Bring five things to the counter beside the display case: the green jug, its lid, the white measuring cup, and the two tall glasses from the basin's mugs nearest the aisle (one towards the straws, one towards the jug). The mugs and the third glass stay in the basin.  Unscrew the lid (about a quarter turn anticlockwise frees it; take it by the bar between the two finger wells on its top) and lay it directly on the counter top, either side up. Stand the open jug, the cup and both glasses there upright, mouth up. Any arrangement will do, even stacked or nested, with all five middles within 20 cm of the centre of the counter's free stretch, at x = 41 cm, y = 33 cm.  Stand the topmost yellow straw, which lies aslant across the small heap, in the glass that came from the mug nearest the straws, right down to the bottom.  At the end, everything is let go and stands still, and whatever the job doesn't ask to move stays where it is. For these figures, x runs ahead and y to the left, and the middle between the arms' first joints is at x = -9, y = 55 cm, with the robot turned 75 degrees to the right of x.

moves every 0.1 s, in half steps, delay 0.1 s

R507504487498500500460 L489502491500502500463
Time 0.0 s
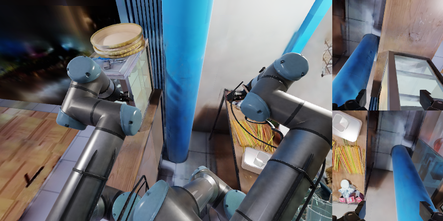C547 R580620377500587550400500501088 L442620377500587549400501497088

R511508477496500500460 L478502484502504500463
R530522440492502501460 L445506460504512500463
R544532409488502501490 L417510441506518499490
R566546370482504502460 L380520415510524499471
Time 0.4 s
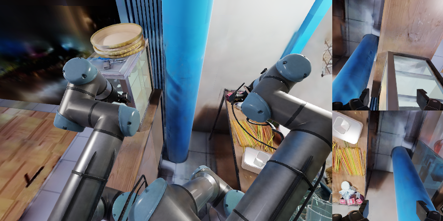C547 R582621373501587548400500501072 L439621375501587550400501499071

R579556340478504502462 L353526394512530501488
R588564319476504503476 L336540380514534500500
R591568307474504503480 L327550373516536500500
R590572299474504503483 L325564371518536498500
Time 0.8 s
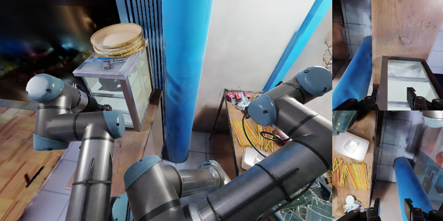C547 R592628355501591540400500502039 L423624364507585552401501511051

R586576295472504503493 L325576373520536496500
R580580294472504503500 L327590374520536496500
R571584293474504503500 L331604376521534494500
R561588290474504503500 L336618380521534494500
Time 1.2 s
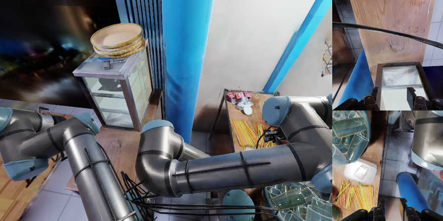C547 R603637331501596529400500504027 L402633349516582555404501527051

R555592289474504503500 L342630383521532494500
R543598288474504503500 L346638386521530492500
R532604287474506503500 L351644390521530492500
R521610288474506503500 L357646393521528492500
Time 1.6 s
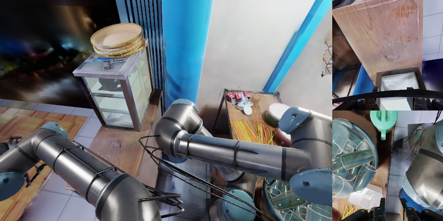C547 R611648305501598519400500506027 L382648335527576558408502540051

R513614289476504503500 L361646395519528492500
R505624294476504503500 L377632407517526492500
R502632301478504502500 L390620418515522494500
R500648321480504502500 L414592437511518495500
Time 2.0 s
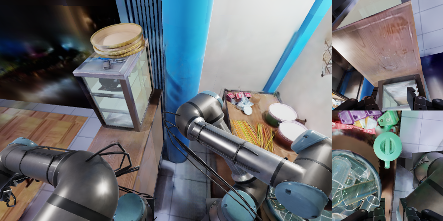C547 R614662280500600508400500508027 L366665323537571560414501551051

R500660341484504502500 L436570453510512497500
R501660381488502501500 L458544468506508497500
R501654417492502501500 L476526481504504500500
R500626450 L487514489
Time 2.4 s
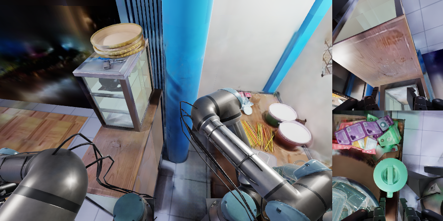C547 R614680260500600501400500510027 L357675316541568561417500556051

R501598470 L493508495
R500564484 L498504496
R501538492
R500520496
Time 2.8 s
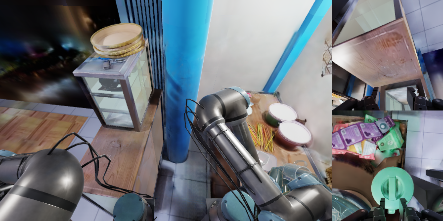C547 R614693255500600500401500510027 L356676315542567561417500556051

R500510498
R500504498
hold
hold
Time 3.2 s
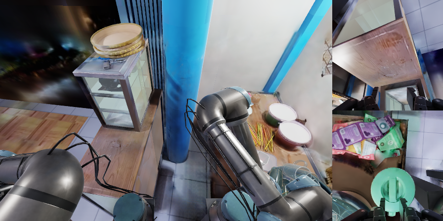C547 R614694255500600500401500510027 L356676315542567561417500556051

hold
R498516498
R495530494
R491560491500504500500
R487586487500506500500
R489592489
R491590493
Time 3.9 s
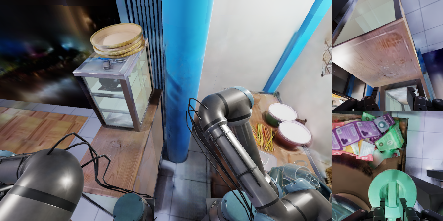C547 R614701254500600500401500511027 L356676315542567561417500556051

R494576497
R496564498
R498544500
R498528500
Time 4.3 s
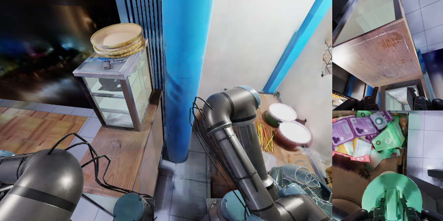C547 R613710253500600500401500513027 L356676315542567561417500556051

R500516500
R500508500
R500504500
hold
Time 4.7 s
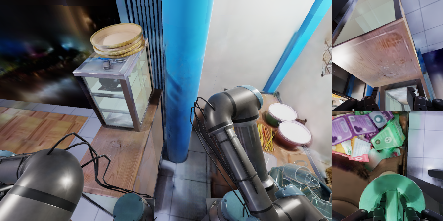C547 R613713253500600500401500513027 L356676315542567561417500556051

hold
R500500500500500500473
R500500498500500500473
R500500498500500500473
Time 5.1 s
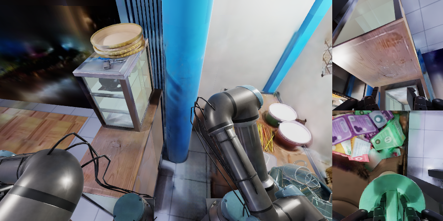C547 R613713253500600500401500513027 L356676315542567561417500556051

hold
R500500498500500500481
R500500500500500500481
R500486500500500500481
R500474500
R500432500
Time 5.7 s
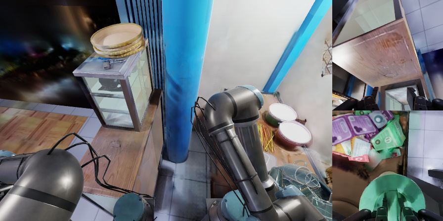C547 R613713253500600500401500513019 L356676315542567561417500556051

R500396500
R500348500
R500314502
R500288502
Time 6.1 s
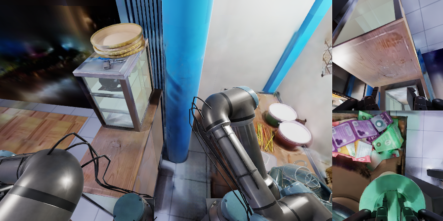C547 R613702253500600500401500513019 L356676315542567561417500556051

R500274504
R501266510
R502264514500498500490
R504268534500492500490
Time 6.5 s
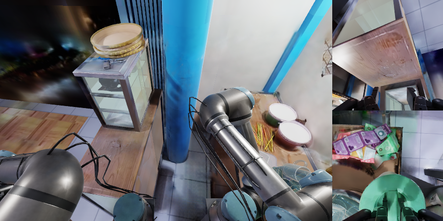C547 R613676253500600500401500513019 L356676315542567561417500556051

R506274552500486500490
R511304583500476500490
R516334609500468500490
R522374642500458500490
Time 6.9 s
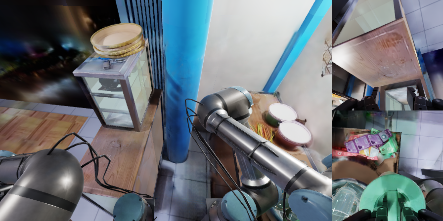C547 R614649258500600500400500507019 L356676315542567561417500556051

R527404666500450500490
R527430666500450500490
R524448660500452500490
R516462627500462500490
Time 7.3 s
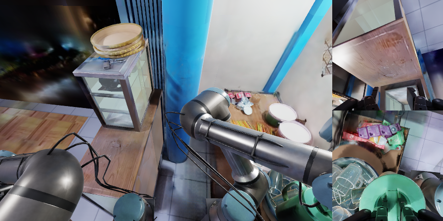C547 R617636276500600500401500488019 L356676315542567561417500556051

R513474599500470500490
R507482564500480500490
R504490538500488500490
R502494520500494500490
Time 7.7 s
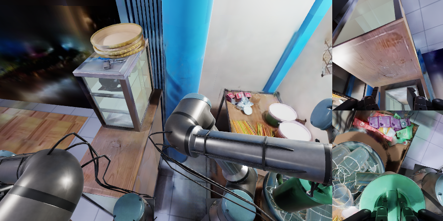C547 R619633289500600500403499475019 L356676315542567561417500556051

R501496510
R500496504
hold
hold
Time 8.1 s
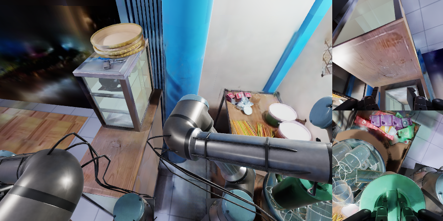C547 R619632291499600500404499473019 L356676315542567561417500556051

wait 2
R496500517500496500490
R491500531500492500490
R480502571500482500490
R470502608500472500490
R453504652500460500490
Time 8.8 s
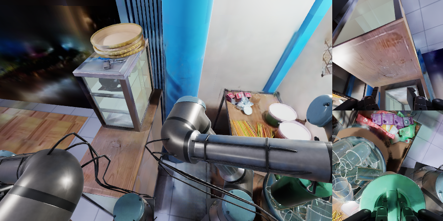C547 R618632295500600500405499470019 L356676315542567561417500556051

R440506684500450500490
R416510701500442500490
R396512707500436500490
R365518696500432500490
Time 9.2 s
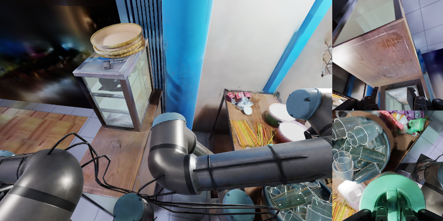C547 R612633315499600500412499452019 L356676315542567561417500556051

R343522681500430500490
R316528653502428500490
R297534627502430500490
R279538597502432500490
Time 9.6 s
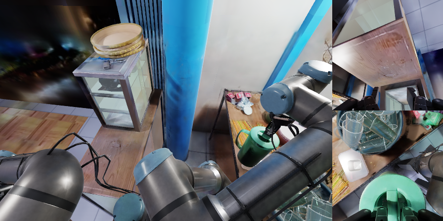C547 R595635338500600500430499429019 L356676315542567561417500556051

R268542570500434500490
R262544551500436500490
R260544535500436500490
R260544527500438500490
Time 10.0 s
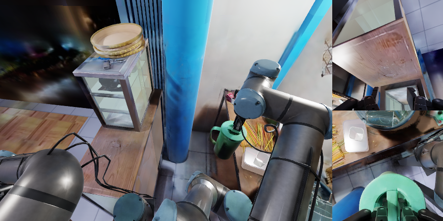C547 R568639348500600500452500412019 L356676315542567561417500556051

R257544523500438500490
R257546521500440500490
R257546519500440500490
R256546517500440500490
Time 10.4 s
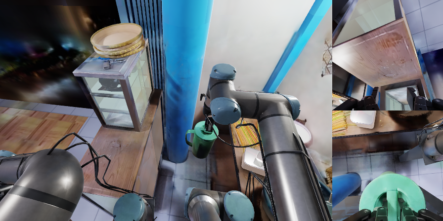C547 R539645352500600500477500403019 L356676315542567561417500556051

R254544515500440500490
R254542511500442500490
R253542508500442500490
R253542502500444500490
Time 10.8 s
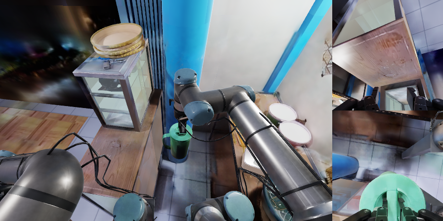C547 R510650355500600499502499400019 L356676315542567561417500556051

R254544497500444500490
R254544493500446500490
R253542489502448500490
R255542485502448500490
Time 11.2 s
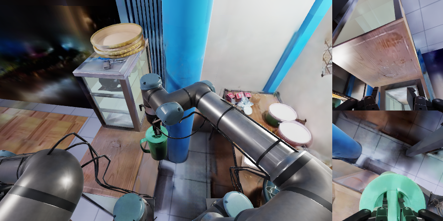C547 R480655355500600499525499403019 L356676315542567561417500556051

R255542483502450500490
R254542481500450500490
R254542479500450500490
R256542479500450500490
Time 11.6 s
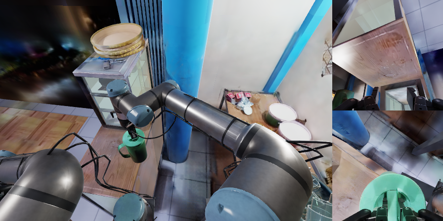C547 R451660354500600500545500411019 L356676315542567561417500556051

R256542477500450500490
R256542477500450500490
R256542477500452500490
R258546477500452500490
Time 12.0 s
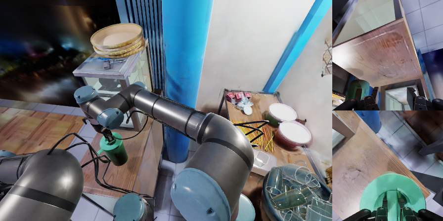C547 R421664352500600500562500422019 L356676315542567561417500556051

R260552477500452500490
R286566480500458500490
R311580481500462500490
R363588485500474500490
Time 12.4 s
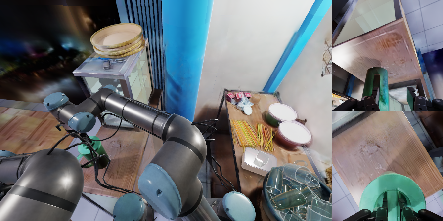C547 R393670350500600500576500435019 L356676315542567561417500556051

R406592488500482500490
R447580492500490500490
R469568495
R486546498
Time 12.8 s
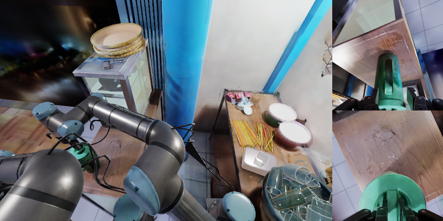C547 R380680348500600500582500442019 L356676315542567561417500556051

R494530499
R498518498
R500510500
R500506500
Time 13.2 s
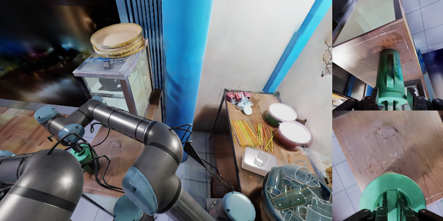C547 R378684348500600500582500443019 L356676315542567561417500556051

R500504500
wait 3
L505512511
L512522521
L532554549
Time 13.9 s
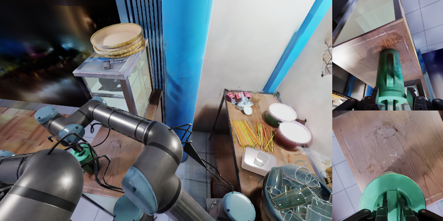C547 R378685348500600500582500443019 L356676315542567561417500556051

L548582573
L560600588
L567608595
L557592580
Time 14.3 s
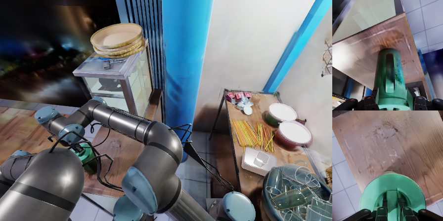C547 R378685348500600500582500443019 L361685323541567561417500556051

L547574563
L533550541
L521530524
L511518513
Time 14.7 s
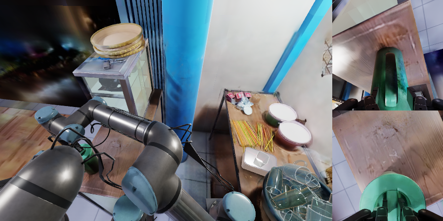C547 R378685348500600500582500443019 L366694331541567561417499556051

L505510508
L503506506500502498460
L502506504500502498460
L502504504500500498460
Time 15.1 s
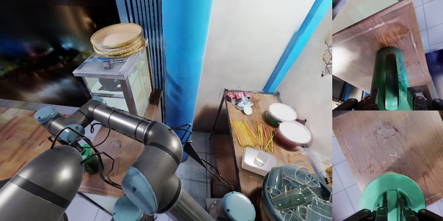C547 R378685348500600500582500443019 L367695332542567561417500556051

L502504502
L500502502500500500460
L500502502500500500475
R500500500500492500490 L500502502500500500477
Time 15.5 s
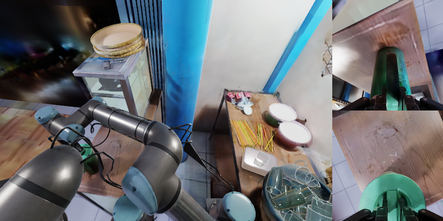C547 R378685348500600500582500443019 L367695332542567561418500557023

R500500500500486500490 L502502502500500500477
R500500500500466500490 L502502500500500500477
R500500498500450500490 L502502500
R500500498500436500490
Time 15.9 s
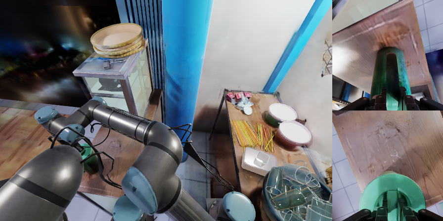C547 R378685348500600500586500448019 L367695332542567561417500556023

R500500498500424500490
R500498498500418500490
R500498498500414500490
R502498498500412500490
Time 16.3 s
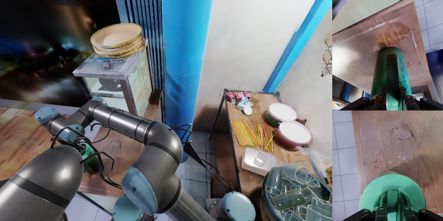C547 R378685348500600500597500476020 L368696332542567561417500556024

R502498498500412500490
R502496498500412500490
R502496500500412500490
R500496500500412500490
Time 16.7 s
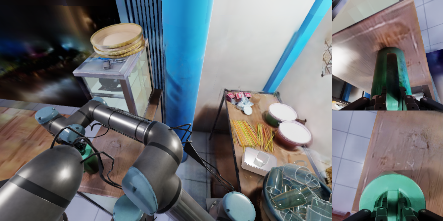C547 R378685348500600501599500512020 L368696332542567561418500557024

R500496500500410500490
R500496500500410500490
R500496500500410500490
R500496500500412500490
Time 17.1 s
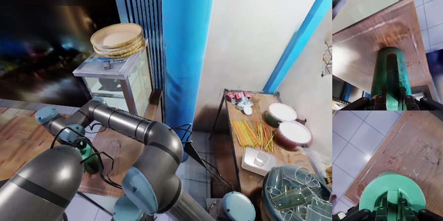C547 R378685348500600500588500548020 L368696332542567561418500557023

R500496500500412500490
R502496500500412500490
R502496500500412500490
R502496500500416500490
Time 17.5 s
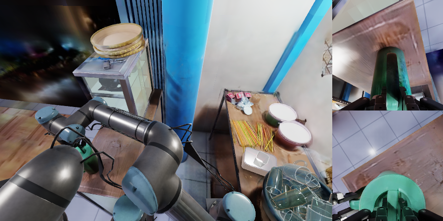C547 R378685348500600500564500577020 L368696332542567561418500557023

R502496500500420500490
R502498500500436500490
R502498500500450500490
R502488502500468500490
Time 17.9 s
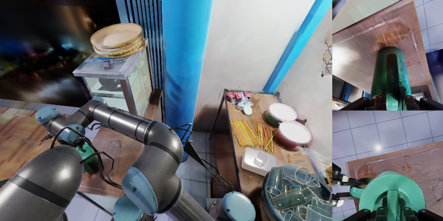C547 R378685348500600500536500593020 L368696332542567561417500557023

R500478502500482500490
R500458502500490500490
R500440502
R500440502
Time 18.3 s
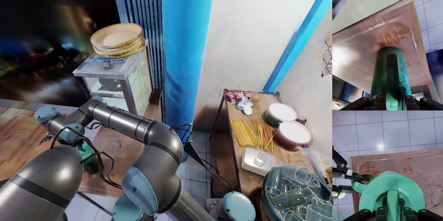C547 R378683348500600500526500597020 L368696332542567561417500557023

R500444502
R500458502
R500472502
R500482502
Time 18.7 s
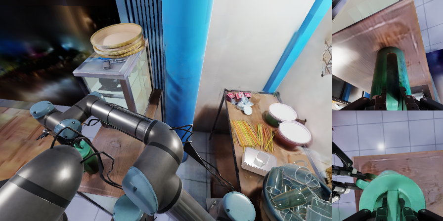C547 R378677348500600500525500597020 L368696332542567561418500557023

R502488502
R502492502
R502494500
R500496500
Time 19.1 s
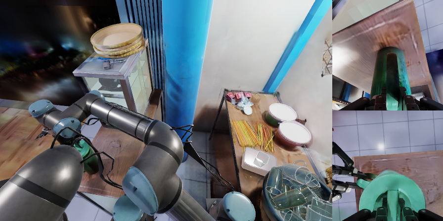C547 R378676348500600500525500597020 L368696332542567561418500557023

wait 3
R504498516 L500504500
R506500532 L500506500
R515500577 L500506500
R521502616 L500506500
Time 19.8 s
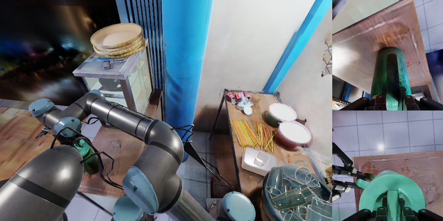C547 R378675349500600500525500597020 L368696332542567561418500557023

R526504646 L500506500
R528504664 L502504500
R527520652 L502504500500500498527
R525536636 L500502498500500498527
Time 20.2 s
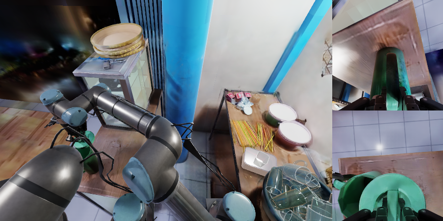C547 R381675365500600500525500597020 L367696333541567561418499557023

R520588608 L500502498500500498527
R516632585 L500502498500500498527
R510680557 L500502498500500500526
R508716535 L500502500500500500509
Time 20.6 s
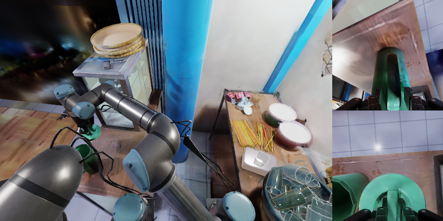C547 R383683379500600501525500597020 L368696332542567561418500557046

R506728517 L495494492
R505732508 L490484485
R504706504 L476458462
R504680500 L461434442
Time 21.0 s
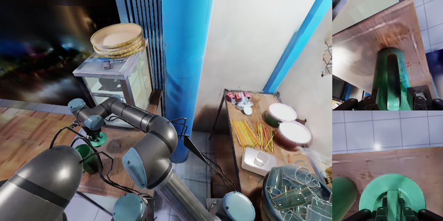C547 R384709382500600501525500597020 L367695332542567561418500557050

R504636500 L461392422506506495500
R502600500 L463358407511512491500
R502564500 L471334403517516488500
R502540500 L479320402521520486500
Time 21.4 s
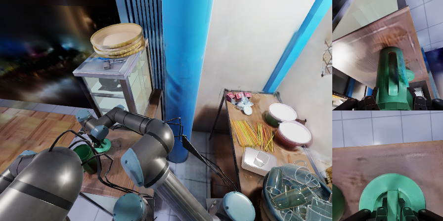C547 R384726382500600501525500597020 L362684323545565561419501558050

R502524500 L486332411521520486500
R502514500 L491350422519518486500
R502512500498500498514 L495384440515514488500
R502510500498500498508 L497414456511510491500
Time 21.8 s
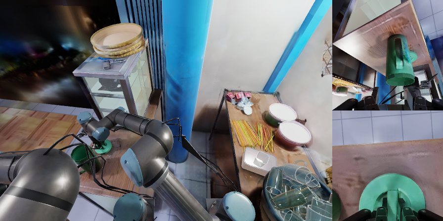C547 R384730382500600500525500597020 L360664312553557562424500565050

R502508500500500498508 L499446472508506495500
R502504500500500500509 L498468484504504498500
R502504500500500500508 L499484492
L500492496
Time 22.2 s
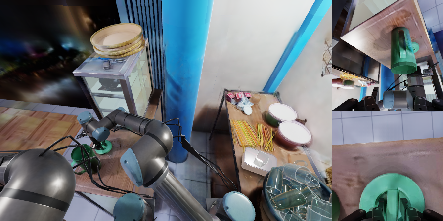C547 R384730382500600500525500597029 L360656308557553562426500567050

L500498498
hold
hold
hold
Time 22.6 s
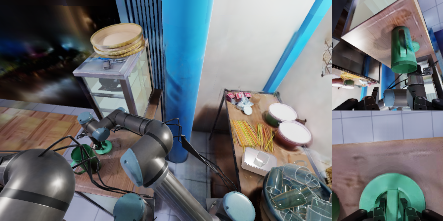C547 R384731382500600500525500597028 L360655308557553562426500568050

R500486500
R500470500
R500428500
R500388500
R514348500500504500500
R530322501498506500500
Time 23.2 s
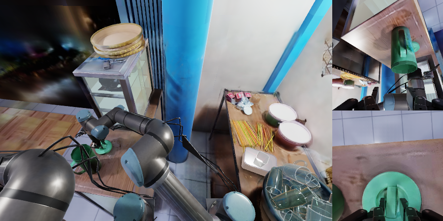C547 R384724382500600500525500597028 L360655308557553562426500568050

R564328499498514500540
R595344499496520498540
R640384496494530499540
R677420496492538497540
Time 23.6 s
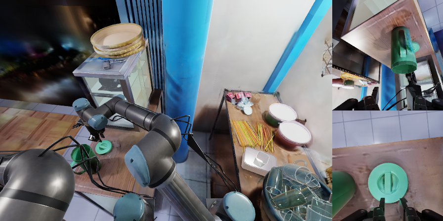C547 R391704383500600499530501595032 L360655308557553562426500568050

R705452495492544497540
R723474495492548497537
R733488494492550497523
R739496493490552497520
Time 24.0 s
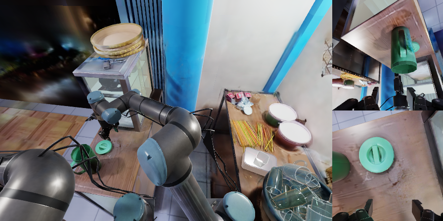C547 R414697382501600495546504589070 L360655308557553562426500568050

R741500493490552497516
R741502491490552497506
R741502491490552497500
R741502491490552497500
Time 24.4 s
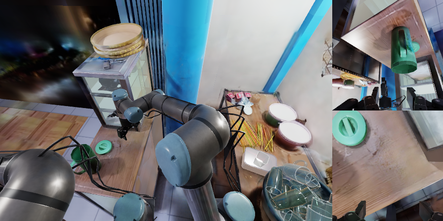C547 R443697382501600491564507577087 L360655308557553562426500568050

R741502493490552497500
R739502493490552497500
R739504493489552495500
R739504493489552495500
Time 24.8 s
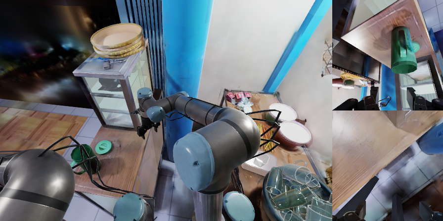C547 R472697382500599486579509561087 L360655308557553562426500568050

R739504491489552495500
R741504491490552497500
R741502491490552497500
R741502491490552497500
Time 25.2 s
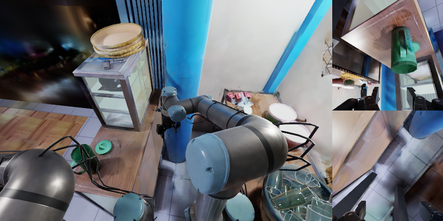C547 R501697381498598482590509542087 L360655308557553562426500568050

R741502491490552497500
R741502491489552495500
R741504491489552495500
R741504491489552495500
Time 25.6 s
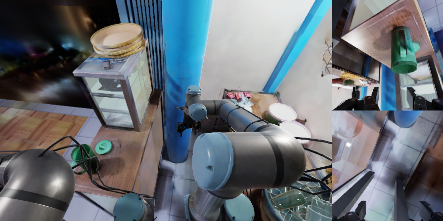C547 R531697381495598479597509520087 L360655308557553562426500568050

R741504491490552497500
R741502491490552497500
R741502491490552497500
R741502491490552497500
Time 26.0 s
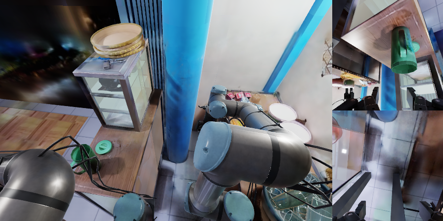C547 R560698380492597476600508498087 L360655308557553562426500568050

R740504489490552497500
R740506487490552497500
R740508483490552497500
R741510479490550497500
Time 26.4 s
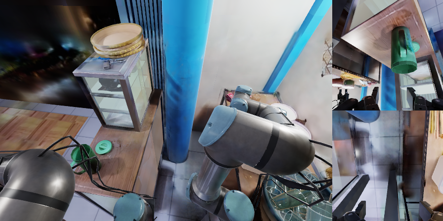C547 R589699380487596475597507476087 L360655308557553562426500568050

R738516469490550497500
R737520459490548497500
R725530441490546497500
R715536426490542497500
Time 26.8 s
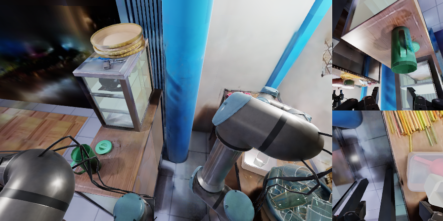C547 R617700377483595474590504456087 L360655308557553562426500568050

R686540421492536497500
R664538421494532497500
R626532436496524498500
R593524451496518498500
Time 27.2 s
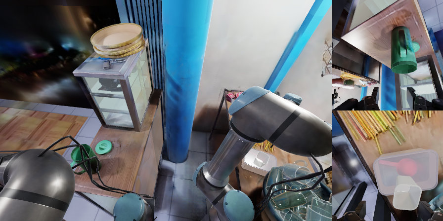C547 R641705368480594473582501442087 L360655308557553562426500568050

R561516469498510498500
R536510482498506500500
R519506490
R509502495
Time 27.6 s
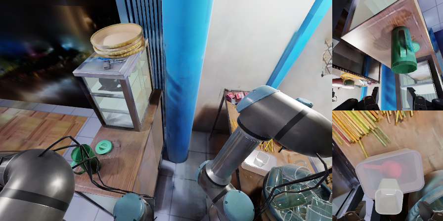C547 R649707363479594473578500438087 L360655308557553562426500568050

R506500497
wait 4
R496510496
R487522493
R472552483500504500500
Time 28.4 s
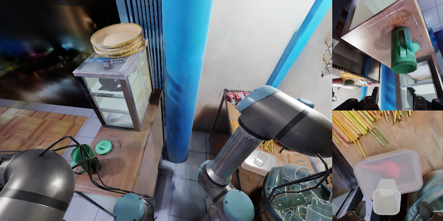C547 R650707363478594473578500437087 L360655308557553562426500568050

R457582473
R454600469
R456610467
R467594472
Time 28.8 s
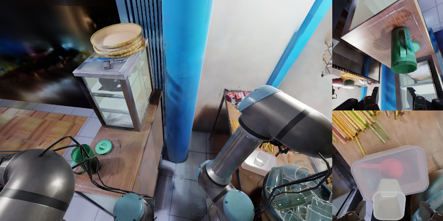C547 R646716360478594473577500437087 L360655308557553562426500568050

R475576477
R484550484
R489530491
R493518495
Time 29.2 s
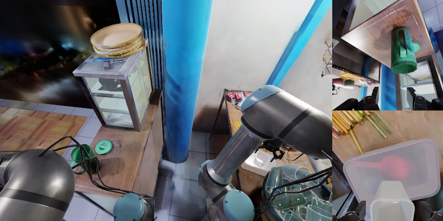C547 R643725357478594474577500436087 L360655308557553562426500568050

R496510498
R498506498500502500460
R498506498500502500460
R498504498500502500460
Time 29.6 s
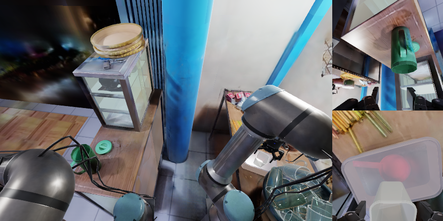C547 R643727357478594474577500436087 L360655308557553562426500568050

hold
R498502500500500500460
R498502500500500500460
R498502500500500500460
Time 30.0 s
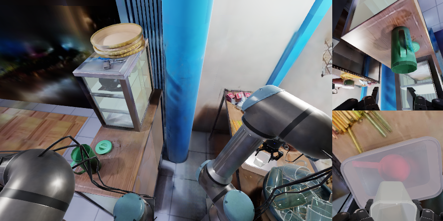C547 R643727357478594474577500436067 L360655308557553562426500568050

R498502500500500500460
R500490504
R503480510
R510448521
R518418536
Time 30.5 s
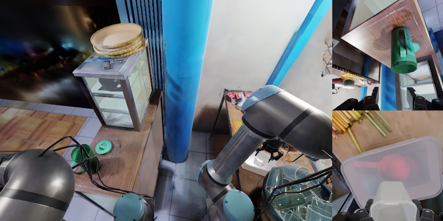C547 R643726357477594474576500436067 L360655308557553562426500568050

R510398549
R497386559
R457390567
R424400573
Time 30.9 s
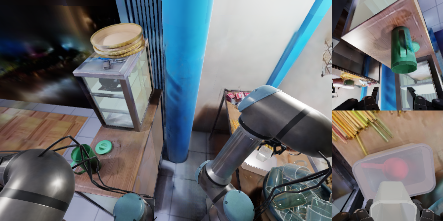C547 R644716362477594474576500436067 L360655308557553562426500568050

R388412577
R364420580
R365434573
R373442567
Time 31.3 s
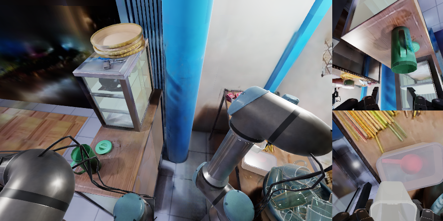C547 R632705371477594474576500436067 L360655308557553562426500568050

R399456552
R422466539
R449478526
R470486515
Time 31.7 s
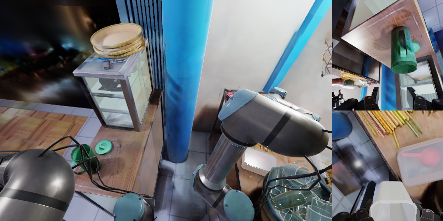C547 R619699377477594474576500436067 L360655308557553562426500568050

R483492508
R492494505
R496496502
hold
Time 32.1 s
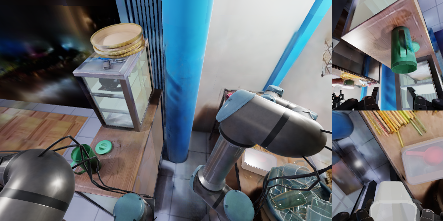C547 R617698379477594474576500436067 L360655308557553562426500568050

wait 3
R486500500500502500490
R472502499500504500490
R427502498500512500490
R387504497500518500490
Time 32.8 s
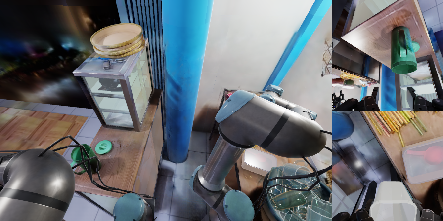C547 R615698379477594474576500435067 L360655308557553562426500568050

R339506498500524500490
R305506498500530500490
R278506497500532500490
R264506494500534500490
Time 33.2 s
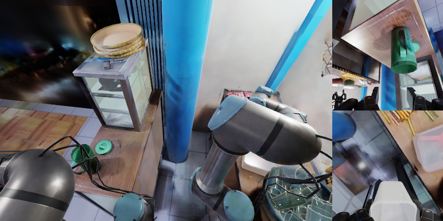C547 R598698379475594476570500428067 L360655308557553562426500568050

R258506493500536500490
R254508493500536500490
R252508494500538500490
R252508492498538500490
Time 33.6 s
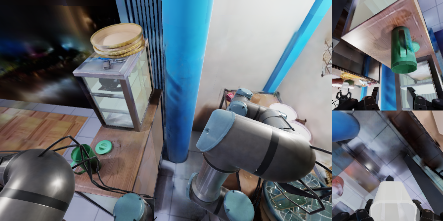C547 R569699379472594480558500419066 L360655308557553562426500568050

R252506492498538500490
R252506492498538500490
R252506492500536500490
R250506492500536500490
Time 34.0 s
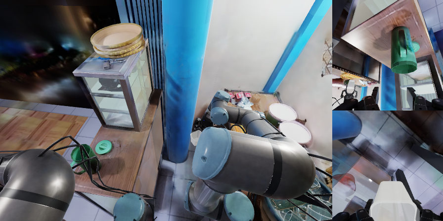C547 R539699379470594485545500411066 L360655308557553562426500568050

R250506492500536502490
R250508492500538502490
R249508490498538502490
R250508492498538502490
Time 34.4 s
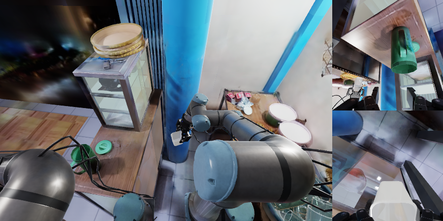C547 R509700379468594490530500405066 L360655308557553562426500568050

R250506492500538500490
R250506492500536500490
R250506492500536500490
R250506492500536500490
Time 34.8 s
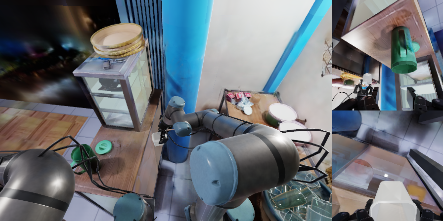C547 R479700378467594495515500401066 L360655308557553562426500568050

R250510494500538500490
R250512494500538500490
R254526493500536500490
R256538493500536502490
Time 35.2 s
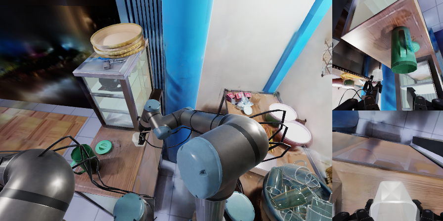C547 R449701378466594500500500400066 L360655308557553562426500568050

R288564494500530502490
R318586494500524502490
R369600497500516500490
R409610498500510500490
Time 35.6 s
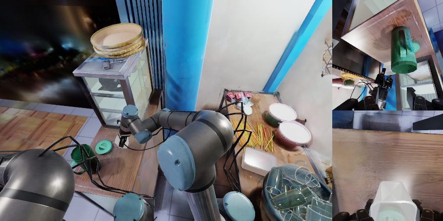C547 R423707377466594505487500401066 L360655308557553562426500568050

R448594500
R472578499
R486552500
R494534501
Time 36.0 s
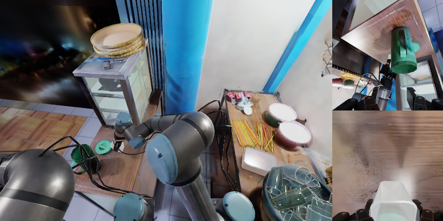C547 R415718377466594506484500401066 L360655308557553562426500568050

R498520500
R500512500
R500508500500500500521
R500508500500500500521
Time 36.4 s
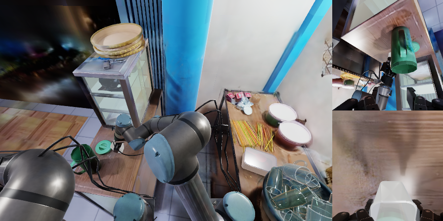C547 R414721377466594506483500401066 L360655308557553562426500568050

R500508500500500500521
R500506498500500500521
R502506498498500498521
R502504498498500498507
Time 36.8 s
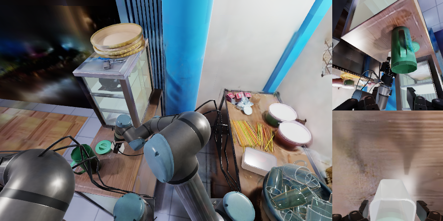C547 R414721377466594506483500401084 L360655308557553562426500568050

R502504498
hold
hold
hold
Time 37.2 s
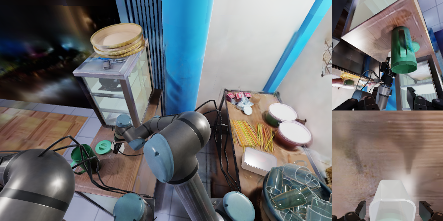C547 R414722377467594505483500401087 L360655308557553562426500568050

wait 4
R500484500
R500470500
R502426500
R502386502
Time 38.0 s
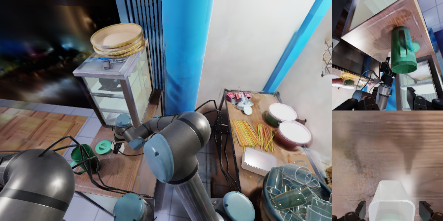C547 R414721377467594505483499401087 L360655308557553562426500568050

R524356499502500500460
R544340495504500500460
R593348490508498497460
R635360485510498497490
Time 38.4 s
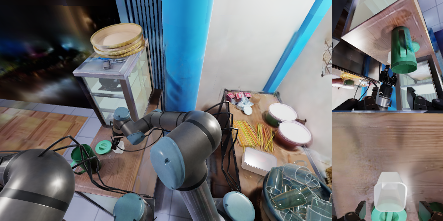C547 R416706377467594505484500401083 L360655308557553562426500568050

R679388478511498495460
R708412473513498492465
R726430471513496492480
R736442468515496490483
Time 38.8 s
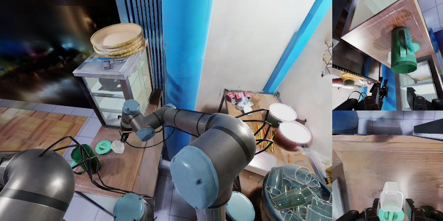C547 R435691375469594509484505401045 L360655308557553562426500568050

R740448467515496490486
R742450467515496490495
R742452465515496490500
R742454465515496492500
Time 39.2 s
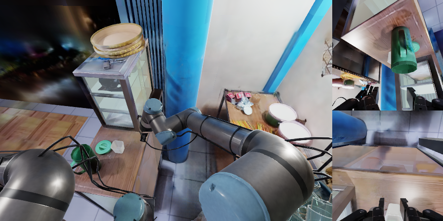C547 R464684371472595515486511402030 L360655308557553562426500568050

R740454465515496492500
R740454465515496492500
R738454465515498492500
R737454463515498490500
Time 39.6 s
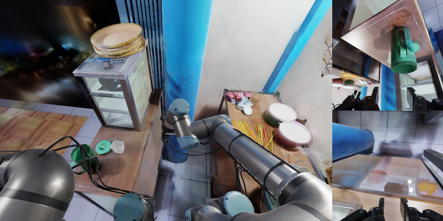C547 R493678368475595520489518402030 L360655308557553562426500568050

R737456463515498490500
R737456463515496490500
R737456463515496490500
R737456461515496490500
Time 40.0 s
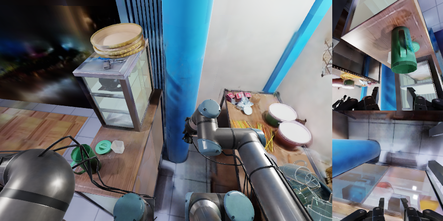C547 R523672364478594526490524403030 L360655308557553562426500568050

R737458457515496490500
R736460453515496490500
R734462448517496490500
R733464444517496490500
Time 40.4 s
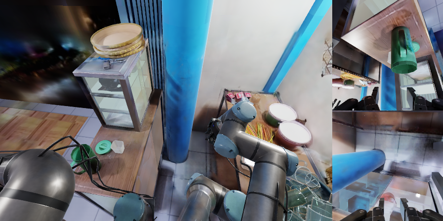C547 R552667360481593531493530405030 L360655308557553562426500568050

R732470436519496490500
R732474430519496490500
R731480420519496490500
R730486414521496488500
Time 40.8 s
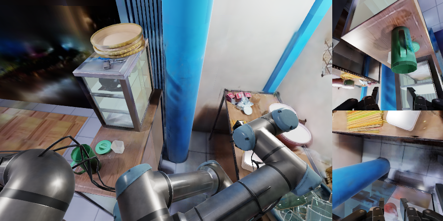C547 R581663353484591537496537407030 L360655308557553562426500568050

R727492404521496488500
R724498396521496488500
R721506387521496488500
R718512381521496488500
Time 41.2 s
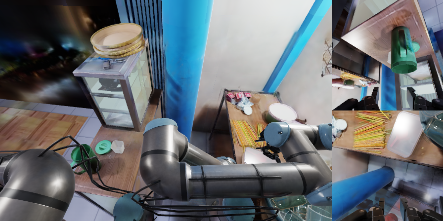C547 R608662342488589544500545411030 L360655308557553562426500568050

R715518375521494488500
R713524371521494488500
R709532372519496488500
R705538374517496488500
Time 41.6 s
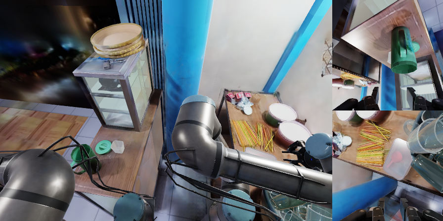C547 R634664328491585552504552415030 L360655308557553562426500568050

R685540389513498490500
R666540403511498493500
R629532427508498495500
R599526447506498495500
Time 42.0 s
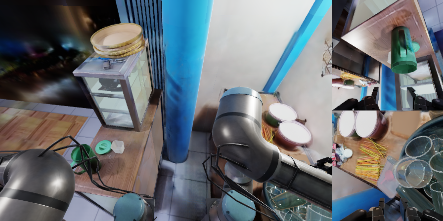C547 R657668315493582557507557418030 L360655308557553562426500568050

R562518465
R538510480
R521506488
R511502495
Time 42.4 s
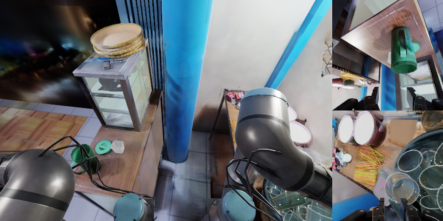C547 R666671310494581558508559420030 L360655308557553562426500568050

R506500497
hold
hold
hold
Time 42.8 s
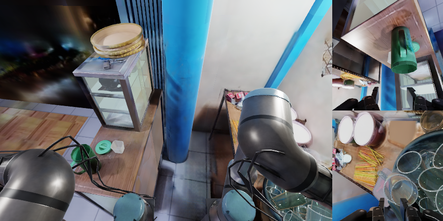C547 R667671309494581559508559420030 L360655308557553562426500568050

R501510506
R500520514500502500500
R500548536500506500500
R498574557502508502500
R497588567502506502500
R496594571
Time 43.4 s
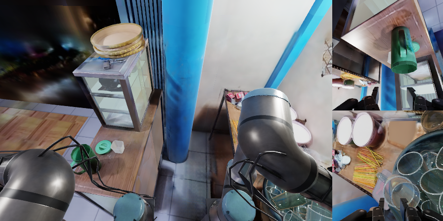C547 R668675313495581559507559419030 L360655308557553562426500568050

R495580561
R493564549
R494544533
R494526521
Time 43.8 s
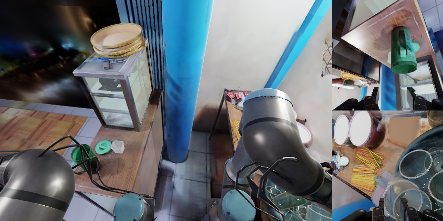C547 R667685320496580559506559420030 L360655308557553562426500568050

R497516510
R497508506
R498506504500500500470
R498504504500500500470
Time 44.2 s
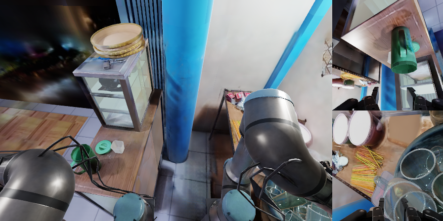C547 R667687322496580559506559420030 L360655308557553562426500568050

R498504504500500500470
R498504502
R496504502500500500478
R496502502500500500493
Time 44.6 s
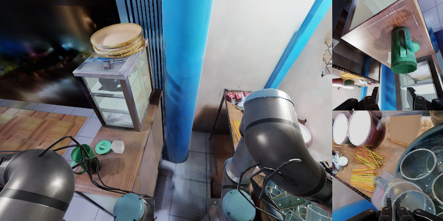C547 R667688322496580559506559420006 L360655308557553562426500568050

R496502502500500502495
R496502502500500502495
R497492494500500502495
R498480486
R500450462
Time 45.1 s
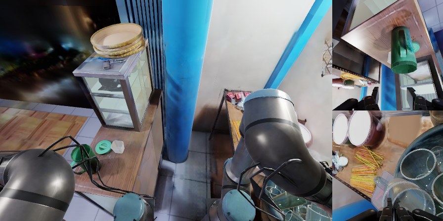C547 R667688322496580559506559420005 L360655308557553562426500568050

R503420439
R504400425
R503386417
R494388428
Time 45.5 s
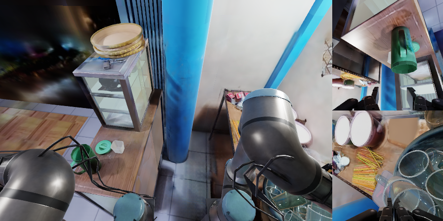C547 R668680316496580559506559420005 L360655308557553562426500568050

R485392441
R457386475
R430378502
R416382522
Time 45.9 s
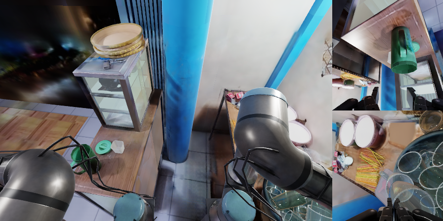C547 R666666309496580559506560420005 L360655308557553562426500568050

R409388534
R423410533
R437432527
R458456519
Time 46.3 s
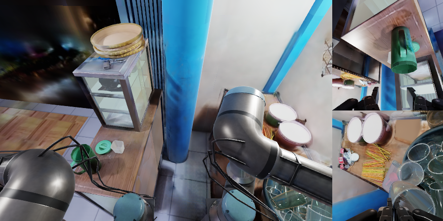C547 R656653312496580559506560420005 L360655308557553562426500568050

R475474511
R487486506
R492492503
R496496500
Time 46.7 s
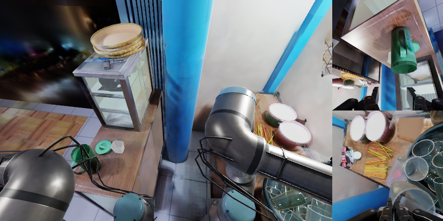C547 R653649314496580559506560420005 L360655308557553562426500568050

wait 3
R487500508498500500495
R474500515496500498495
R438500535490500499495
R404502555484500500495
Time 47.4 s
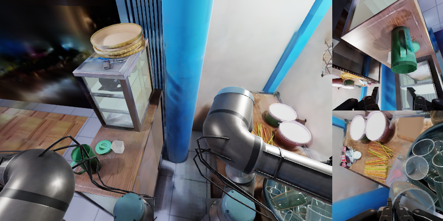C547 R651648314496581559506559419005 L360655308557553562426500568050

R364502580476500499495
R334502595470500499495
R311502606468500498495
R299504609466500498495
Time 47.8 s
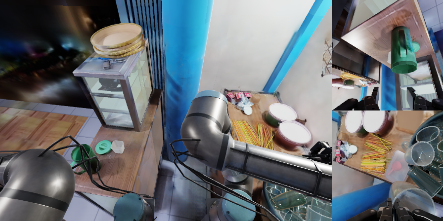C547 R636648323496586551506551414005 L360655308557553562426500568050

R291508606465502496495
R284510603467502496495
R279514595467502496495
R276518587470500497495
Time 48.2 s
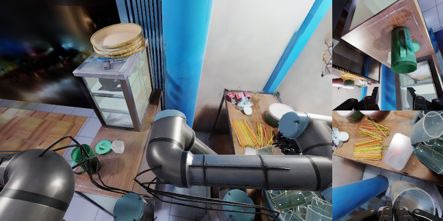C547 R612648337497593538506538408005 L360655308557553562426500568050

R273522578472500497495
R273526572475500497495
R270532564477500496495
R269536556479500496495
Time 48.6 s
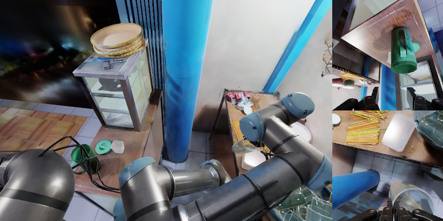C547 R584651347497597526507526404005 L360655308557553562426500568050

R266542548481500496495
R263546543482500498495
R262552533484500498495
R260556527486500498495
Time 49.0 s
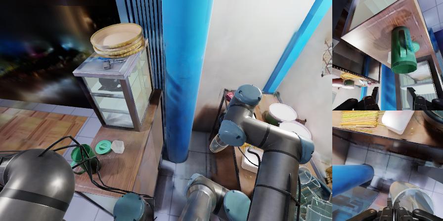C547 R557655354498599517507517402005 L360655308557553562426500568050

R259560521488500497495
R258560517488500497495
R260562515488500499495
R260562513488500499495
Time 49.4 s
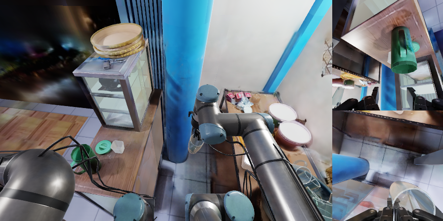C547 R528662357499599511507511401005 L360655308557553562426500568050

R260564513488500499495
R260564513488500499495
R260564513488500499495
R260564513488500497495
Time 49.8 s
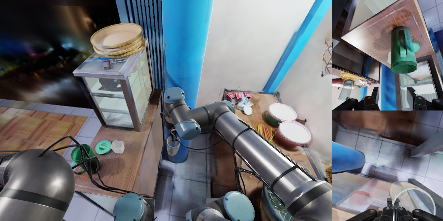C547 R500669359499600506507506400005 L360655308557553562426500568050

R260566511488500497495
R260566511488500499495
R262568511488500499495
R262570511488500499495
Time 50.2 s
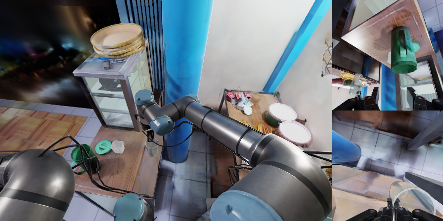C547 R472676361500600501507501400005 L360655308557553562426500568050

R274578511490500499495
R288586510490500499495
R329596505492500499495
R367604503494500499495
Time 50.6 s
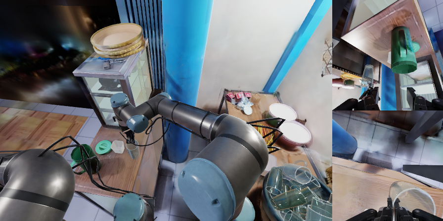C547 R445685363500600496507496400005 L360655308557553562426500568050

R409610500
R439612499
R464594498
R477576496
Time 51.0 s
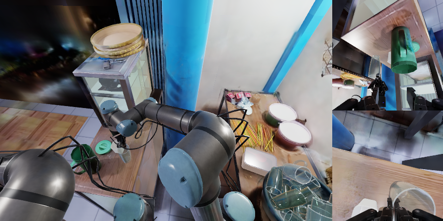C547 R432698364501600494507494400005 L360655308557553562426500568050

R489552495
R494532497
R498520496
R498512496
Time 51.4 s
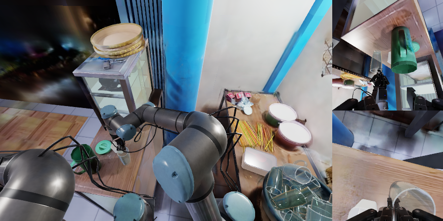C547 R430704364501600494507494400005 L360655308557553562426500568050

R500508496500500500525
R500508496500500500525
R500506496500500500525
R500506496500500500525
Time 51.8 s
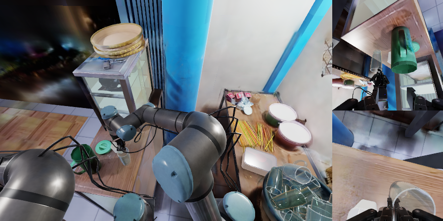C547 R430705364501600494507494400008 L360655308557553562426500568050

R500506496500500500520
R500506496498500500505
R500504498
R500504498
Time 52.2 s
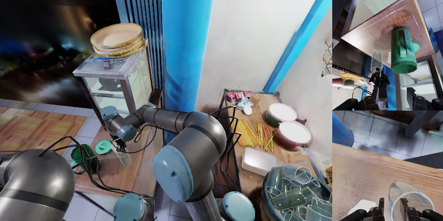C547 R430705364501600494507494400030 L360655308557553562426500568050

R500504498
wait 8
R500486500
R500472500
R500430500
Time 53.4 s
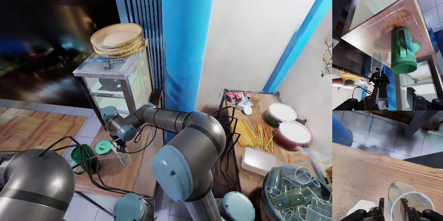C547 R430706363501600493507493400030 L360655308557553562426500568050

R500392500
R520364498
R538348498498502500500
R584356495494504503500
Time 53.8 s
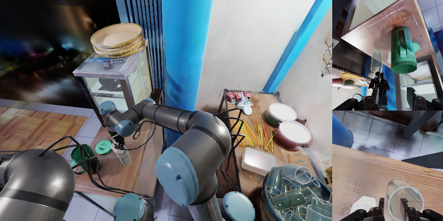C547 R430695363501600493507493400030 L360655308557553562426500568050

R624370492490506503500
R666398487486508504500
R697424484484508502500
R717444482482508502500
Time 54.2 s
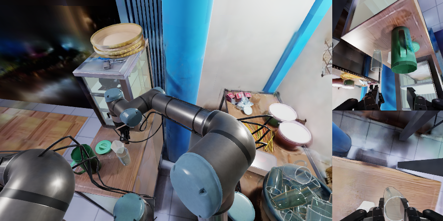C547 R443679363500599489505489401030 L360655308557553562426500568050

R727456481480510502500
R733464480480510502500
R735468480480510504500
R735470480480510504500
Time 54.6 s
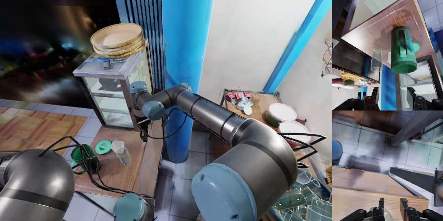C547 R470673361499598482501482402030 L360655308557553562426500568050

R735470478480510504500
R735470478480510504500
R735470478480510502500
R737470477480510502500
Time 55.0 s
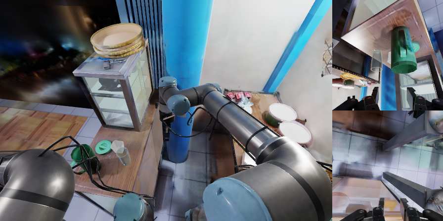C547 R499670359496596474497474404030 L360655308557553562426500568050

R737470477480510502500
R737470475478510502500
R737472475478510504500
R736474472478510504500
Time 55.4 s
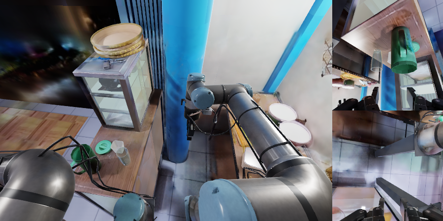C547 R528666357494594466493465406030 L360655308557553562426500568050

R736476466478510504500
R735480458478510504500
R734482452478510502500
R731488442478510502500
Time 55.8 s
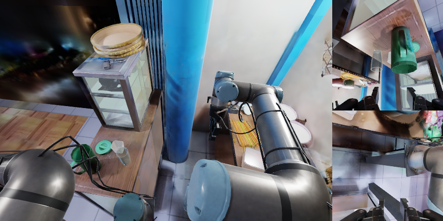C547 R557663354491590458490457410030 L360655308557553562426500568050

R730492434478512502500
R727498422478512502500
R724504415476512505500
R719510403476512505500
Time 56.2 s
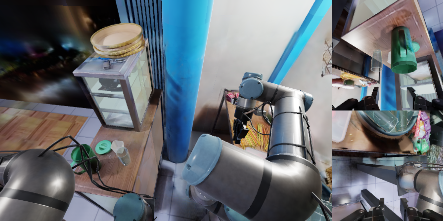C547 R585662347488586450486449415030 L360655308557553562426500568050

R716516395476512505500
R711522386476512505500
R706526380476512503500
R701532371476512503500
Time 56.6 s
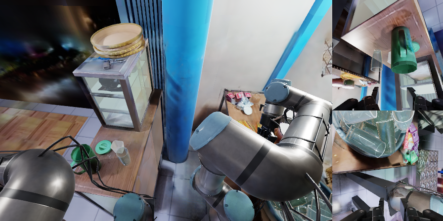C547 R611664335484580442483440422030 L360655308557553562426500568050

R696536363476512503500
R694540360476510503500
R691542358478510502500
R690544364480510502500
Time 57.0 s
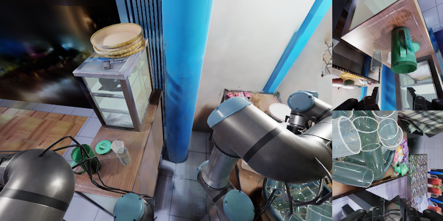C547 R635669320480574436480433429030 L360655308557553562426500568050

R689546370482508502500
R671544388486508502500
R654540404488506501500
R621532428492504501500
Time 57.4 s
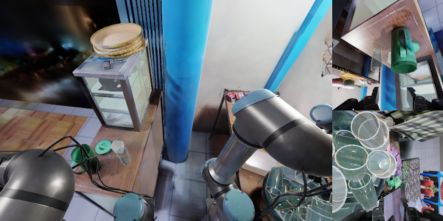C547 R657674304477569431479427435030 L360655308557553562426500568050

R593524447494502501500
R558514465
R536508480
R519504490
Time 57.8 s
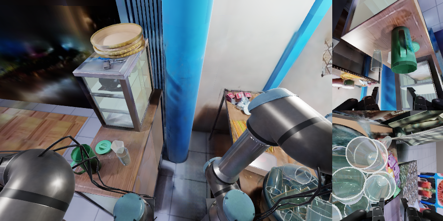C547 R669677297475566429478425437030 L360655308557553562426500568050

R509502495
R506500497
hold
hold
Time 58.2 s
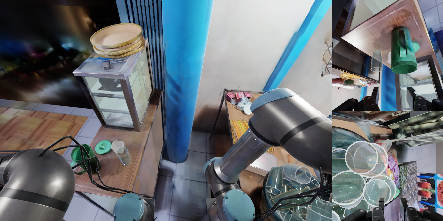C547 R671678296475566429478425438030 L360655308557553562426500568050

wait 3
R497508490
R494516483
R487540457500498500500
R481560434498496500500
R475572422
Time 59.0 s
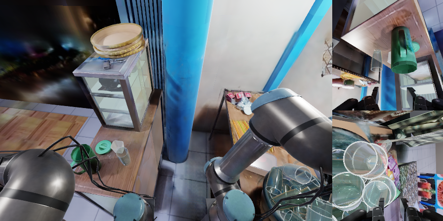C547 R671680294476566429478425438030 L360655308557553562426500568050

R473576417
R474564428
R477552442
R484534464
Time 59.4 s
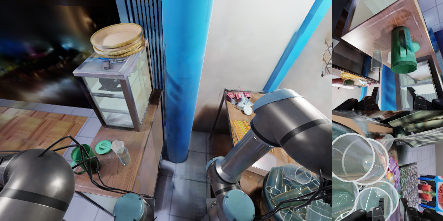C547 R668688285477566428479425438030 L360655308557553562426500568050

R489520477
R495510489
R497504494
R498502496500500500470
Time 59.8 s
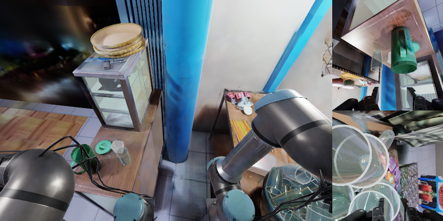C547 R667691281477566428479424438030 L360655308557553562426500568050

R498502496500500500470
R498502498500500502470
hold
R498502500500500500478
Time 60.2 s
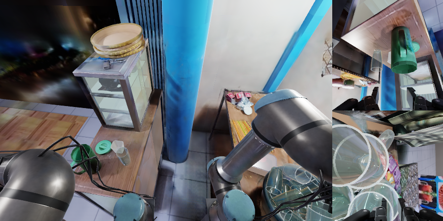C547 R667692281477566428479424438015 L360655308557553562426500568050

R498502500500500500492
R498502500500500500493
R498502500500500500494
R501492508500500500494
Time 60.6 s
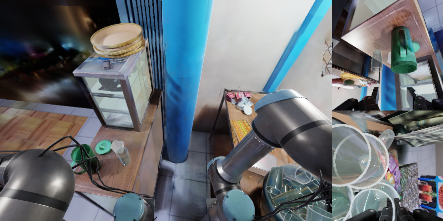C547 R667692281477566428479424438006 L360655308557553562426500568050

R504484518
R513460545
R522436570
R528418591
R532408603
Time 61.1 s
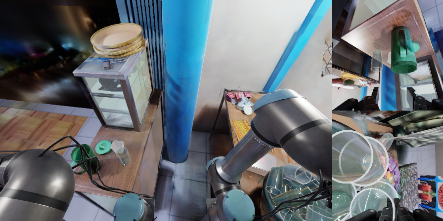C547 R668688285477566428479424438006 L360655308557553562426500568050

R519404600
R506404594
R471394584
R440384577
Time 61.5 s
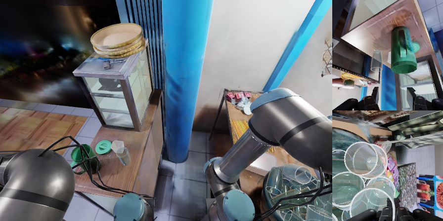C547 R671677297477566428479424438006 L360655308557553562426500568050

R421386567
R414390558
R425412545
R439430533
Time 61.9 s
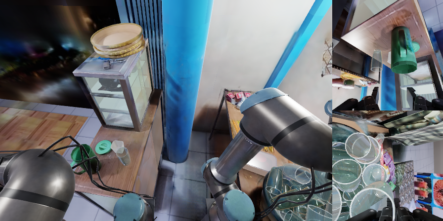C547 R663664305477565428480424438006 L360655308557553562426500568050

R460454521
R475472513
R487484508
R492492505
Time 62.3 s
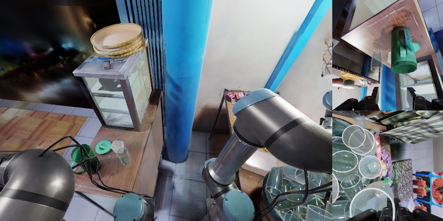C547 R658657308477565428479424438006 L360655308557553562426500568050

R496496502
hold
hold
hold
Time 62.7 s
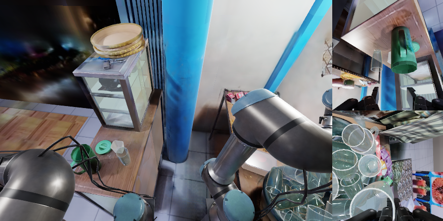C547 R657656309477566428479424438006 L360655308557553562426500568050

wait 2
R487502508504500500494
R472502515506500499494
R428500540516500496494
R390500563523500493494
R347500590531500490494
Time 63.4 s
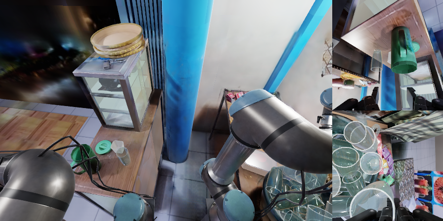C547 R653656311477568430479426436006 L360655308557553562426500568050

R315500607537500488494
R294500618541500485494
R280500621545500485494
R269500614545500485494
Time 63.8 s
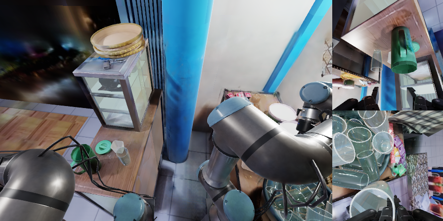C547 R633656323481578441475438426006 L360655308557553562426500568050

R262500607543500487494
R257502594541500487494
R252502584539500490494
R246504569537500490494
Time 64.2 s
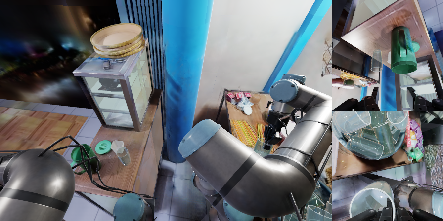C547 R605656337486589456472454416006 L360655308557553562426500568050

R243504555533500490494
R241504537531500490494
R239506523527500493494
R239506505525500493494
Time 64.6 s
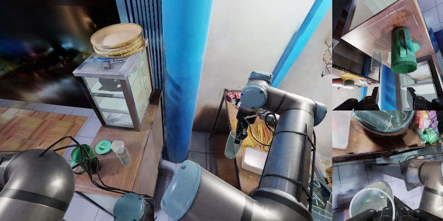C547 R575657344491595469470468410006 L360655308557553562426500568050

R238508493521500494494
R238508479520500496494
R239508469518500496494
R240508461516500496494
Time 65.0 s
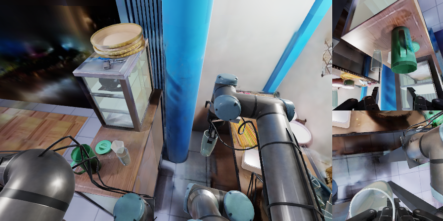C547 R543657345494598479469478407006 L360655308557553562426500568050

R240508457516500496494
R239510455514500496494
R239508455514500496494
R237508453514500496494
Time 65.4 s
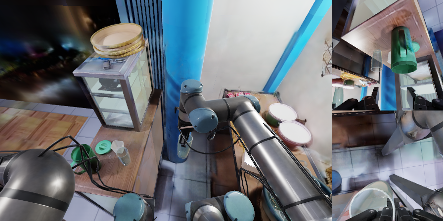C547 R512658341496599486469485406006 L360655308557553562426500568050

R237510453514500496494
R237510453514500496494
R237510453516500496494
R237510455516500496494
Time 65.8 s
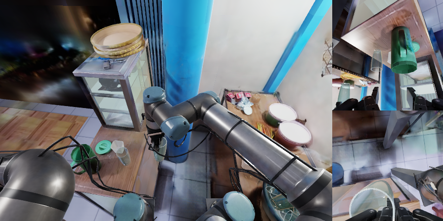C547 R481659337497600491469491405006 L360655308557553562426500568050

R237510455516500496494
R237512455513500494494
R237514455513500494494
R249538456513500494494
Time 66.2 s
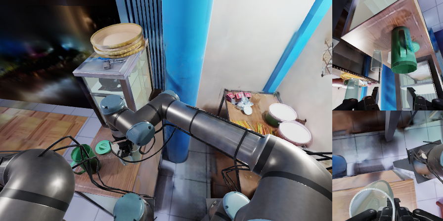C547 R450660332499600498469498405006 L360655308557553562426500568050

R262562458514500496494
R295610463512500497494
R324652469510500497494
R369686476506500497494
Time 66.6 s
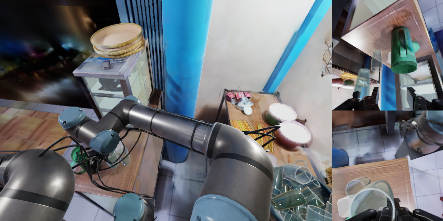C547 R421667328501600503469503405006 L360655308557553562426500568050

R403710483
R438698489
R463680490
R479638494
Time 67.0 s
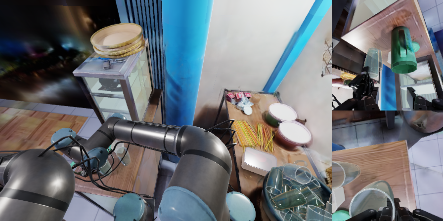C547 R408690326502600505469505405006 L360655308557553562426500568050

R489602495
R496566496
R500540496
R500522498
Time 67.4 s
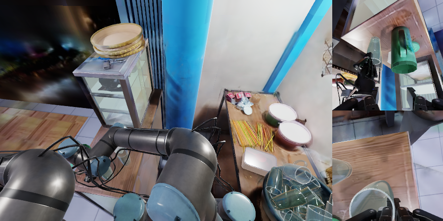C547 R406704325502600505469506405006 L360655308557553562426500568050

R500512498
R500508498500500500524
R502506498500500500524
R502506498500500500524
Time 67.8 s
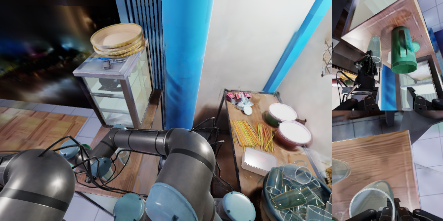C547 R406705325502600505469506405006 L360655308557553562426500568050

R502504498500500500524
R502504498500500500520
hold
hold
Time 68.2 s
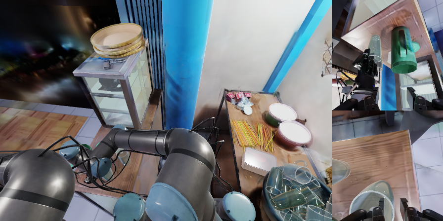C547 R406706325502600505469506405030 L360655308557553562426500568050

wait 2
R500484498
R500468498
R500424498
R502384500
R523362506500506500489
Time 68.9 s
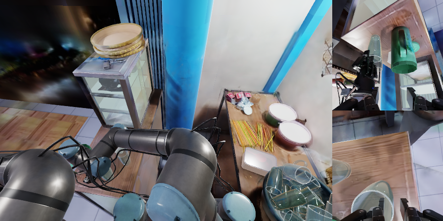C547 R406702325502600505469506405030 L360655308557553562426500568050

R545354509500510500490
R595374522500520500489
R638396531500528502490
R682432540500538502495
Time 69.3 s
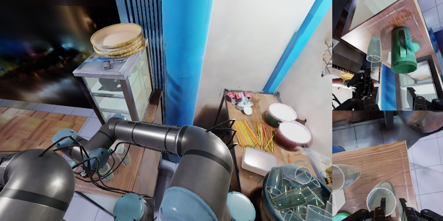C547 R411686326502600505465506406022 L360655308557553562426500568050

R712460545498544502500
R731482547498548502500
R739494550498550502500
R743502549498550502500
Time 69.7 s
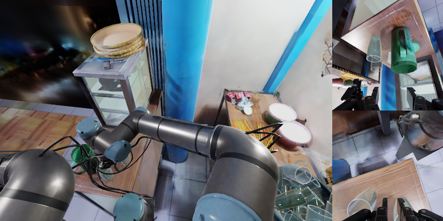C547 R435680331502600505450505414020 L360655308557553562426500568050

R745506549498552502500
R747508549498552502500
R747508549498552502500
R747510549498552502500
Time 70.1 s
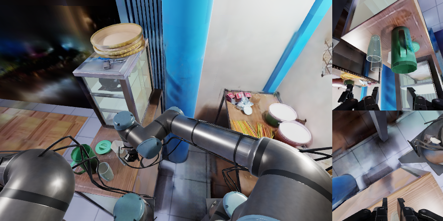C547 R465680338502600503432504427020 L360655308557553562426500568050

R747510549498552502500
R747510547498552502500
R747510547498552502500
R747508547498550502500
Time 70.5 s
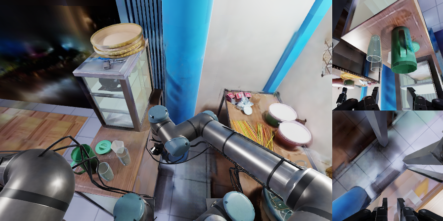C547 R495680345502600502418503443020 L360655308557553562426500568050

R747508547498550502500
R745510547498550502500
R745512547498552502500
R743516551498552502500
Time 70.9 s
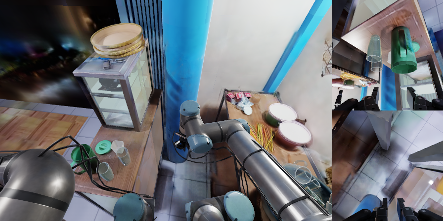C547 R524681351501600502408502462020 L360655308557553562426500568050

R743518553498552502500
R744524557498552502500
R742528561498552502500
R743534565498552502500
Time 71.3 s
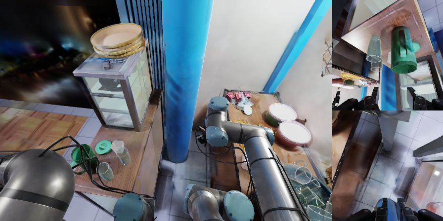C547 R554683358501600501402501483020 L360655308557553562426500568050

R741538570500552502500
R740542574500552500500
R738546578500552500500
R736552580500552500500
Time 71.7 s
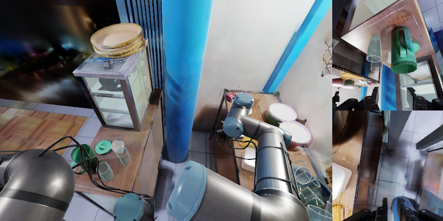C547 R582688367500600500400500504020 L360655308557553562426500568050

R735558584500554500500
R733564589500554500500
R730570591500554500500
R726576595500552500500
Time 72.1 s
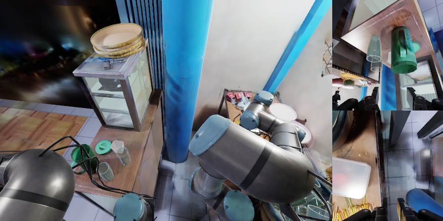C547 R610694377500600500404500526020 L360655308557553562426500568050

R722580598500552500500
R721586600500552500500
R719590600500550500500
R718598594500548500500
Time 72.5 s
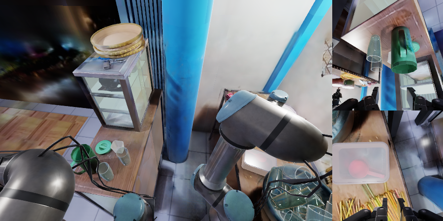C547 R637704389500600500412500547020 L360655308557553562426500568050

R717606588500546500500
R711618571500538500500
R705630555500532500500
R681630532500522500500
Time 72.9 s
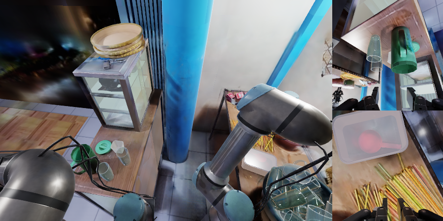C547 R663716400500600500422500562020 L360655308557553562426500568050

R656626513500514500500
R619604501500508500500
R588582496
R556554496
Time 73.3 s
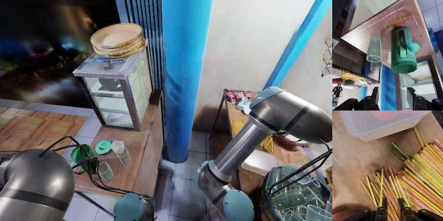C547 R682730403500600500427500568020 L360655308557553562426500568050

R534532496
R518516498
R510508499
R506504499
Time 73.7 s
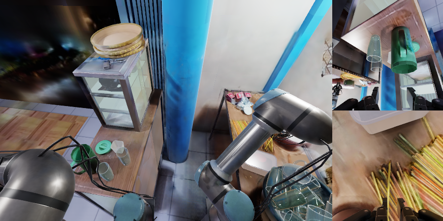C547 R687735402500600500427500568020 L360655308557553562426500568050

hold
hold
hold
R496498500
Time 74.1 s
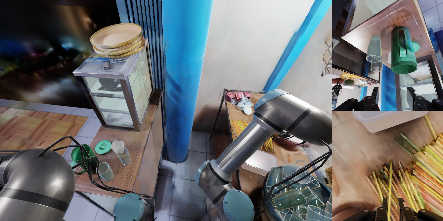C547 R688736402500600500427500568020 L360655308557553562426500568050

R496498500
R496498500
R496498500
R496498500
R498496500
R498496502
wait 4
R500508498
R498516496
R495540494
R493562491500502502500
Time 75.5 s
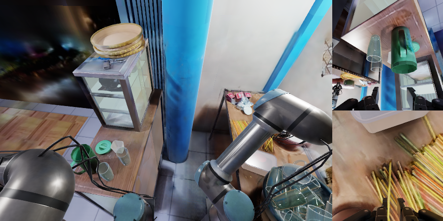C547 R687736402500600500427500568020 L360655308557553562426500568050

R493588491
R495604492
R497602494
R499594494
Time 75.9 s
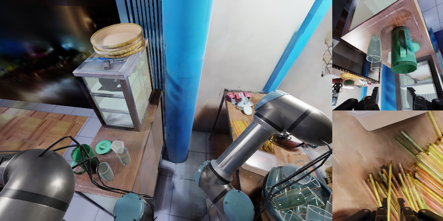C547 R687745402500600500427500569020 L360655308557553562426500568050

R500574496
R500558496
R500542498
R500532498
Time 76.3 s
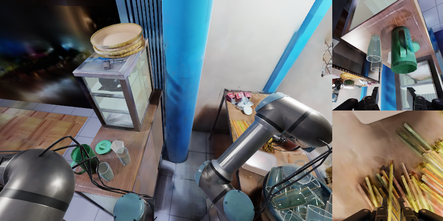C547 R687754401500600500427500569020 L360655308557553562426500568050

R500522498
R500516498
R500510498
R500506498
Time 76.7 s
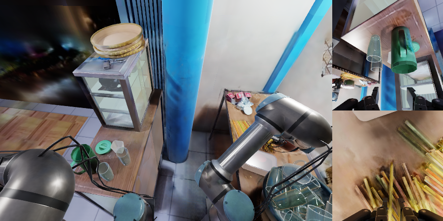C547 R687756401499600500428500569020 L360655308557553562426500568050

R500506498
R500506498
R500506498
R500506498
R500504498
R500504498
R500504498
R500504498
R500504498
R500504498
R500504498
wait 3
R500502498500500500480
R500500498500500500480
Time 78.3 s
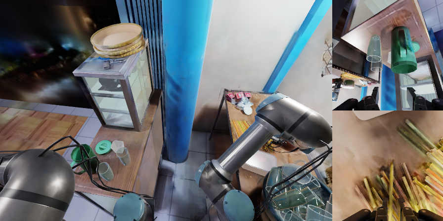C547 R687757401499600500428499569020 L360655308557553562426500568050

R500500498500500500480
hold
R498500498500500500488
R500500498500500500495
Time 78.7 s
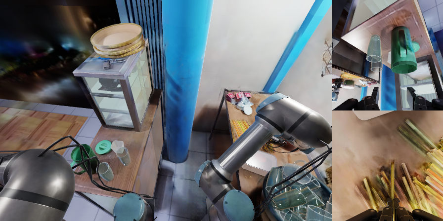C547 R687757401499600500428499569005 L360655308557553562426500568050

R500500500500500500495
R500500500500500500495
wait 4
R496486502
R491472505
R464438518
R439406533
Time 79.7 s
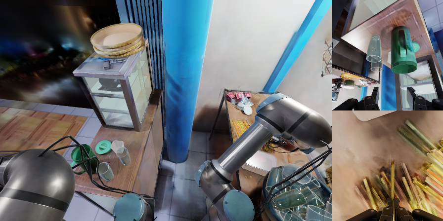C547 R686757401499600500428499569005 L360655308557553562426500568050

R402374545
R373352550
R351340539
R340334524
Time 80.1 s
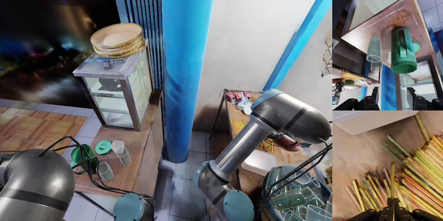C547 R676744406499600500428499569005 L360655308557553562426500568050

R348346509
R359362500
R389392496
R415418495
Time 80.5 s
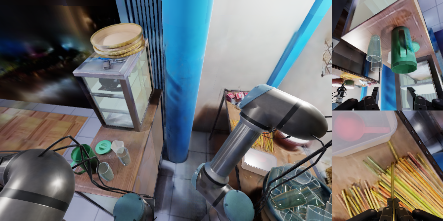C547 R658725408499600500428499569005 L360655308557553562426500568050

R445446496
R468466498
R482480500
R490488501
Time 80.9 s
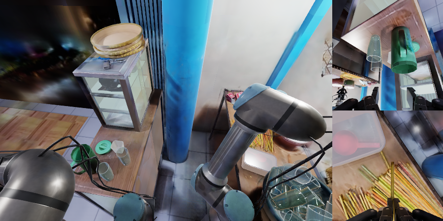C547 R650718407499600500428499569005 L360655308557553562426500568050

R496494500
hold
hold
hold
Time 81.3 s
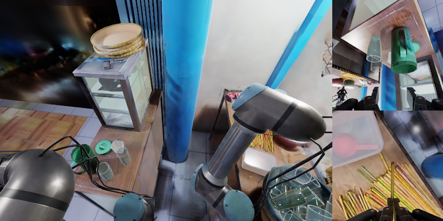C547 R649717407499600500428500569005 L360655308557553562426500568050

R504502502
R504502502
R504502502
R504502502
R504504500
R502504500
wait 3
R489496495500504500495
R475490489500508502495
R437474475498522504495
R401456463497534508495
R359440447495548511495
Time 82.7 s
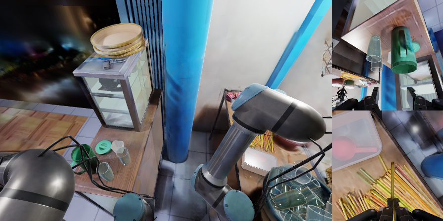C547 R647716406499600500430499572005 L360655308557553562426500568050

R328426435495558513495
R306418425496566515495
R294412420494570515495
R285412417494570517495
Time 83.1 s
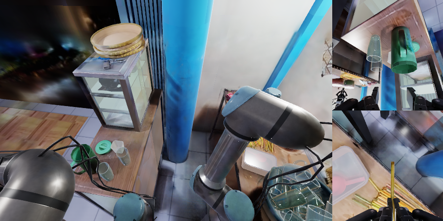C547 R628707399494600499448497586005 L360655308557553562426500568050

R283412418494570517495
R280414418494568519495
R278414420496566521495
R276416420496562523495
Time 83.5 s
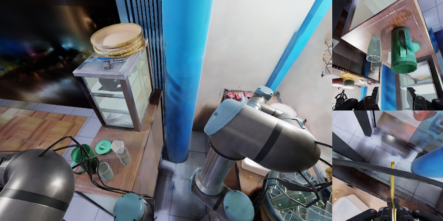C547 R602697389487599500476497597005 L360655308557553562426500568050

R276418422499560524495
R274422427499556526495
R273424429501554528495
R271426431501550530495
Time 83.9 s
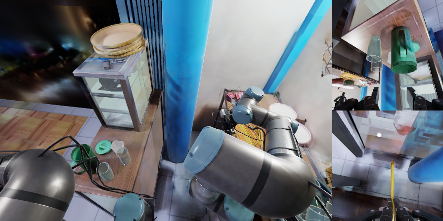C547 R575686380477597504501496600005 L360655308557553562426500568050

R269426433504548532495
R269428435506544534495
R268430437506540536495
R266432440508536537495
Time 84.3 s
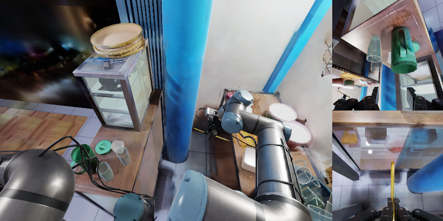C547 R548677373467594511522496597005 L360655308557553562426500568050

R266434440510534537495
R266436442512532539495
R264436444512530539495
R265440448515526543495
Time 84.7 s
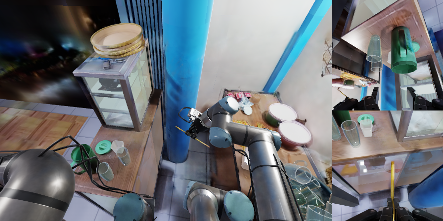C547 R519670367456587521537496593005 L360655308557553562426500568050

R265442450515524545495
R266448456517518546495
R266452462517514548495
R267460470520508550495
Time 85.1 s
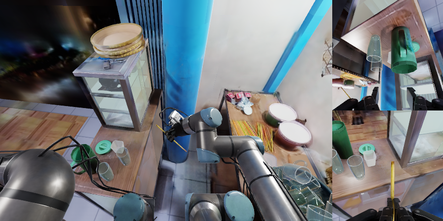C547 R491663362444576533548497588005 L360655308557553562426500568050

R268464476522504552495
R272472481524500554495
R275478487526496555495
R278484491527494557495
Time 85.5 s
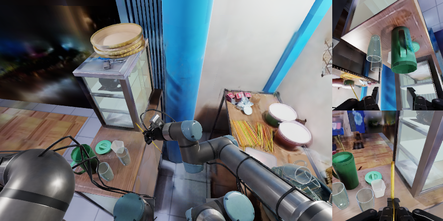C547 R464658360431560541550499586005 L360655308557553562426500568050

R280486496529490557495
R299490498528490553495
R317492498526490549495
R357496498520492538495
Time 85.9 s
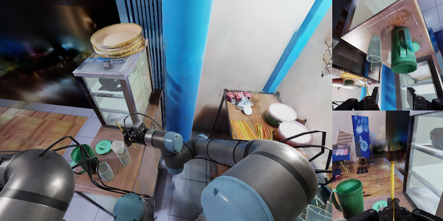C547 R438656361418537544548500588005 L360655308557553562426500568050

R389498496515494528495
R429498496510496519495
R457500497505498511495
R478500498503498506495
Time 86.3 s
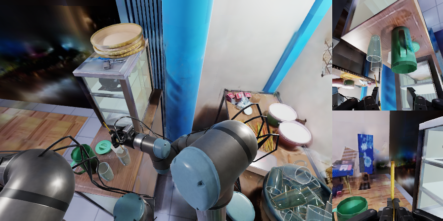C547 R423656361413523544545500589005 L360655308557553562426500568050

R490500499
R494498499
hold
hold
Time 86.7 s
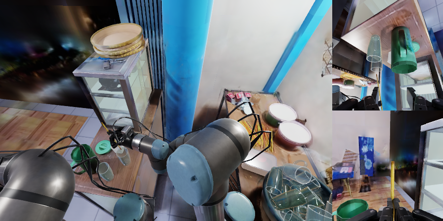C547 R421656361413521544545500589005 L360655308557553562426500568050

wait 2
R500516498
R502530498
R504572498
R508608497
R510642497
R512664497
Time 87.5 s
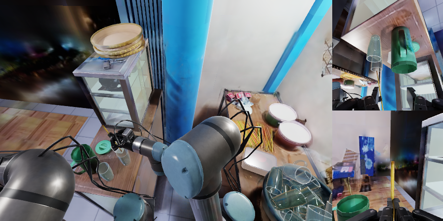C547 R421663360412521543544500590005 L360655308557553562426500568050

R513660494
R513650494
R513618492
R513592494
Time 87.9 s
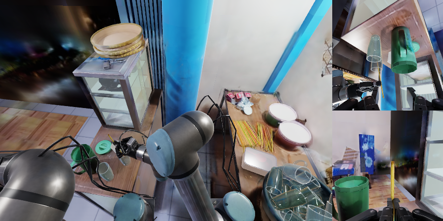C547 R422682360412521543544500590005 L360655308557553562426500568050

R511558495
R508536497
R506518499
R504510500
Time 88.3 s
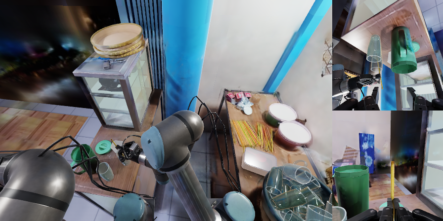C547 R423690359412521543544500590005 L360655308557553562426500568050

R504506500500502500535
R502506500500502500535
R502504500500502500535
R502504500500500500535
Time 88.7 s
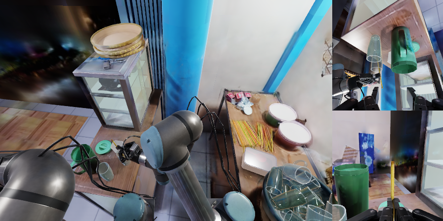C547 R423691359413521544545500589008 L360655308557553562426500568050

R502502500500500500529
R502502500500500500514
R510494497
R517486494
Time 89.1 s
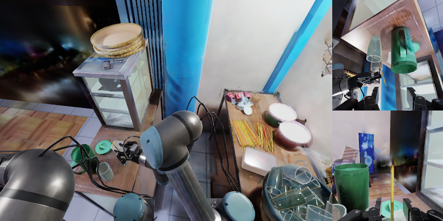C547 R423691359413521544545500589040 L360655308557553562426500568050

R542466481
R561446471
R574434463
R582430461
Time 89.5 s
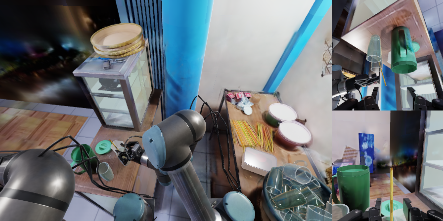C547 R427688357413521544545500589040 L360655308557553562426500568050

R571440466
R557452471
R538468482
R525480489
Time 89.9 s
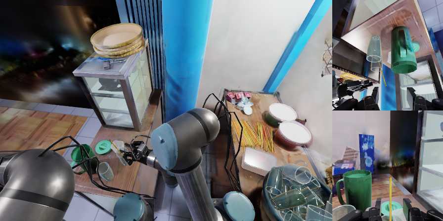C547 R436681353413521544545500589040 L360655308557553562426500568050

R513490494
R508494497
R504498500
hold
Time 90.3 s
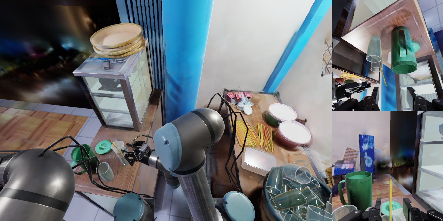C547 R438679352413521544545500589040 L360655308557553562426500568050

hold
hold
hold
hold
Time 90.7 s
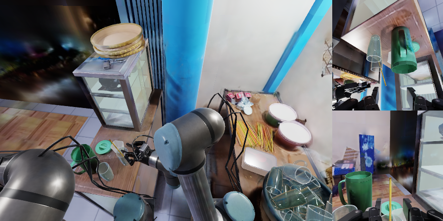C547 R438679352413521544545500589040 L360655308557553562426500568050

hold
hold
hold
hold
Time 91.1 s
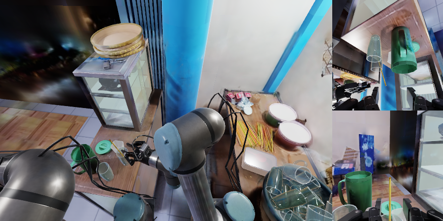C547 R438679352413521544545500589040 L360655308557553562426500568050

hold
hold
hold
hold
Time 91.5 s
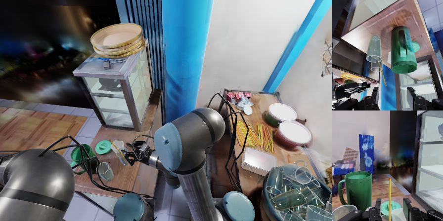C547 R438679352413521544545500589040 L360655308557553562426500568050

done
